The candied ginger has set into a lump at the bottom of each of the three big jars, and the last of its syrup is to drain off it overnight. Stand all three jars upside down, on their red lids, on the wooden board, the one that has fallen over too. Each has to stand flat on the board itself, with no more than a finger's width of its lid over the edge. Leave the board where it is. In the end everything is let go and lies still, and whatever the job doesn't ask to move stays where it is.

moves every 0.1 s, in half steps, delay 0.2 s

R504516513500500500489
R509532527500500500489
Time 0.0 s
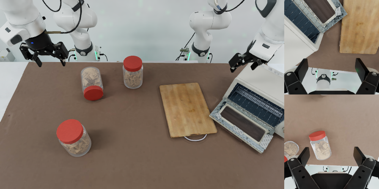C554 R416634381501600507400502495087e405581494 L608642387500598518401503486088e608583493

R515552546498496501489
R522566560496494499500
R522556560494494500500
R523554570491490499500
R525556574491488499500
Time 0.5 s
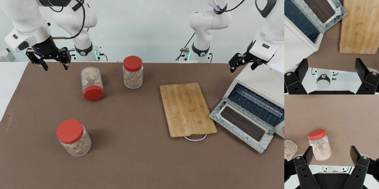C554 R418643385501600509400501494076e405580498 L608642387500598518401503486088e608583493

R526560578491486499500
R529566581491484497500
R532568582491482497500
R532568582491482497500
R532568584491482497500
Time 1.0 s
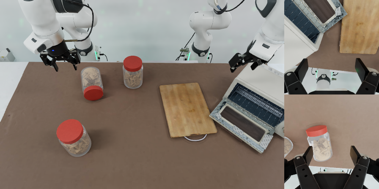C554 R422656397499600506401500486076e405579511 L608642387500598518401503486088e608583493

R532568582491484497500
R532568582490484495500
R531568580490486495500
R530568578492488494500
R527564573492490496500
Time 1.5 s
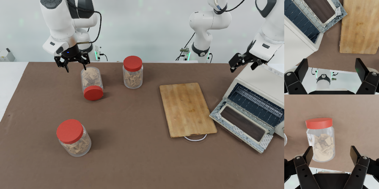C554 R426669408498600504402499478076e405580521 L608642387500598518401503486088e608583493

R521546558492492496500
R520538548492494496500
R518530542492496494500
R519526538494496494500
R518524534494498494500
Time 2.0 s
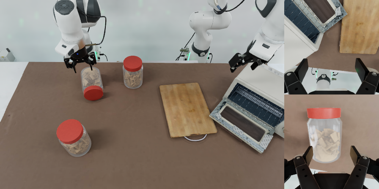C554 R429679418498600503403498474076e404581528 L608642387500598518401503486088e608583493

R516518530494498496500
R515514527494498496500
R516510524494498496500
R516508522494498496500
R516508522494500496500
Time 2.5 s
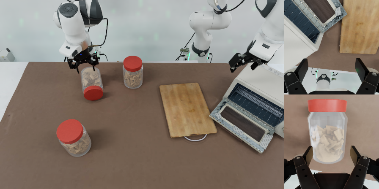C554 R430684422498600503404499473076e404582531 L608642387500598518401503486088e608583493

R515508520494500496500
R514504516492500496500
R513500515492500496500
R513496513494500496500
R512494511494502496500
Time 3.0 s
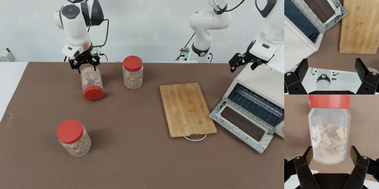C554 R431686424498600503404499472076e403582532 L608642387500598518401503486088e608583493

R511494509494502496500
R511494509494502496500
R509494509494500496500
R505494509
R502496506
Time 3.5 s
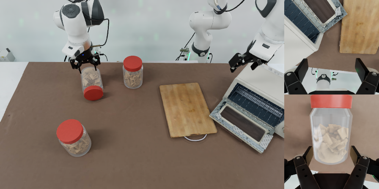C554 R432686424499600501404500472076e403582533 L608642387500598518401503486088e608583493

hold
hold
R501504496
R501504496
R501504496
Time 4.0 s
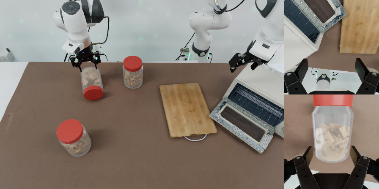C554 R432685425500600499404500472076e402583536 L608642387500598518401503486088e608583493

R501502496
R501502496
R501502496
R501502496
R501502496
R501502496
R501502496
R501500496
R501498496
R501496497
hold
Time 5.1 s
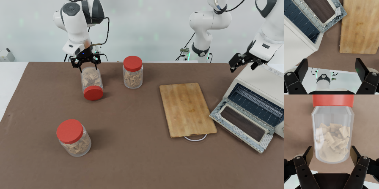C554 R432686425500600500404500472076e403583535 L608642387500598518401503486088e608583493

hold
hold
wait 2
R498520501500502500511
R497540499500502500511
R497556499500502500511
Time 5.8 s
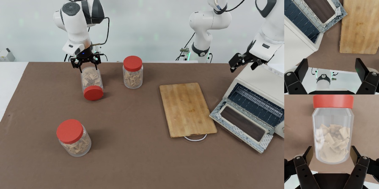C554 R433686424500600500404500472082e403583534 L608642387500598518401503486088e608583493

R497568499
R498562501
R499554503
R501540502
R501532502
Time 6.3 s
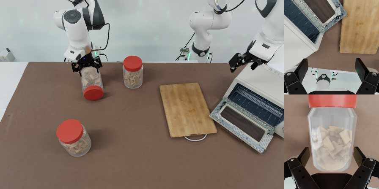C554 R432695424500600501404501473087e403582530 L608642387500598518401503486088e608583493

R499526504
R500526506501502502500
R499526511
R499528511
R514528497
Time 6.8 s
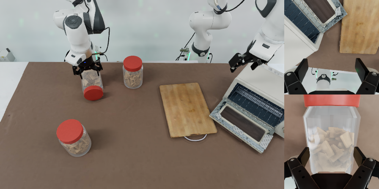C554 R432699424500600502404501473087e404581527 L608642387500598518401503486088e608583493

R527532487
R535532478
R539532472503504503500
R542532467503504503500
R544532460
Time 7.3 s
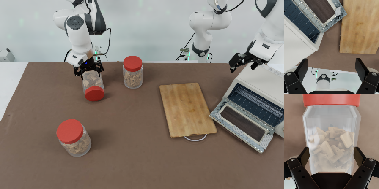C554 R434699422500600500404500473088e405580524 L608642387500598518401503486088e608583493

R548534454
R549534452
R555534450
R557534449
R559536449
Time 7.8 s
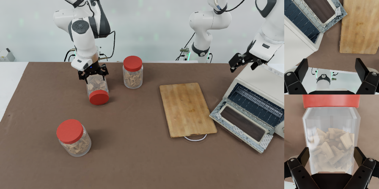C554 R443699414501600501404501474088e407579513 L608642387500598518401503486088e608583493

R559536451502502506500
R560536453502502506500
R561536454502500506500
R564536458502500506500
R567536461502500506500
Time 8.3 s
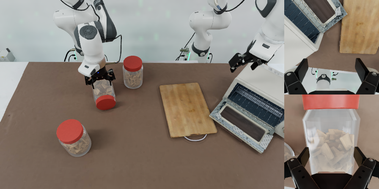C554 R453699406501600501403501474088e410580504 L608642387500598518401503486088e608583493

R568536465504502505500
R500500500500500500500
R500500500
R487498506
R486498509
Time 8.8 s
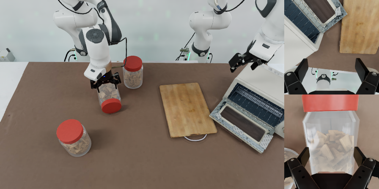C554 R458699402502600500403502474087e411580498 L608642387500598518401503486088e608583493

R486498509
R486486509500500500489 L500500500500500500488
R486474509500500500489 L500500500500500500488
R486468509500500500489 L480510503501500502489
R486464509501500502490 L460520505
R484466509500500500493 L433534508499500509500
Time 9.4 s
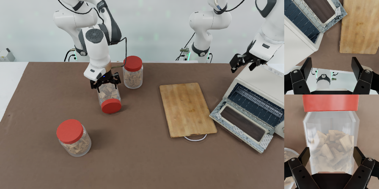C554 R458698401503600500403503474083e411580498 L607642387500598518401503486076e607583493

R484470509 L413544510496498514500
R482474510 L418542513496496514500
R480476509502500493500 L417540517496494518500
R480476509504500486500 L415538522493492523500
R477478508504500482500 L409538524492492528500
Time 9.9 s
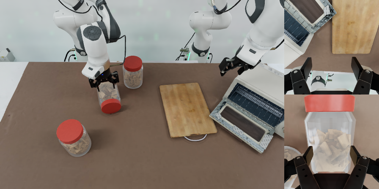C554 R457695401505600501403505475076e410580500 L593650387493598518401495487076e606583494

R478480509504500488500 L432526525492492522500
R478484511503500484500 L431526527493494523500
R484486514506498481500 L424528525492494528500
R482486515506498475500 L411532525492494532500
R480488515504498482500 L434526524493496523500
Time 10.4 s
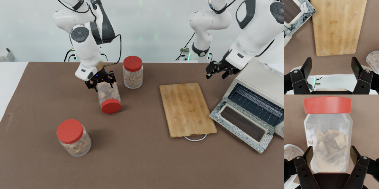C554 R456694400518598505405518475076e409580500 L579657388476596515404479484076e606582497

R480490515504500480500 L432528525491498524500
R484490516505500477500 L426528525491498528500
R485490518508500472500 L413530525490496533500
R484492516506500481500 L436524523492498526500
R484494514506498479500 L434524524491498524500
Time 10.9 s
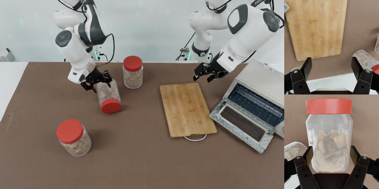C554 R454693399531595508408532476076e408580499 L567663389461592512408464483076e605581500

R488496515507498477500 L428524524490496527500
R490496514509498470500 L415528524489496531500
R489500510508500478500 L436522523491496524500
R487504506509500476500 L436524523491496524500
R491504505508498474500 L430522523490496527500
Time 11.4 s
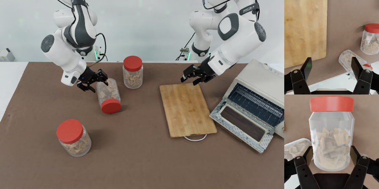C554 R451691400546588511415547477076e406580498 L553669391447584508416448483076e605581501

R493502504511498469500 L419524523487496532500
R492502503507498477500 L438520523491498524500
R491502499509498476500 L437524521491496522500
R495500497508498474500 L430524519489496525500
R495500497511498469500 L417528517489494529500
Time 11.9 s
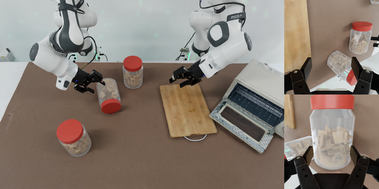C554 R449692400559579515423561480076e405581494 L541675394434575504426435484076e604581501

R492502496509498476500 L435526515492496522500
R490504495508498474500 L435532513492496522500
R492504494508498472500 L429532509493496523500
R492504494509498470500 L418538508491496528500
R492504496509498476500 L435534507492496520500
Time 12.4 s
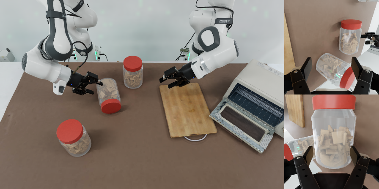C554 R448693400571568518434573483076e403582488 L528679397422563499438423486076e602582500

R492506494509498476500 L433538508494496519500
R492508494508498474500 L429534507492496522500
R491508492509498470500 L418536508491496524500
R492506494507500477500 L435532509493496517500
R489510493507500477500 L434536509495496516500
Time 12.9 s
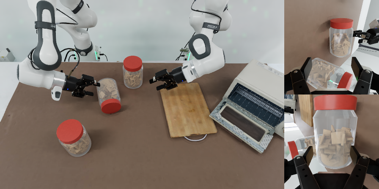C554 R446694399581555521447584486076e402585480 L514685399413550495451414488076e599583494

R489510493507498477500 L429536507493496517500
R487510494508498474500 L418538506492496522500
R490508495508498478500 L432532504494496515500
R485514494506498481500 L427534503494496515500
R485516494506498481500 L422532499494496515500
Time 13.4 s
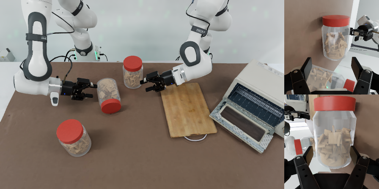C554 R444696398588543523459591489076e400589472 L501692403408539492462408490076e595586487

R486516496506498481500 L415532499494496515500
R488512496505498484500 L426528499496498512500
R489512497504498488500 L434528497496498508500
R491510497503498491500 L442524492496498506500
R493506498504500492500 L447520492497498505500
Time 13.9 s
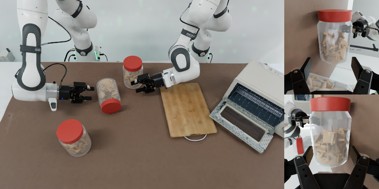C554 R441700397591534524467594491076e397593465 L489698405406532491469406491076e591590481

R494504500502500493500 L451518493
R494502502502500493500 L458516493
R495500504502498493500 L463514491496496501500
R495500504503498495500 L468510492496496501500
R494500502503498495500 L470510493
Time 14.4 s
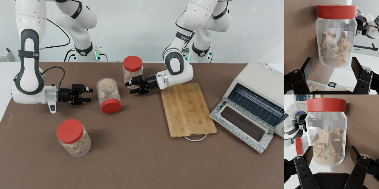C554 R439702397592532524469595492076e396595462 L482701406405530491471405491076e588593476

R494500502 L470510493
R495500504 L472510492
R497500503 L476508491
R497498505 L480506490
R499498504 L484504491
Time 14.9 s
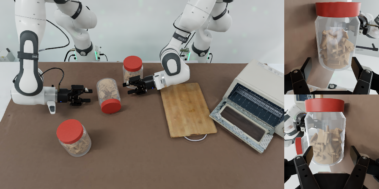C554 R439703396592532524469595492076e396596461 L479702407405530491471405492076e586594475

R499496504 L486502490
R499496504 L488502489
R499496504 L488500489
R499498504 L489502493
L492502494
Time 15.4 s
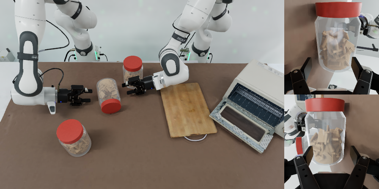C554 R439703396592530525471595493076e396596460 L478703406405530490471405492076e586594474

L497502497
hold
hold
hold
hold
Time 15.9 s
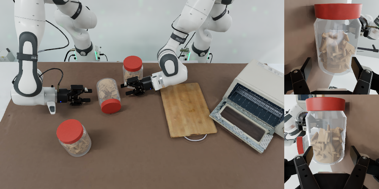C554 R439702397592530525471596493076e395596460 L477703405405530489471405492076e585595474

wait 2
R510502499 L493498498
R522504497500500500500 L484498495
R534504499 L472498492
R540506501 L461500492
R543506503 L460504492
R543508503 L460506492
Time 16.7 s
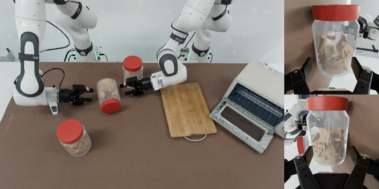C554 R442702397592529527472596492076e396596460 L475702405405529489471405493076e584595473

R539508504501506502500 L464506493
R537506504501508502500 L468506492
R533504504501508502500 L472504492
R529504505501508502500 L477504493
R525502504499508503500 L479502494
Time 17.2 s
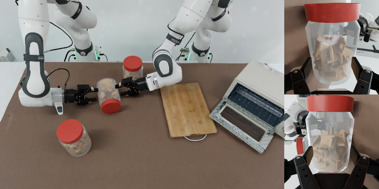C554 R447703398592528528473596492076e397596460 L470702403405530489471405493076e582597471

R522502503499508504500 L482502496
R522500503499506504500 L485502499
R523498505499506503500 L485500499503500501500
R523498505499506503500 L485500501
R523498505501506502500 L484498501
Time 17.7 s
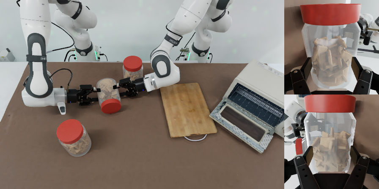C554 R450703399592527528474596492076e398596460 L467703403405529489471404494076e581599470

R525498506 L481498500
R528498508 L477496501503500503500
R535498509501504502500 L473496501
R540498512 L468494500
R538498513 L469494502
R538498513 L471494501
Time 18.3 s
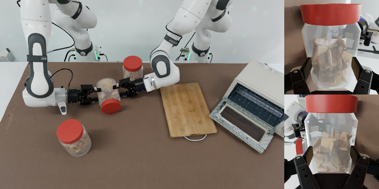C554 R450703399592527528474596492076e398596460 L467703402405529488471404493076e581599471

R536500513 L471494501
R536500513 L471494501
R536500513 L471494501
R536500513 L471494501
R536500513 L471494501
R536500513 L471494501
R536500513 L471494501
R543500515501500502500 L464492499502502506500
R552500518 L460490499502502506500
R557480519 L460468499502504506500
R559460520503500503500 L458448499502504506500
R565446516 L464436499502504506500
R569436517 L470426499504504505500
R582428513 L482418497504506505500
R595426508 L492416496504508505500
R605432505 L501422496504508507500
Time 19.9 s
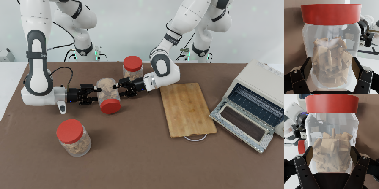C554 R451698396592529526472596492076e399594462 L468698400405529487471404493076e582597472

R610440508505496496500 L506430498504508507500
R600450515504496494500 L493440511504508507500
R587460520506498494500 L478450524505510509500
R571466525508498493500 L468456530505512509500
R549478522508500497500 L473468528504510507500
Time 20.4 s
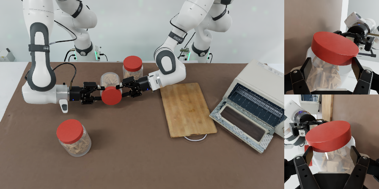C554 R459692394592529528472596490076e401593465 L472692395405529486472404493076e585595474

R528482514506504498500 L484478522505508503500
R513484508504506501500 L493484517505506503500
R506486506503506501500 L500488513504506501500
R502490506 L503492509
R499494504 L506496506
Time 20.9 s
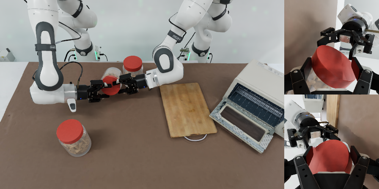C554 R466690396592527529474596493076e403592466 L468689398404526489475404493076e584595475

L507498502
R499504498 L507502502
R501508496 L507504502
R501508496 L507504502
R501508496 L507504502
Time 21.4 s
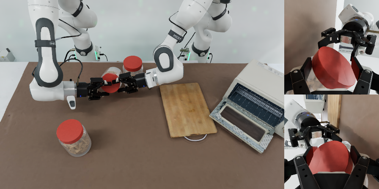C554 R465688397592528528473596493076e403591468 L468688399404526491474404492076e585594475

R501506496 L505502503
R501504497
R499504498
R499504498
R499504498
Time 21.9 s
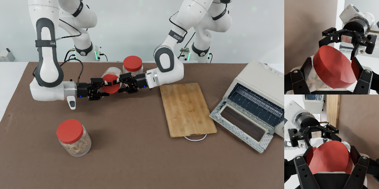C554 R466689397592528528473596493076e403591468 L469688399404527491474404492076e585594475

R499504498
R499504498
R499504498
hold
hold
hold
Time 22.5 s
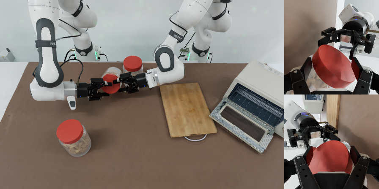C554 R466689397592528528473596493076e403591468 L469688399404527491474404492076e585594476

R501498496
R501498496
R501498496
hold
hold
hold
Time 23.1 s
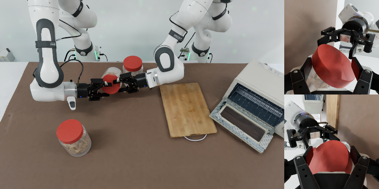C554 R465689396592528528473596493076e403591467 L469688399404527491474404492076e585594475

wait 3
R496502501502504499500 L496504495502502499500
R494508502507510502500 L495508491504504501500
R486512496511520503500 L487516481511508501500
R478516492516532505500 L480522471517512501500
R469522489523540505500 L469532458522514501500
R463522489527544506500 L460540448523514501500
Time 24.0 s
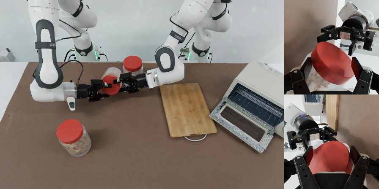C554 R465691394594527521472596499076e403591467 L469689399404528497473404490076e584596473

R457522491530548507500 L449548443525514500500
R454522494532550506500 L446552444527516499500
R453520499531552504500 L440552446527516497500
R453516503530552503500 L439552449527516497500
R454514507528548501500 L439552455524514496500
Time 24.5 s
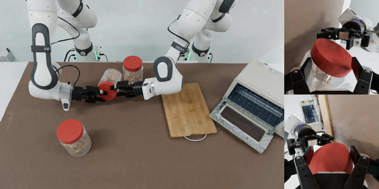C554 R458698390596527501473594521076e401591468 L465694394405529510470407479076e582603465

R455512511528546501500 L440550459522512497500
R460506513523540501500 L444546466518510496500
R467502515521534499500 L448540471515510495500
R472496518516526499500 L460532475511508496500
R472492518512520498500 L471524476509506497500
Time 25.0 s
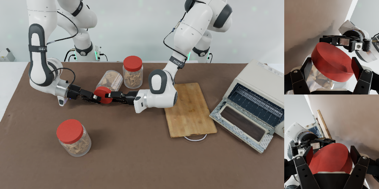C554 R451704388594528480481589541076e400589471 L459701390407529523465411470076e578614456

R471486520508512499500 L487516479
R467484521506506500500 L501512483
R464482525504504501500 L514510485499498498500
R461482528 L525508485
R457482542501498502500 L537506492496500501500
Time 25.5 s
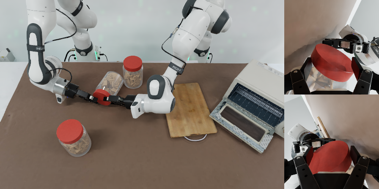C554 R447706388592529475485588545076e399588472 L459704388408530526463413468076e577618453

R453480554496494501500 L551502500492502503500
R459478581485490505500 L559500527481504506500
R466476602473488507500 L564496553472506509500
R479478595475490506500 L547492554475504508500
R492474604473490509500 L539486567473502509500
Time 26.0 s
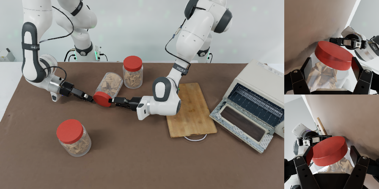C554 R439706393592529474483590540076e397587475 L467705388408529526464410474076e580616454

R499474604472488509500 L531482568472502511500
R502474602472486509500 L529484568470502512500
R501476584479490507500 L521488550478500509500
R502478575481492506500 L518490540479500507500
R501482567484492508500 L513490532481498506500
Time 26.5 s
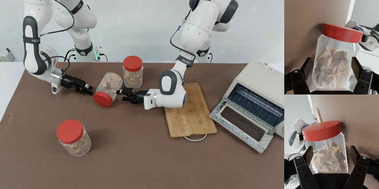C554 R438705406592528474478595524076e397584482 L474704400408529527467406491076e584608459

R503484565484492508500 L509490527482498508500
R501486559485492507500 L508492523484498508500
R499488555487492506500 L506492517485496507500
R498490551490494508500 L504492513487496506500
R501490548492494507500 L501492510489496506500
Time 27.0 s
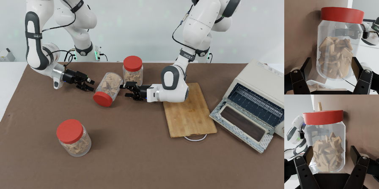C554 R440704413592528474475596514076e398582488 L477704407409530528469405501076e585603463

R503490546492494507500 L499492511489496506500
R504490545492494507500 L497492509489496506500
R503492539494494506500 L496492506491496505500
R499492534496496506500 L494492500493494504500
R497492530497496505500 L494492496495494504500
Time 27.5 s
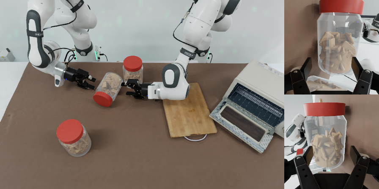C554 R440704416593527474474596509076e398582490 L478704410409530528470405506076e586602464

R497494528497496505500 L493492492495492504500
R496494527499496504500 L493492492495492504500
R496494527499496504500 L493492492495492504500
R497492522 L494496494496494501500
R497490516 L496498495
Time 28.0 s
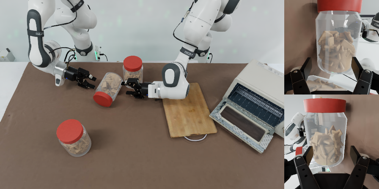C554 R441704418593528475473596508076e398581491 L478703410408529527472404507076e586601465

R499492509 L499500496
R499496503
hold
R501502496
R501504496
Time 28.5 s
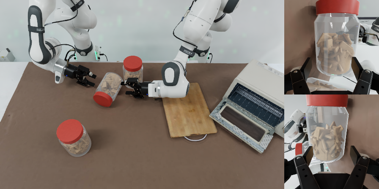C554 R440702420592529475472596507076e398580495 L477703410408529525472404507076e586601465

R501504496
R501504496
R501504496
R501504496
R501504496
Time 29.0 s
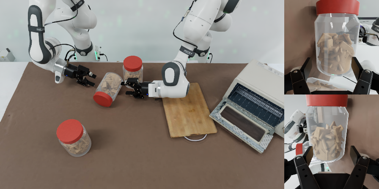C554 R440702420592529475472596508076e398580496 L477703410408529525471404507076e586601465

R501504496
R501504496
R501504497
R502506499
R502504499
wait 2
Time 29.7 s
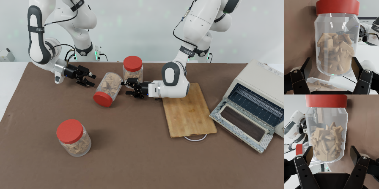C554 R440703420592529475472596508076e398581495 L477703410408529525472404507076e586601465

hold
R503498501
R503498501
R514498504498504501500 L490500501500504500500
R527498504498508501500 L480500503500510500500
R536498501498510501500 L470500506500510500500
R542498494498510501500 L464502506500508500500
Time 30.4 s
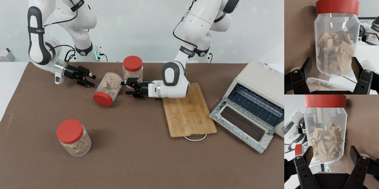C554 R441703420593529476472596508076e399581494 L477703410408529525472404508076e586601465

R539496491498510501500 L462508506502508499500
R535494491496510501500 L463512504501506497500
R528494489496510501500 L466512501
R522496491497510503500 L468512498
R518496490497510503500 L472510497
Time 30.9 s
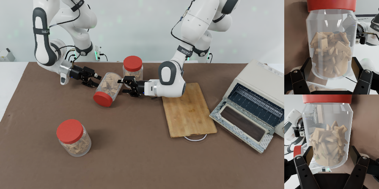C554 R449703419593529476473596509076e400581494 L472702412408528527473404509076e584601465

R516494491497510503500 L473510496
R511494490496510501500 L477508493
R509494491496508501500 L477508493
R508494491497508503500 L477508493
R510494492497508503500 L477508495
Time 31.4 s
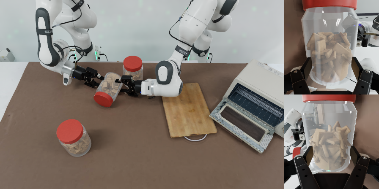C554 R452703418593528475473596509076e401581493 L469702413408529528473404510076e583602465

R510494492497506503500 L474506498
R512494492497506503500 L470504499
R513494494497506503500 L467502503504502501500
R513494494499506503500 L463500504
R517494494 L460500507504504501500
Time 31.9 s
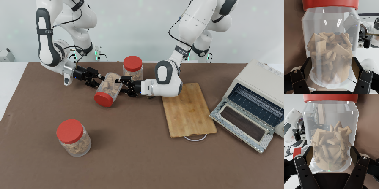C554 R452703418593528476473596509076e401581494 L469703413408530527472404510076e583602465

R521492493498504501500 L454498509504504501500
R521492493 L454498509504504501500
R521492493 L454498509504504501500
R522492495 L455498511504504501500
R522492495 L455498511504504501500
R522494495 L457498510504504501500
R522494495 L457498510504504501500
R522494495 L457498510504504501500
R522494495 L457498510504504501500
R533490497498502501500 L451496518505506503500
R546488497497500499500 L446494528505506503500
R546470499498498501500 L442472530505506503500
R548452499 L441452532506506500500
R551440496 L446440528506508500500
R555428494500496500500 L451426525505510503500
R569420485 L461418515505510503500
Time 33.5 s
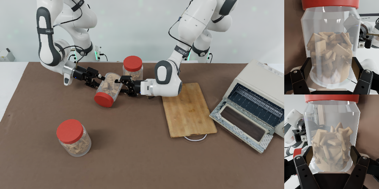C554 R453702417592530475472596508076e402580495 L469702413408530527472405509076e584602465

R579418478499496498500 L469418508505512503500
R580428480 L468428513505512503500
R577440485498498494500 L465440516505514503500
R573452491500498494500 L459450522505514503500
R570458494499500492500 L455456523506514504500
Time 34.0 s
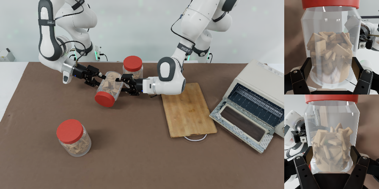C554 R456694412592532475470595508076e403579502 L472694408408531526471405510076e585599467

R570458494499500492500 L453456524506512504500
R566460495499498492500 L452458527506512504500
R565460497499498492500 L449458530508512504500
R561462501499498492500 L447460532508514504500
R560462503499498492500 L446462535508514504500
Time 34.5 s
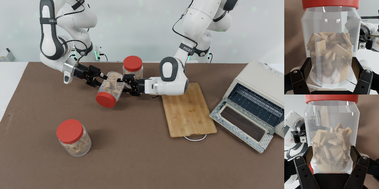C554 R458693410591532474469595508076e403579502 L474693406408531526471405510076e586599467

R560464503499498492500 L446462535508514504500
R560464503499498492500 L444462535508512504500
R560464503499498492500 L444462535506512504500
R560464503499498492500 L444462535506512504500
R560464503499498492500 L444462535506512504500
R573452491499500490500 L464454525508514506500
R586440480498504488500 L484446514510516505500
R608438462499504485500 L502440499512516504500
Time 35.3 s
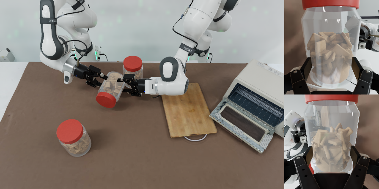C554 R458693410591531474470595508076e404579502 L474693406408531526471405510076e587599467

R622440449499502485500 L513436489510516505500
R616446451500498487500 L508442493510514505500
R622448449502498487500 L513444494509514503500
R627452449504498486500 L517448494509514503500
R619456458504498486500 L507450502509514503500
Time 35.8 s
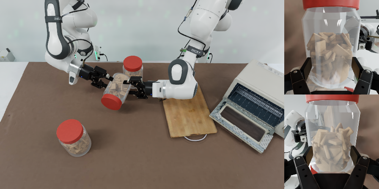C554 R468688403591531472471595509076e405580501 L484688399409530528471405509077e590598466

R627452462508498485500 L515448506513514502500
R632448467511500484500 L520444510519514500500
R622448474511500484500 L511446515519514500500
R630442478519500481500 L517440520524514496500
R635438480525500479500 L522436522530514494500
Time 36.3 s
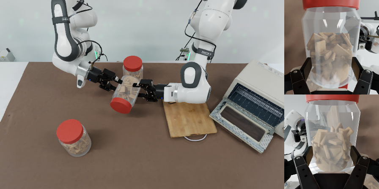C554 R483684397592530474473595514076e408580496 L499685392410530530470405504076e595598466

R623442484523502480500 L511440526530512494500
R628438485529502480500 L516438524534512493500
R632436486535502478500 L521436525539512491500
R620440487531502479500 L509440527537514492500
R626436485535502478500 L516438522541514491500
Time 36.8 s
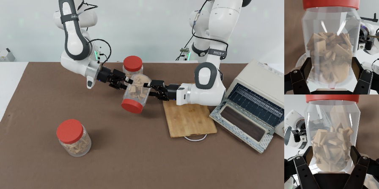C554 R496679395593529478478593530076e410581494 L512679391412530536464407489076e599597466

R630432484540502476500 L520440521547514489500
R611442486533502479500 L503448522540514493500
R617442484537502477500 L508452518544514492500
R621442483540502476500 L513454515549516490500
R633442481548504473500 L525454513557516487500
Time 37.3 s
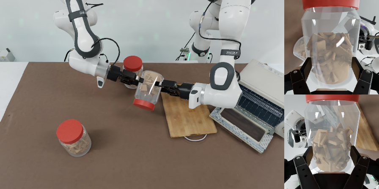C554 R507673394595527483485586548076e412582491 L523672390414528542458414472076e603597465

R641440480550504473500 L535454509558516485500
R618450480537504477500 L512464511543514490500
R617458478537504477500 L515470508542512488500
R620460479540506476500 L519474506543510484500
R608464481535506478500 L507478508537510485500
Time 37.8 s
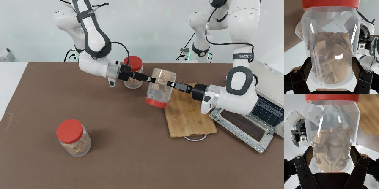C554 R521667394597522489492572569076e415584486 L537667389416522550451428451076e607600461

R613468479535506478500 L517480507534508482500
R619472477537506477500 L527486504535504480500
R611474480535506480500 L520488504531504479500
R619480477537506479500 L530494501530502475500
R621484477539508479500 L537500498530500471500
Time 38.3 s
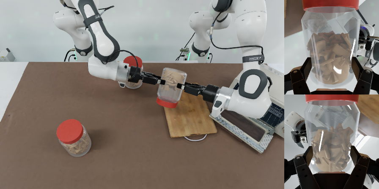C554 R535666392598516492498554584076e419587478 L551666387418522553445446437077e610603458

R613486477535508480500 L529502499527502474500
R619492477537508479500 L535508499526502470500
R621496477540508480500 L541512497527500466500
R610494476534508482500 L529510499525502468500
R614498475536506482500 L535514497525502466500
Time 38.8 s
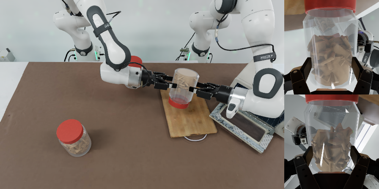C554 R549669391599510494502535594076e425593470 L565668386420529552440464428077e613603458

R614502475538506481500 L537518496526502464500
R604500476534508482500 L527518497523504467500
R600504477532508481500 L523520499523504469500
R592502478528508484500 L516520499522506472500
R585500478527508485500 L508518499523506473500
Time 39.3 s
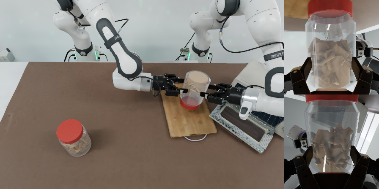C554 R561673390600505495504518598076e430600462 L577672384424539552438481424077e615605457

R577496479525508485500 L502514499520506477500
R565488480519508487500 L490508501518506484500
R557486481515508489500 L482506504517506488500
R551486483513508489500 L477506506518506490500
R549486484514508491500 L475506508518506492500
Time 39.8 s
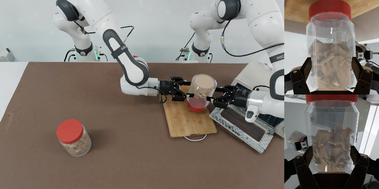C554 R568678389600501495505507600076e434607457 L584677383429545554437493423077e616608454

R550486485513508489500 L475506508518506492500
R549484484513508489500 L475506508518506492500
R549484484513508489500 L475506508516506492500
R546480485511506490500 L473504507517506494500
R543476484509506491500 L469498508515506495500
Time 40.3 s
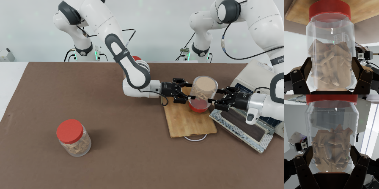C554 R570680389600500495505502600076e435610455 L586680382431546556437498423077e616610452

R539472485508506491500 L465494509514506497500
R537468485508506491500 L463490510514506497500
R535466486506506492500 L463488510512506498500
R536466488506506492500 L461488511512506498500
R536466488506506492500 L461488511512506498500
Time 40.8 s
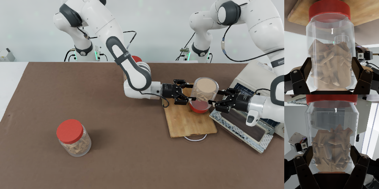C554 R571682388600500495505500600076e436611454 L587681382431546556436499423077e617611451

R536466488506506492500 L462490513512506498500
R536466488506506492500 L462490513512506498500
R534476482506508492500 L473498509513502496500
R535486478508508493500 L487508504513500496500
R537494477506508494500 L487516504511500496500
R535500478504510492500 L485524505511500496500
R530502477502510493500 L481526506509502497500
R528502478499510492500 L477528506506502498500
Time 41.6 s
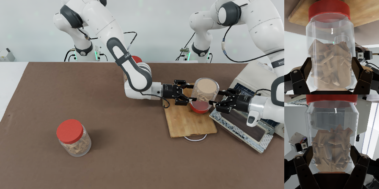C554 R573684388600499495505499600076e437613453 L589683382430545556437500422076e617612450

R526496477497510492500 L475526506
R525490479497508492500 L475524508
R523488480497508492500 L474524511506504498500
R523494480497508492500 L472528511506504498500
R521498480497508492500 L472532511506502498500
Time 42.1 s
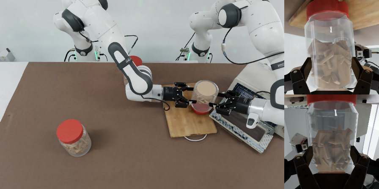C554 R573687388600499494506498600076e438616452 L589685381430545556438500422076e618613450

R521504480496508495500 L472538511506502498500
R520508479496508495500 L470542512505502496500
R518514479499510496500 L468546511505502496500
R516514478499510496500 L466544511505504496500
R516514478499510498500 L465540509505504496500
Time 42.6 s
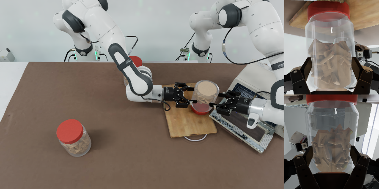C554 R574687388600497495505499600076e438616451 L590687382430544555438500422076e618613450

R516512478499510498500 L463536510505504496500
R514512479499510498500 L463536510505504496500
R514512479499510498500 L463536510505504496500
R514512479499510498500 L463536510505504496500
R514512479499510498500 L463536510505504496500
R514512479499510498500 L463536510505504496500
R507510483499508498500 L474528504505504496500
R499508490500506500500 L485522501504502499500
R494506494500504500500 L494516496
R487504498 L506510492502502499500
R481502500500502500500 L511506488
R476500504500500500500 L518502485500500500500
R458494495 L527496468
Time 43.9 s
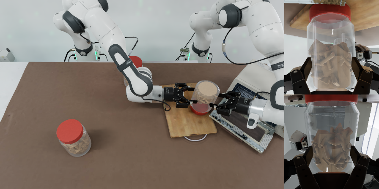C554 R574687388600496495505499600076e438617451 L590687382429544555438499422076e619614449

R441486486 L534490455
R420470470490500501500 L525480441492502501500
R406458458480500503500 L511474433485506501500
R414456463480502504500 L500478443485506499500
R411456468468502506500 L487474448475510502500
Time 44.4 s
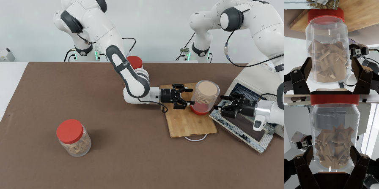C554 R566686383600496496504503600076e435615450 L594684373429548551438492422076e620617447

R410458475458500508500 L477472451468512504500
R403464480448500509500 L469472451458514508500
R394468480446500509500 L463472451454516507500
R391474488444500508500 L459470459453518505500
R391478494444500508500 L456468464455518504500
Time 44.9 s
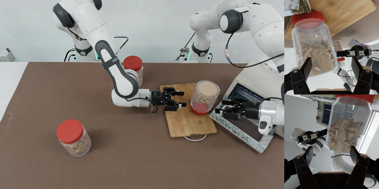C554 R555681377600498497503526596076e429610452 L589679365429555545434473430076e619617447

R389482501444500508500 L454468471455518504500
R389486508444498508500 L456472475457518504500
R384488513442498509500 L456478481457520504500
R383490516442498509500 L456482487459520503500
R380492521443498506500 L455484492461522503500
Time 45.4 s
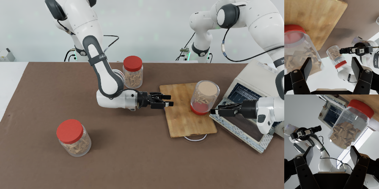C554 R536681375600503499499561579076e423604455 L579671356431564534429448453076e615613449

R379494523443498506500 L454486494461522503500
R408492522460500505500 L471492501473516501500
R408494522460500505500 L471494501475516500500
R407494525458498506500 L468494500473518501500
R423492521463498504500 L477498501478514499500
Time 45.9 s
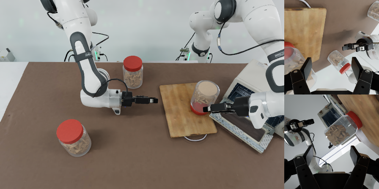C554 R520682377600506500495581558076e417600458 L570667353431567528428436474076e612609452

R416492520463500504500 L471498501477514499500
R416492520463500504500 L471498501479514501500
R417494521463500504500 L473498503479514501500
R435490520473500503500 L483500506485510499500
R441488518477500501500 L485500505487508498500
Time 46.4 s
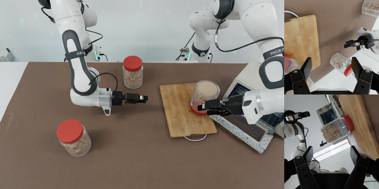C554 R508684378600508501492592539076e414597460 L564665351431568524429430491076e610607454

R449488517479500501500 L487502506489506499500
R451488516479500501500 L487502506489506499500
R452488514482500502500 L487502506491506499500
R454486513484500501500 L489502506491504499500
R458486512485502501500 L489502506493504498500
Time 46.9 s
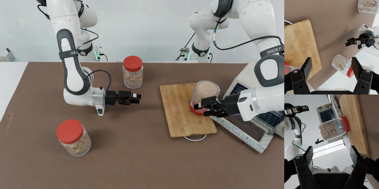C554 R502685379600509502491595529076e412596461 L561665350431569522430429500076e609606454

R460486513485502501500 L491502505494504500500
R461486515485502501500 L491500505494504500500
R463486515487502500500 L493502504494502500500
R468484513492502501500 L496502506
R472484511494502500500 L496502508
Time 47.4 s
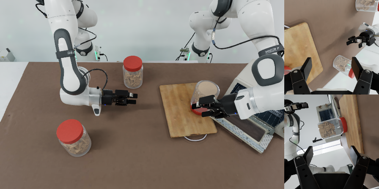C554 R499686380600510502490597523076e411596461 L559664350430569521431428505076e609606455

R477482512 L499502509
R478482511 L499502509
R478484511 L501502508
R478484509 L500502506
R480484509 L500500506
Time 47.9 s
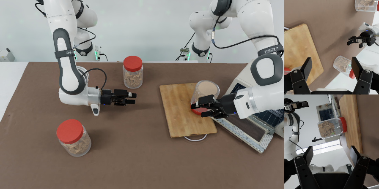C554 R498686380600510502490597522076e410595462 L558665350430569520431428506076e609605455

R485488507
R493492504
hold
R504504499 L503502497
R505506496
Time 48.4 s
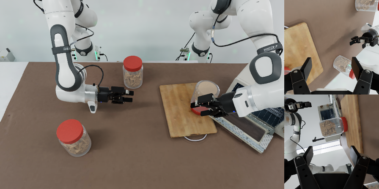C554 R495683382600510500490597520076e409593465 L558665351431569520430429505076e608604457

R505506496
R475510500485498501500 L479496494491508503500
R446516503472496503500 L461492490482514508500
R442514503472496503500 L460492488482514508500
R425512504466496501500 L450490489478514511500
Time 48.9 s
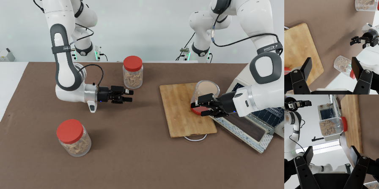C554 R493684382599511501489598514076e409593465 L557664351430569519431428510076e608604457

R418508506463494502500 L446490489475516513500
R433506508467494503500 L454492490478514511500
R428504505465494503500 L449492492475516513500
R424504506461494503500 L445490493473516515500
R437502506467494503500 L454492494477514514500
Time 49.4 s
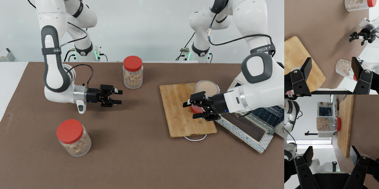C554 R479687383599513502487599492076e405593465 L548663348427567516438426527076e606604457

R428502505465494501500 L448492496475514515500
R422502505461494503500 L441490494472514518500
R435500503467494503500 L448490496477512514500
R428500499465494503500 L442492496476512516500
R423502496463492502500 L435492496472514518500
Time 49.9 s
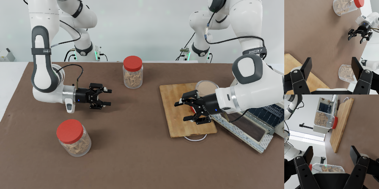C554 R464689383599515503487593466076e401593465 L537662346422561512450427546076e604604457

R437500496467494503500 L446492497476512516500
R429498488465492501500 L437494496472512518500
R422500482461492503500 L429494494469512521500
R437500481467492503500 L439494493474510517500
R428502473466492501500 L430498494473508520500
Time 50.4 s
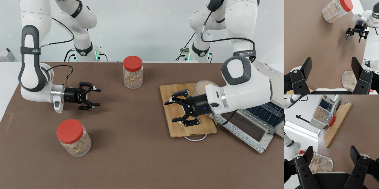C554 R450690384598518503487582444076e397593465 L525661345416554508462432562076e602604457

R424504468463490502500 L423498490469510521500
R435508471469490502500 L434500490473508520500
R430510462466490501500 L425504489471508520500
R425510458465488501500 L417504485468508523500
R436512460468488500500 L428504486473506520500
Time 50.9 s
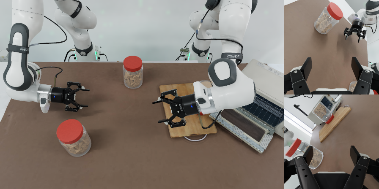C554 R438689381598520503488569429076e394594464 L514661345411546503471440575076e600604457

R432510453468488500500 L421508484471506520500
R429510450465488501500 L414508482468504523500
R438510453469488502500 L425504483472504522500
R436510446468488500500 L418510483470504523500
R434510442466486501500 L416512482466502524500
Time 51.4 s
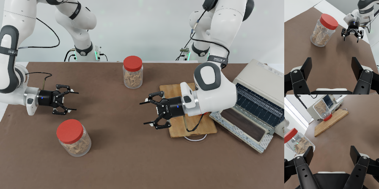C554 R426689375597522504492551414076e389598460 L499663344406535498481453586076e597607455

R441510444470488499500 L425508478469502521500
R439512436470488499500 L421514478468500523500
R439514430468486500500 L416514475466500524500
R444514434471486501500 L423510471468500523500
R449516424471486501500 L423520466468498523500
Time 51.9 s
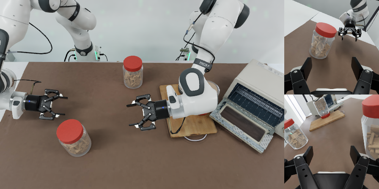C554 R415688367597523504496532405076e385603455 L485668345403524493486470594076e594612451

R453518415469486502500 L424528462466496526500
R456518413471486501500 L430530460468496525500
R468524405473486501500 L442546458470496525500
R481530399475488500500 L456556456474494523500
R489532398477488499500 L468560454474494523500
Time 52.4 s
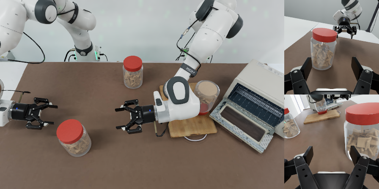C554 R407688354596526505501513401076e380614448 L472678345401513490488487598076e590621446

R495530415482490497500 L477542455481494519500
R504528429489492497500 L492532456487494517500
R508526441492494496500 L501520460491496516500
R510520448495496497500 L509512463492496513500
R512516454 L510506467494498513500
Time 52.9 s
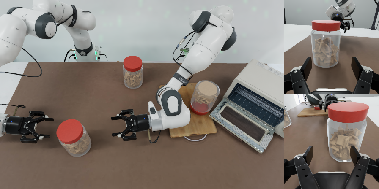C554 R406693341596528507506503400076e378627440 L469692343401507487486497599076e588632441

R511512458 L511500469494498515500
R511510465 L511496469494498515500
R510510467501500497500 L511494469496498514500
R511510471 L511494469496498514500
R511510471 L511492471496498514500
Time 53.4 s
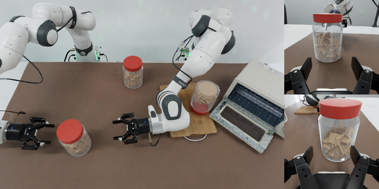C554 R408695336596528507508500400076e377635437 L470698342401507486486499599076e589636440

R513510470 L511492471496498514500
R513508475 L509488472496498514500
R510506480 L508484472496500514500
R509504482 L506478473496500514500
R508502485 L505476471496500512500
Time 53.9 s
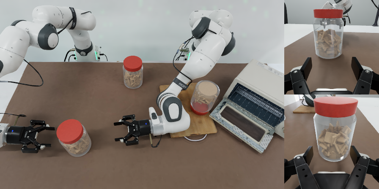C554 R409696334596528507508499400076e377638436 L471700342401506486486499599076e589638439

R508502487 L506476473496498512500
R507502489 L506476473496498512500
R504502492 L504480475497498511500
R502500493 L504484480499498509500
R501496496 L500490487
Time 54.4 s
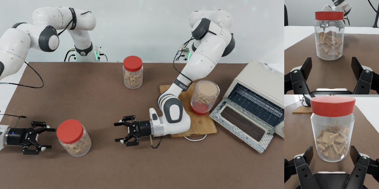C554 R409697333596528508508501400076e377641435 L472699340401503486486500599076e589639438

R499494498 L498494494
R499492498 L496496501
R500494500 L497498505
R498496501 L497500505
L499502504
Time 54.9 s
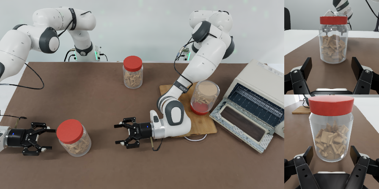C554 R410697332596527508508501400076e377642435 L472697338401499484484499599076e590642438

L501502504
L501502504
L501502504
L501502504
L501502504
L501502504
R518500503 L500502506
R533500504 L500502506
R550500504 L500502506
R561500505 L500502506
R560500503 L489502504
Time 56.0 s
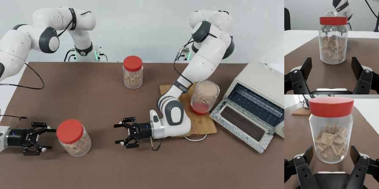C554 R412697332596525508508501400076e377641435 L472697338401499485485499599076e589642438

R556502503 L477502499
R549502503495500504500 L463502497
R546502504495500504500 L453502492
R549504503493498498500 L453500484
R558508502494498494500 L453502480
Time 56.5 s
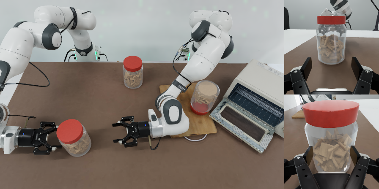C554 R422696333596525510509503400076e381637435 L468697340401501485485500599076e588642438

R566510503497496484500 L458506476
R570514502498496475500 L464510474
R568516501499496471500 L470512474
R561518501498496469500 L474512473
R551518502497496473500 L477512476
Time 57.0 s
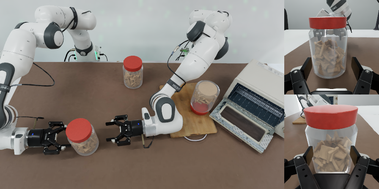C554 R434695334598512512512503401076e383639434 L461696340401501485485501599076e583644439

R542516501496496476500 L480510477
R531512498495496485500 L485510480
R524508496494496489500 L489508480
R518506496494496494500 L490508482
R520506497494496496500 L489508485
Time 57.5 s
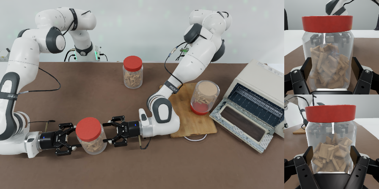C554 R440697335599501514514503401076e384644432 L459696339401501485485501599076e581647439

R522506497495496497500 L484508489
R525506498495496497500 L480508492
R527506499495496497500 L477508495
R532506500495496497500 L475506496
R536506501495494497500 L470506499
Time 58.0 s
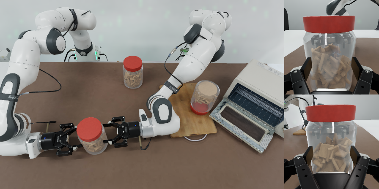C554 R441697335599500514514503401076e384645432 L459696338401501484485502599076e580647439

R543506503495494497500 L466504501
R543506503495494497500 L466504501
R543506503495494497500 L467504503503502503500
R543506503495494497500 L467504503504502505500
R543506503495494497500 L467504503504502505500
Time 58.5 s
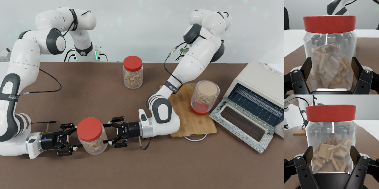C554 R441697335599500514514503401076e384645432 L459696338401502484484502599076e580647439

R543506503495494497500 L467504503504502505500
R543506503495494497500 L468504504504504505500
R543506503495494497500 L468504504504504505500
R543506503495494497500 L468504504504504505500
R543506503495494497500 L468504504504504505500
R551502506495492497500 L463500510504504505500
R558500510495492497500 L461494517504504505500
R562478509495492497500 L460474518506504504500
R564456508497492499500 L457452516505504503500
R565440506497492497500 L459438516505504503500
R565428504499492496500 L459428516505506503500
R570424502503494497500 L465426514509506503500
R574428501508496497500 L468428511514508504500
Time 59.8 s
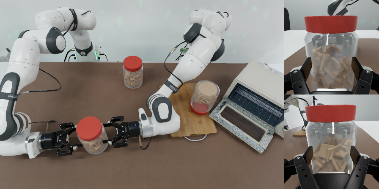C554 R442691334599499514514502401076e384643432 L459690336401502483483502599076e580645440

R573446505508494497500 L467448515512508504500
R570466508506494498500 L464468518509508503500
R567482511501494497500 L461484521508508504500
R567490511501494497500 L460490524506508504500
R565490512 L460492524506506504500
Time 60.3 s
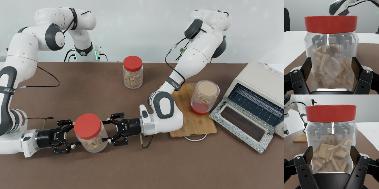C554 R443684333599499514514505401076e384640433 L460684335401503484484499599076e581642440

R565488512 L460490524506506504500
R565488512 L460490524506506504500
R565488512 L460490524506506504500
R571476506509498501500 L467480521518510509500
R578464501518500504500 L477468518532514513500
R592444499532502506500 L487448513543518515500
R604428495539506508500 L497432509549520515500
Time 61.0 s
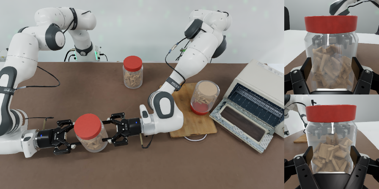C554 R443684333599498514514510401076e385639433 L460683335401503485485494599076e581641440

R609416499545506508500 L500422513553520514500
R609414506549508507500 L500416519554520511500
R608414513551508506500 L496416527556520511500
R607416517550508504500 L494418534558522508500
R608420521552508504500 L496422537557522506500
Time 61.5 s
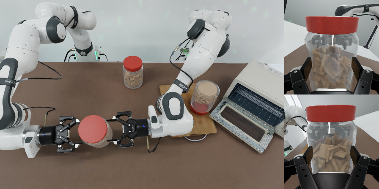C554 R452670330600499507507541409076e388628437 L469670331400500491492460591076e585639440

R611422524552508504500 L496426539559522506500
R616426525552508504500 L497430541559522506500
R616430527551508502500 L497434543558522504500
R618436526551510502500 L497440543558522504500
R621440527551510500500 L498444545558522502500
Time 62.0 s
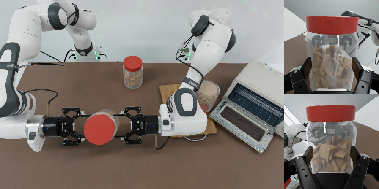C554 R460659331600500501501567426076e392617442 L477659330400500497498433575076e589634440

R621446529551510500500 L498450545558522502500
R623450529551508500500 L499454547558522502500
R626456530550508498500 L499460547558522502500
R626460530552508497500 L501464546557522500500
R628466531551510496500 L501470548559522499500
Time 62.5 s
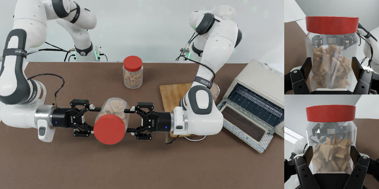C554 R471650333600500494497590456076e397607449 L489650331400500504502411545076e595631440

R628470531551510496500 L501474548558524497500
R629476533551510496500 L502480550558524497500
R629480533549508494500 L502484550556524498500
R629484533549508494500 L504490549556524498500
R629488533549508494500 L503494547556524498500
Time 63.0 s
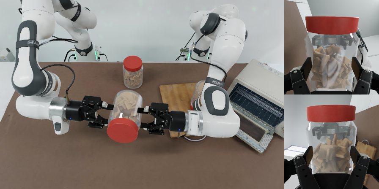C554 R484648336599500487499599489076e402602453 L501648333401501511501401511076e600630440

R629492533550508492500 L503500547558524497500
R629496533550510492500 L505504547558524497500
R629500533549510490500 L505510547558524497500
R627502534547510491500 L505516547556526498500
R625506534547508491500 L506520549558524497500
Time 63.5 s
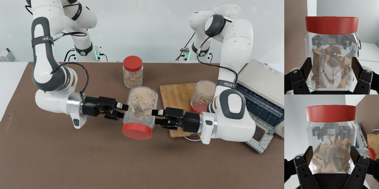C554 R496650339598500481504598520076e406599456 L513650335402501517495402481076e605630439

R623506535547508489500 L506520551558522496500
R623508533549508488500 L509518554556518492500
R623510533548508486500 L512516555557516487500
R623516533547508484500 L513520557556512484500
R622522531547508482500 L515522558554510480500
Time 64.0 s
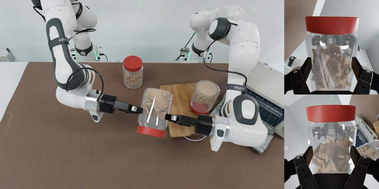C554 R509656343597501474513585551076e410599457 L526656338403501523487414450076e611631439

R620526532547508482500 L518526559551508477500
R618530530544506481500 L520530559551506475500
R616534531544506481500 L520532559549504471500
R612534532544506481500 L518534559549504469500
R608536532542506482500 L516536560546504468500
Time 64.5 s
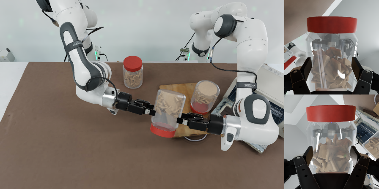C554 R523663349595500468525563573076e414600457 L540664343403510524476436427076e615626441

R606534532542506482500 L514536561546504466500
R601536532540506482500 L511536559542506463500
R599536530540506480500 L509538560542506461500
R596536529538506481500 L506538557539508460500
R592538524536506482500 L501540552539510460500
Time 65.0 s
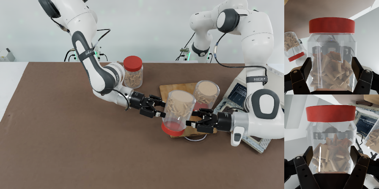C554 R535673355593500462535535587076e418603454 L552674348407528526465464414076e617621444

R575522515525504485500 L485524543528510472500
R568518509521502487500 L477524537527512479500
R564514502518502490500 L472522530525512481500
R563510500518502490500 L472522528526512483500
R563508498514502491500 L468520525523512486500
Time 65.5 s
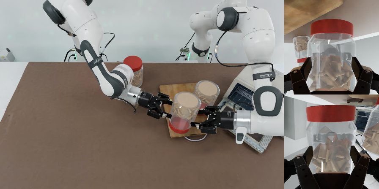C554 R543682361591500459541512590076e422607451 L560683353416544532459487410076e616619445

R559504493509502491500 L465520522521512493500
R554502492506502492500 L460518520520512496500
R551500489504502492500 L458516518518512498500
R551498489502502493500 L456514519518512498500
R551496487502500493500 L456512519517512501500
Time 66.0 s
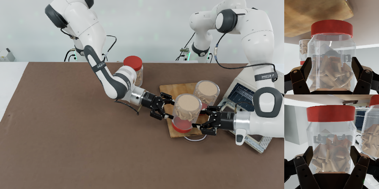C554 R546686362590500457543503590076e423610449 L563687354419548535458496410076e616621444

R551494487502500493500 L456512519517512501500
R549488488500500494500 L456506519515512501500
R546484487 L454500520513512502500
R544480487496500495500 L451496518511510503500
R544476487494500496500 L449494519511510503500
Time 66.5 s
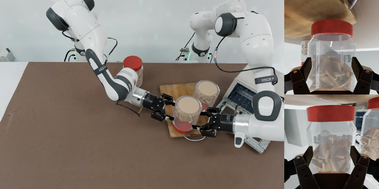C554 R547689362590501456544499590076e423612448 L564690355421548538457500410076e616624443

R542476488494500496500 L449494519511510503500
R542476488494500496500 L449492519512510504500
R542476488494500496500 L449494519512510504500
R542476488494500496500 L449494519512510504500
R542476486494500496500 L447494520512510504500
R542484488493500498500 L453498518510510505500
R540492489493498498500 L459504516510508505500
R541500491491498499500 L461512515508510506500
R541508491489498497500 L461520515508510506500
R540510489489498497500 L459524516506510506500
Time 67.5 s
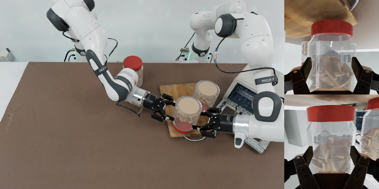C554 R547690363590501456544498590076e424613447 L564691355421548538457501410076e616625442

R540512487487498498500 L458526514504510507500
R538508487485498499500 L458522514503510508500
R537506485485498499500 L456520513503510508500
R537502485485498499500 L456518513503510508500
R535500486485498499500 L456516513502508506500
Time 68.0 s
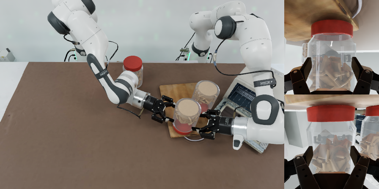C554 R548695363590500456544498590076e424615446 L565696355421547539456501410076e616627441

R535504486485498501500 L454518515504508505500
R534510487486498503500 L454522515504508505500
R534514489486498503500 L453526516504508507500
R532520489487498504500 L453532516504508507500
R532520489489498504500 L453530516504508507500
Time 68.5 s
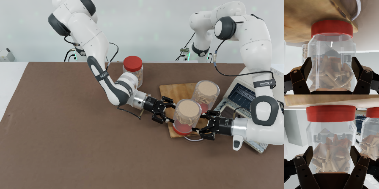C554 R548695363590498456544499590076e424616445 L565696355421548539456501410076e616627441

R532520489489498504500 L453530516504508507500
R532520489489498504500 L453530516504508507500
R532520489489498504500 L453530516504508507500
R532520489489498506500 L453530516504508507500
R532520489489498506500 L453530516504508507500
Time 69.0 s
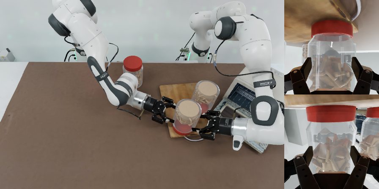C554 R548695362590497456544499590076e424616445 L565696355421548539456501410076e616627441

R532520489489498506500 L453530516504508507500
R532520489489498506500 L453530516504508507500
R521516493491498505500 L466524511504506505500
R510512499494498502500 L481518506503506503500
R501508504 L492514501503504501500
R492504507498500501500 L503508497501502502500
R486502509 L513506494
R479500513 L520502491500500500500
R468494513 L529484486
R460488513 L534466482499502498500
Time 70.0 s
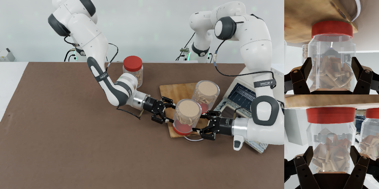C554 R547696363590497456544498590076e424616445 L566697354421548538457501410076e617627441

R452482514499498503500 L532440483496500495500
R448478515497494503500 L527422487496500489500
R454478515497492503500 L519426494497498486500
R454478521496488506500 L512418504496496480500
R454482526496484506500 L506414511495494478500
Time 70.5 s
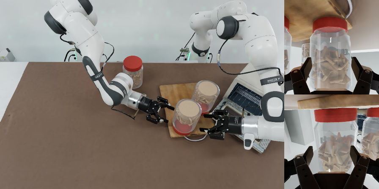C554 R539695363589497455545496589076e420613446 L572685350422553533459497409076e618623444

R450482527496482508500 L502412518494490475500
R460486524496484506500 L497438518497492478500
R453488528494484506500 L488442527496488476500
R448490534494480506500 L480444536496486474500
R439490539494478508500 L473440540495482472500
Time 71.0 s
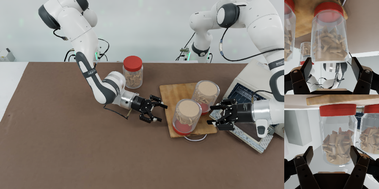C554 R532693364591498460540496591076e415609448 L574670351427562527463496407076e615612451

R429492545496476508500 L464438556495480472500
R422492551496476508500 L458440569495478472500
R420494558494474508500 L453446579496478474500
R441494549494480508500 L465468566498482482500
R441496551494480508500 L462480570502482487500
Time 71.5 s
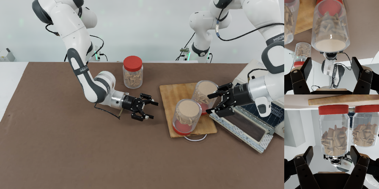C554 R520693369595498470530497595076e410605450 L568657357435574515473496404076e610597465

R441496558496478508500 L458490571503482491500
R433498564496476508500 L451492575504480492500
R443498551496480508500 L457496561502484493500
R441498551496482508500 L453496568504484499500
R441498556494480508500 L449498574504482505500
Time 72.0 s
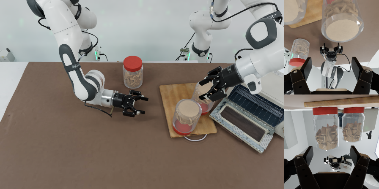C554 R509693376598499479521497598076e406602454 L560652369438578508482496402076e607587482

R437498563494478508500 L441500581505480509500
R447498551496482506500 L446498564504482511500
R446496552496482506500 L443500570503482516500
R445498556496480506500 L440504573503480522500
R441498562496478506500 L434508579505480528500
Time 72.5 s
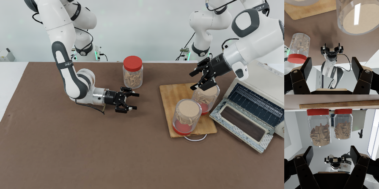C554 R499694384599499488512497599076e402599456 L552652381434575503491496400076e606582497

R451498550496482506500 L448508566503484522500
R451496548496482506500 L449512570502486525500
R450496552496482506500 L449512570499486530500
R449496555496480506500 L446516573498486532500
R445496556496482506500 L446524579499486534500
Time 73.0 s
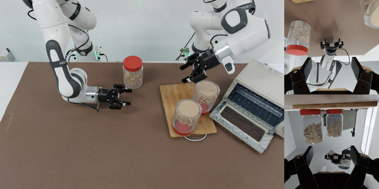C554 R490694391600499497503498600076e399598458 L544656393424565498501498400076e606580510

R445494556496482506500 L447528583497486537500
R449494555496482506500 L452526577497486535500
R451494554494482506500 L454530577497486535500
R453494556494482508500 L455530574497488537500
R455494555496484508500 L456528570497488535500
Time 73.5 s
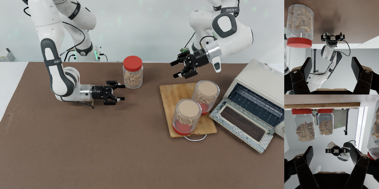C554 R482694398600498504496498600076e397596460 L536663406413549491509498400076e607580518

R458494556496484506500 L458532569495490535500
R458496558496484506500 L459534566495490535500
R459496560496484506500 L457534567495490535500
R467498547494488506500 L465516547497494528500
R470498550494488506500 L464516544497494528500
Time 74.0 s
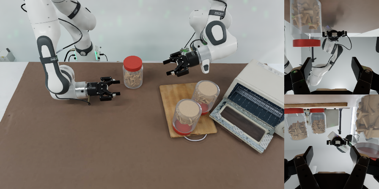C554 R475693406599498511489497599076e395595463 L529674421406529484516499401076e609580522

R474500555494486506500 L461518540495494529500
R473502564493486504500 L454530545496494533500
R475502552491488505500 L461528534498496526500
R477504558491490505500 L457538529497498524500
R482506565491490505500 L451544523497498522500
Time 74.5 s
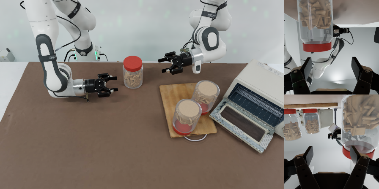C554 R473693412599497514486496599076e395593464 L525680431403516481519499402076e608580519

R484506571491488505500 L444548523497498524500
R485506562489490504500 L451544516498498520500
R489508561489490504500 L450542508499498515500
R492508558489492504500 L453536499500498513500
R496510556491492505500 L452528495499498511500
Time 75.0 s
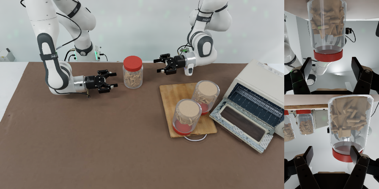C554 R472694420599497517483496598076e395592466 L520689438402506480520499402076e605580508

R496508552491492505500 L453522492499498511500
R497506547489492506500 L456516487499498509500
R499506540489492506500 L459512484499500509500
R499506536489492506500 L460510482499500509500
R501506534489492506500 L462508481499498509500
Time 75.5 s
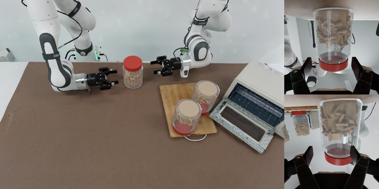C554 R472696427598497517483496598076e395592467 L516695442402504480520500402076e600582498

R501506534489492506500 L462508481501498508500
R501506535489492506500 L461510484501498508500
R501506529489492506500 L464504480498498507500
R500504525489492506500 L468500479498498507500
R500504519489492506500 L471498476498498507500
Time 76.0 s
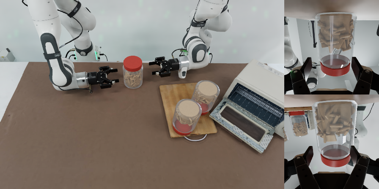C554 R473696430598496518482495598076e395591468 L514698443402503480520500402076e599583495

R499502517487494506500 L471494476500498506500
R499502517487494506500 L473494477501498508500
R499502517489494506500 L473494477500498506500
R499504517492494507500 L477498480500500506500
R498504513494494506500 L483502487
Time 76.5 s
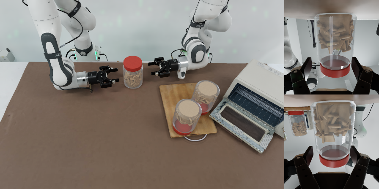C554 R473696431598497518482498598076e396591468 L513697441402502479521500402076e598584493

R498506507496496506500 L491502492
R499504503 L497502497
R497504499
R497504499 L503496503
R497504499 L503494503
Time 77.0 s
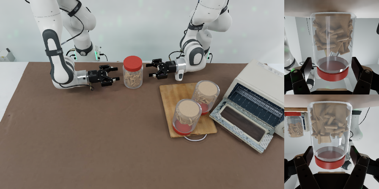C554 R473696432598501521479500598076e397589471 L510698439402500479521501402076e596585489

R499502498 L503494503
L503494503
L503494503
L503494503
L503494503
L503494503
R513502500 L498494501
R526502502 L491494499
R542502505 L485496499
R552502506 L478498497
R558500502 L475500496
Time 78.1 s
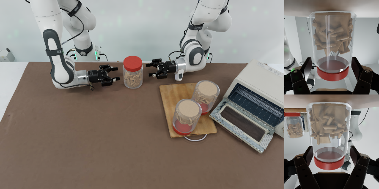C554 R474697433597501522478500597076e398589471 L509697439402499479521500402076e596585490

R557500500501506497500 L474502492
R549500496501506497500 L475506489
R543500496501506497500 L477508489
R536502494501508497500 L479512488
R534502495501508497500 L481512487
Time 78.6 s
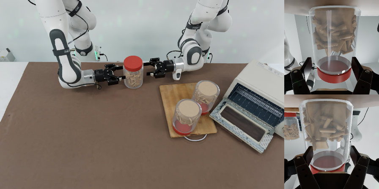C554 R482697435597501524476500597076e400589470 L506696440402498479521500402076e595585490

R532502496501506497500 L482514489
R532502496 L484516489
R530502496 L484516489
R528502497 L484516489
R526502496 L484514489
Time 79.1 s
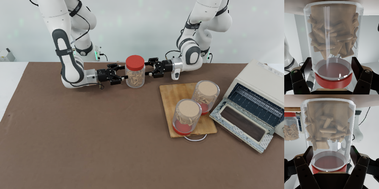C554 R485697436597501523477500597076e401589470 L504695439402498479521499402076e595585490

R527500497 L482514489
R529500499499504498500 L478512491
R532500500 L476512491503504497500
R534500501499502498500 L472510491
R539498504501500497500 L467508490
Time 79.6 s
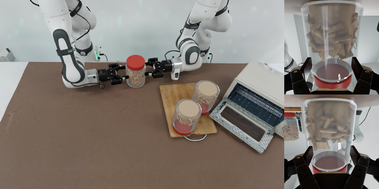C554 R485697436597501523477500597076e402589470 L504695439402498479521499402076e595585491

R537498504 L468508492
R537498504 L468508492
R537498504 L468508494
R537498504 L468508494
R537498504 L468508494
R537498504 L468508494
R537498504 L468508494
R537498504 L468508494
R539496510 L465500497502506499500
R540492514501498496500 L460494501502506499500
R545472515 L461472498502508499500
R549450513 L461452498502508499500
R552434512 L467436496502508499500
R557418513 L473422496503510501500
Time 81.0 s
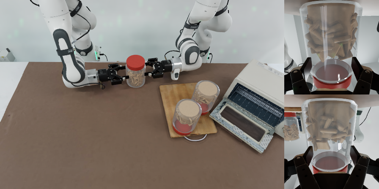C554 R486696435597501522478500597076e402589472 L504695438402499478522498402076e595584492

R565412512494494496500 L484416495496510501500
R573410511487492494500 L494416494489510499500
R569428517489492493500 L491434499491510499500
R562444522494492494500 L485450501494512502500
R554458524500492494500 L478466503499512503500
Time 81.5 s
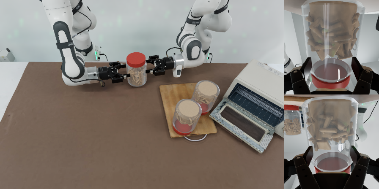C554 R489687432598501521479506598076e404586477 L506685436403500477523493403076e599582501

R551466525503494495500 L473474503501512504500
R548470524504494494500 L471478501503512503500
R548470524504494494500 L471478501503512503500
R548470524504494494500 L471478501503512503500
R548470524504494494500 L471478501503512503500
R559462518494494489500 L480474498494512500500
R570452515487494485500 L491470492485514499500
R582452506473494482500 L501466489469514496500
R591456501461492479500 L506466485458512493500
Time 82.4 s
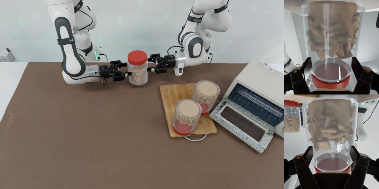C554 R490686432598501521479509597076e405585480 L507684436402500478522491403076e601581505

R594462498454490477500 L508468485449510494500
R597470499452490476500 L508472487447508492500
R598474503452490476500 L508476491447508492500
R597476506451490474500 L506476492447508492500
R594476509451490474500 L504476492447508492500
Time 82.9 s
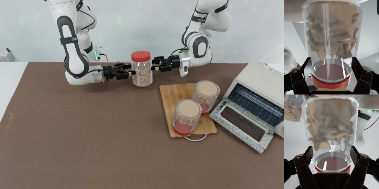C554 R497683428597500522479541589076e406586478 L514681432403500477521459411076e603580508

R592476510452490476500 L502474493445508493500
R592476510450490477500 L500474494445508493500
R592476511450492477500 L499474492445508493500
R590476512450492477500 L499474492444508491500
R591476514450492477500 L497474491444510491500
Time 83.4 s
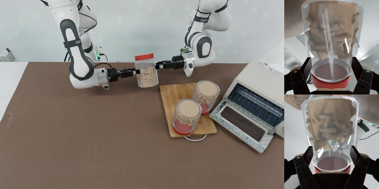C554 R502683425597499525482567572076e407587474 L519681431403500476518433428076e604580508

R589476515450492477500 L497474491444510491500
R590476516450492477500 L497474491444508491500
R590478516450492477500 L497474491444508491500
R590478518450492477500 L495474491444508491500
R590478518452492476500 L496474489444508491500
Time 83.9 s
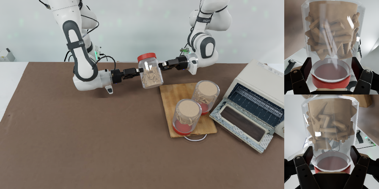C554 R507682423596499526489590542076e408589471 L523682429403500474511410458076e605580509

R590480518452492476500 L496472489444508491500
R590480518452492476500 L496472487444508491500
R590480518452492476500 L496472487444508491500
R590480518450490477500 L496472487444508491500
R590480518450490477500 L495472485444508491500
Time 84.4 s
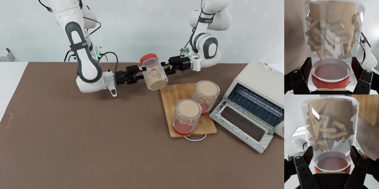C554 R512682421596499528498599510076e409591469 L528682427404500473502401490076e605580509

R589482521450490477500 L495472485444510491500
R589482521450490477500 L495474485444510491500
R587484522450490477500 L495476485444510491500
R587486522450490477500 L494476483444510491500
R587486522452490476500 L494478483446510490500
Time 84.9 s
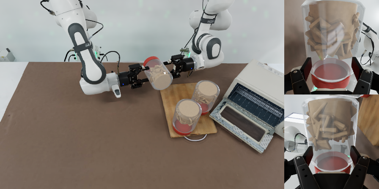C554 R516681419596499529507598480076e410592466 L532682425404501471493402520076e606580508

R587488522452490476500 L496480480447510492500
R587488522450488477500 L496480480446512490500
R589490519450488477500 L497482478446512490500
R589490519450488477500 L498482475446514490500
R586492518450488477500 L497482473446516490500
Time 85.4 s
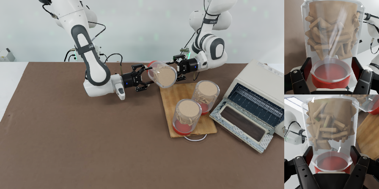C554 R521681417595499531518585450076e411594463 L537682423405501470483416551076e607580508

R586492518450490477500 L497484473448516488500
R585494516451490478500 L497484473448516488500
R585494516451490478500 L500486475447516486500
R588494517451490478500 L503486476449516485500
R588496517453490478500 L503488478448516484500
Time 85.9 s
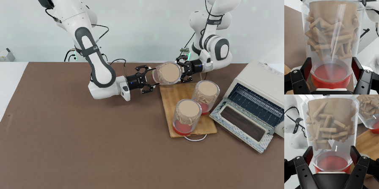C554 R527681415594499533527561425076e413597460 L543683421405503469474439575076e608580508

R587496515453490478500 L505488477449514481500
R587500515452490476500 L506490479449514479500
R585502516452490476500 L506492479451514478500
R583504516454490477500 L503498482453514478500
R580504518461492479500 L499500484458512482500
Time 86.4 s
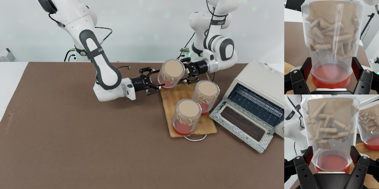C554 R534683412594499534533528410076e416600457 L550684418405507468467472590076e608580507

R574502520469492483500 L493500485466512486500
R566504522477492487500 L487502487475512489500
R563504523482492489500 L483506487481512494500
R561506524486492490500 L479508488484512495500
R561506524487492492500 L479510488484512497500
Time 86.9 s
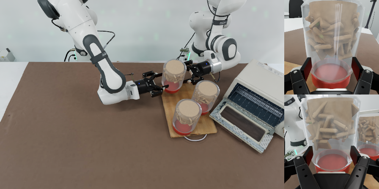C554 R537685411594498535535509407076e417603454 L553686417406510466465491593076e609580507

R559506525489492493500 L479510488487512498500
R557500525494492494500 L475506487492512501500
R554494524498492494500 L473500488494514502500
R552490525500494494500 L471494489497514503500
R552486525501494496500 L471492489497514503500
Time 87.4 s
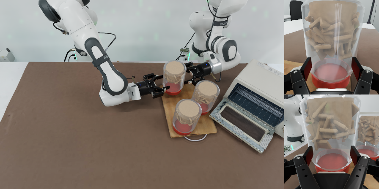C554 R538688411593499536536502407076e418605452 L554688416407511465465498594076e609581505

R551486527501494496500 L471492489497514503500
R551486527501494496500 L471492489497514503500
R551486527501494496500 L471492489497514503500
R551486527501494496500 L471492489497514503500
R549496522499494496500 L476502491497512503500
R546506518 L481512494495512504500
R546512518 L480518492495510504500
R546518516 L480522492496510506500
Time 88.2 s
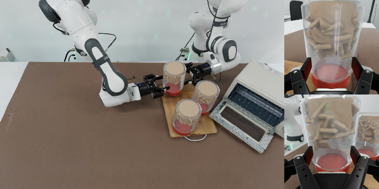C554 R538688411593499536536501407076e418606451 L555689416407511465465499594076e609581504

R543518515501496497500 L478522491496510508500
R542516513 L477520489496510508500
R542512511 L477516487496510508500
R542508511 L476512485496510508500
R542506511 L474510485496508508500
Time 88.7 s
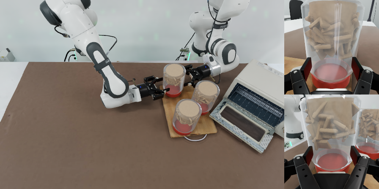C554 R539693411593500536536500407076e419608449 L555694417407511465465500594076e610582498

R540506512501496496500 L475510487496508508500
R540506512501496496500 L475510487496508508500
R540508512501496496500 L475510487496508508500
R540512512501496496500 L475514487498506507500
R540518512 L475518487497506505500
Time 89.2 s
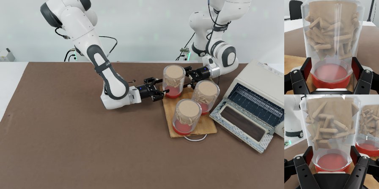C554 R539695411593500536536500407076e419609448 L555696417407510465465500594076e610583494

R538518513 L473518488497506505500
R538518513 L472516486499508503500
R537518511 L472516486499508503500
R537518511 L472516486499508503500
R536518513 L472514486499508503500
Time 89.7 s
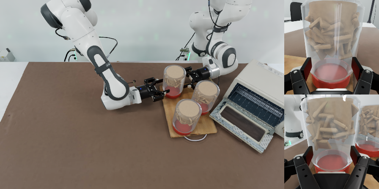C554 R539695411593498536536500407076e419610448 L555697417407508465465499594076e610583492

R536518513 L471514489499508503500
R536518513 L471514489499508503500
R536518513 L471514489499508503500
R524514509 L480512492498506501500
R513510506 L492508496
R503508503 L500506500500504500500
R492504501500498500500 L510504505500502500500
R485502499 L515502508
R480498496 L522502509500500500500
R476488491 L528504514501500496500
R470480485 L533506516504500492500
R473470484 L522508516506502481500
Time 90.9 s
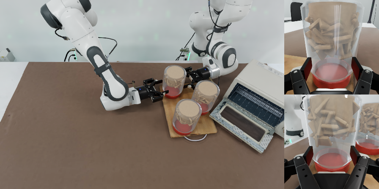C554 R537697410593500536536500407076e419610448 L556697416407508464464499593076e610583493

R477462482 L511510513511502471500
R484456484502500499500 L502506512516504461500
R489452485 L494500513518504454500
R492452488 L504494518519506449500
R492454488503500501500 L516492522519506449500
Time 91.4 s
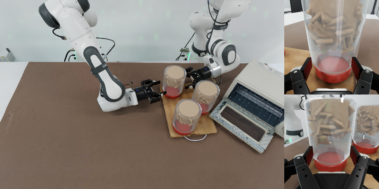C554 R535695408593499536536499407076e417609448 L557699416410524465464500593076e609581502

R491456486 L537490528519508449500
R489458487503500503500 L555492532517508450500
R486458484 L575488536516510453500
R486458484504500505500 L589482540513512456500
R486460484 L585482533511508465500
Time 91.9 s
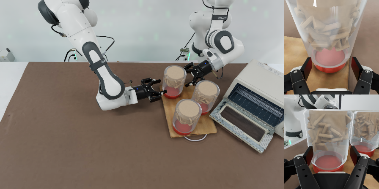C554 R534690406593501536536498407076e417607450 L562697421421556476471500596076e606581523

R485456482 L587472532506508475500
R485454482503502503500 L585464535503510484500
R485450480 L586454537504514492500
R485434473502502506500 L575422530503516508500
R483418468502502506500 L561390520501518521500
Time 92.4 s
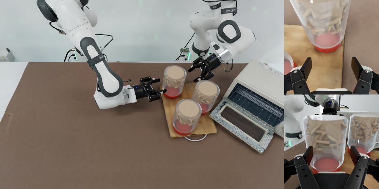C554 R533686403594503535535498406076e416604453 L574692425427566482478502598076e605583534

R484404465502500506500 L532366502500518532500
R484396465502500506500 L511358488499516534500
R478392472 L491378480499514536500
R469392477 L479398473502512537500
R472420486 L483438474505508528500
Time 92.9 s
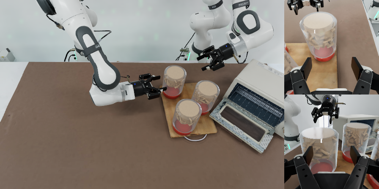C554 R531670397594506534534498406076e415599458 L577666427412547490490502599076e607584538

R477450493 L494474477508504516500
R485474501 L507498477506502506500
R491486503506498500500 L512504479506500504500
R492490503 L513504481
R494492502 L513502483
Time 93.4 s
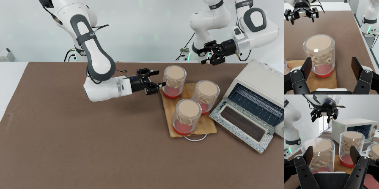C554 R528663395594506534534499406076e413596461 L574660426408539492492501600076e609583536

R498494501 L509504484
R501496502 L507504489
R503496501 L502504493
R503496501
R501498502
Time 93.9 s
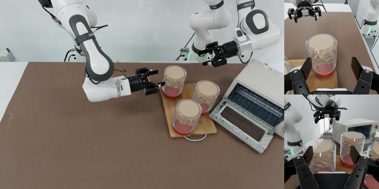C554 R528662396594505534535500406076e413596461 L575661424408538493492499600076e610582533

L499498504
L499498504
L501498504
L501498504
L501498504
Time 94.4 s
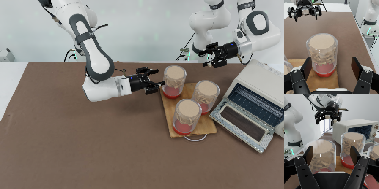C554 R528662396594505535535500406076e413596461 L575661424408538493492499600076e610582532

L499498504
L499498504
L499498504
L499498504
L499498504
L499498504
L499500504
L499502504
L499504504
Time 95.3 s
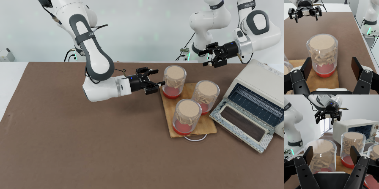C554 R528662396594505535535500406076e413596461 L575660424408538493492500600076e610582532

L501504504
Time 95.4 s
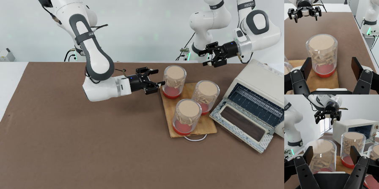C554 R528662396594505535535500406076e413596461 L575660424408538493492500600076e610582533

done
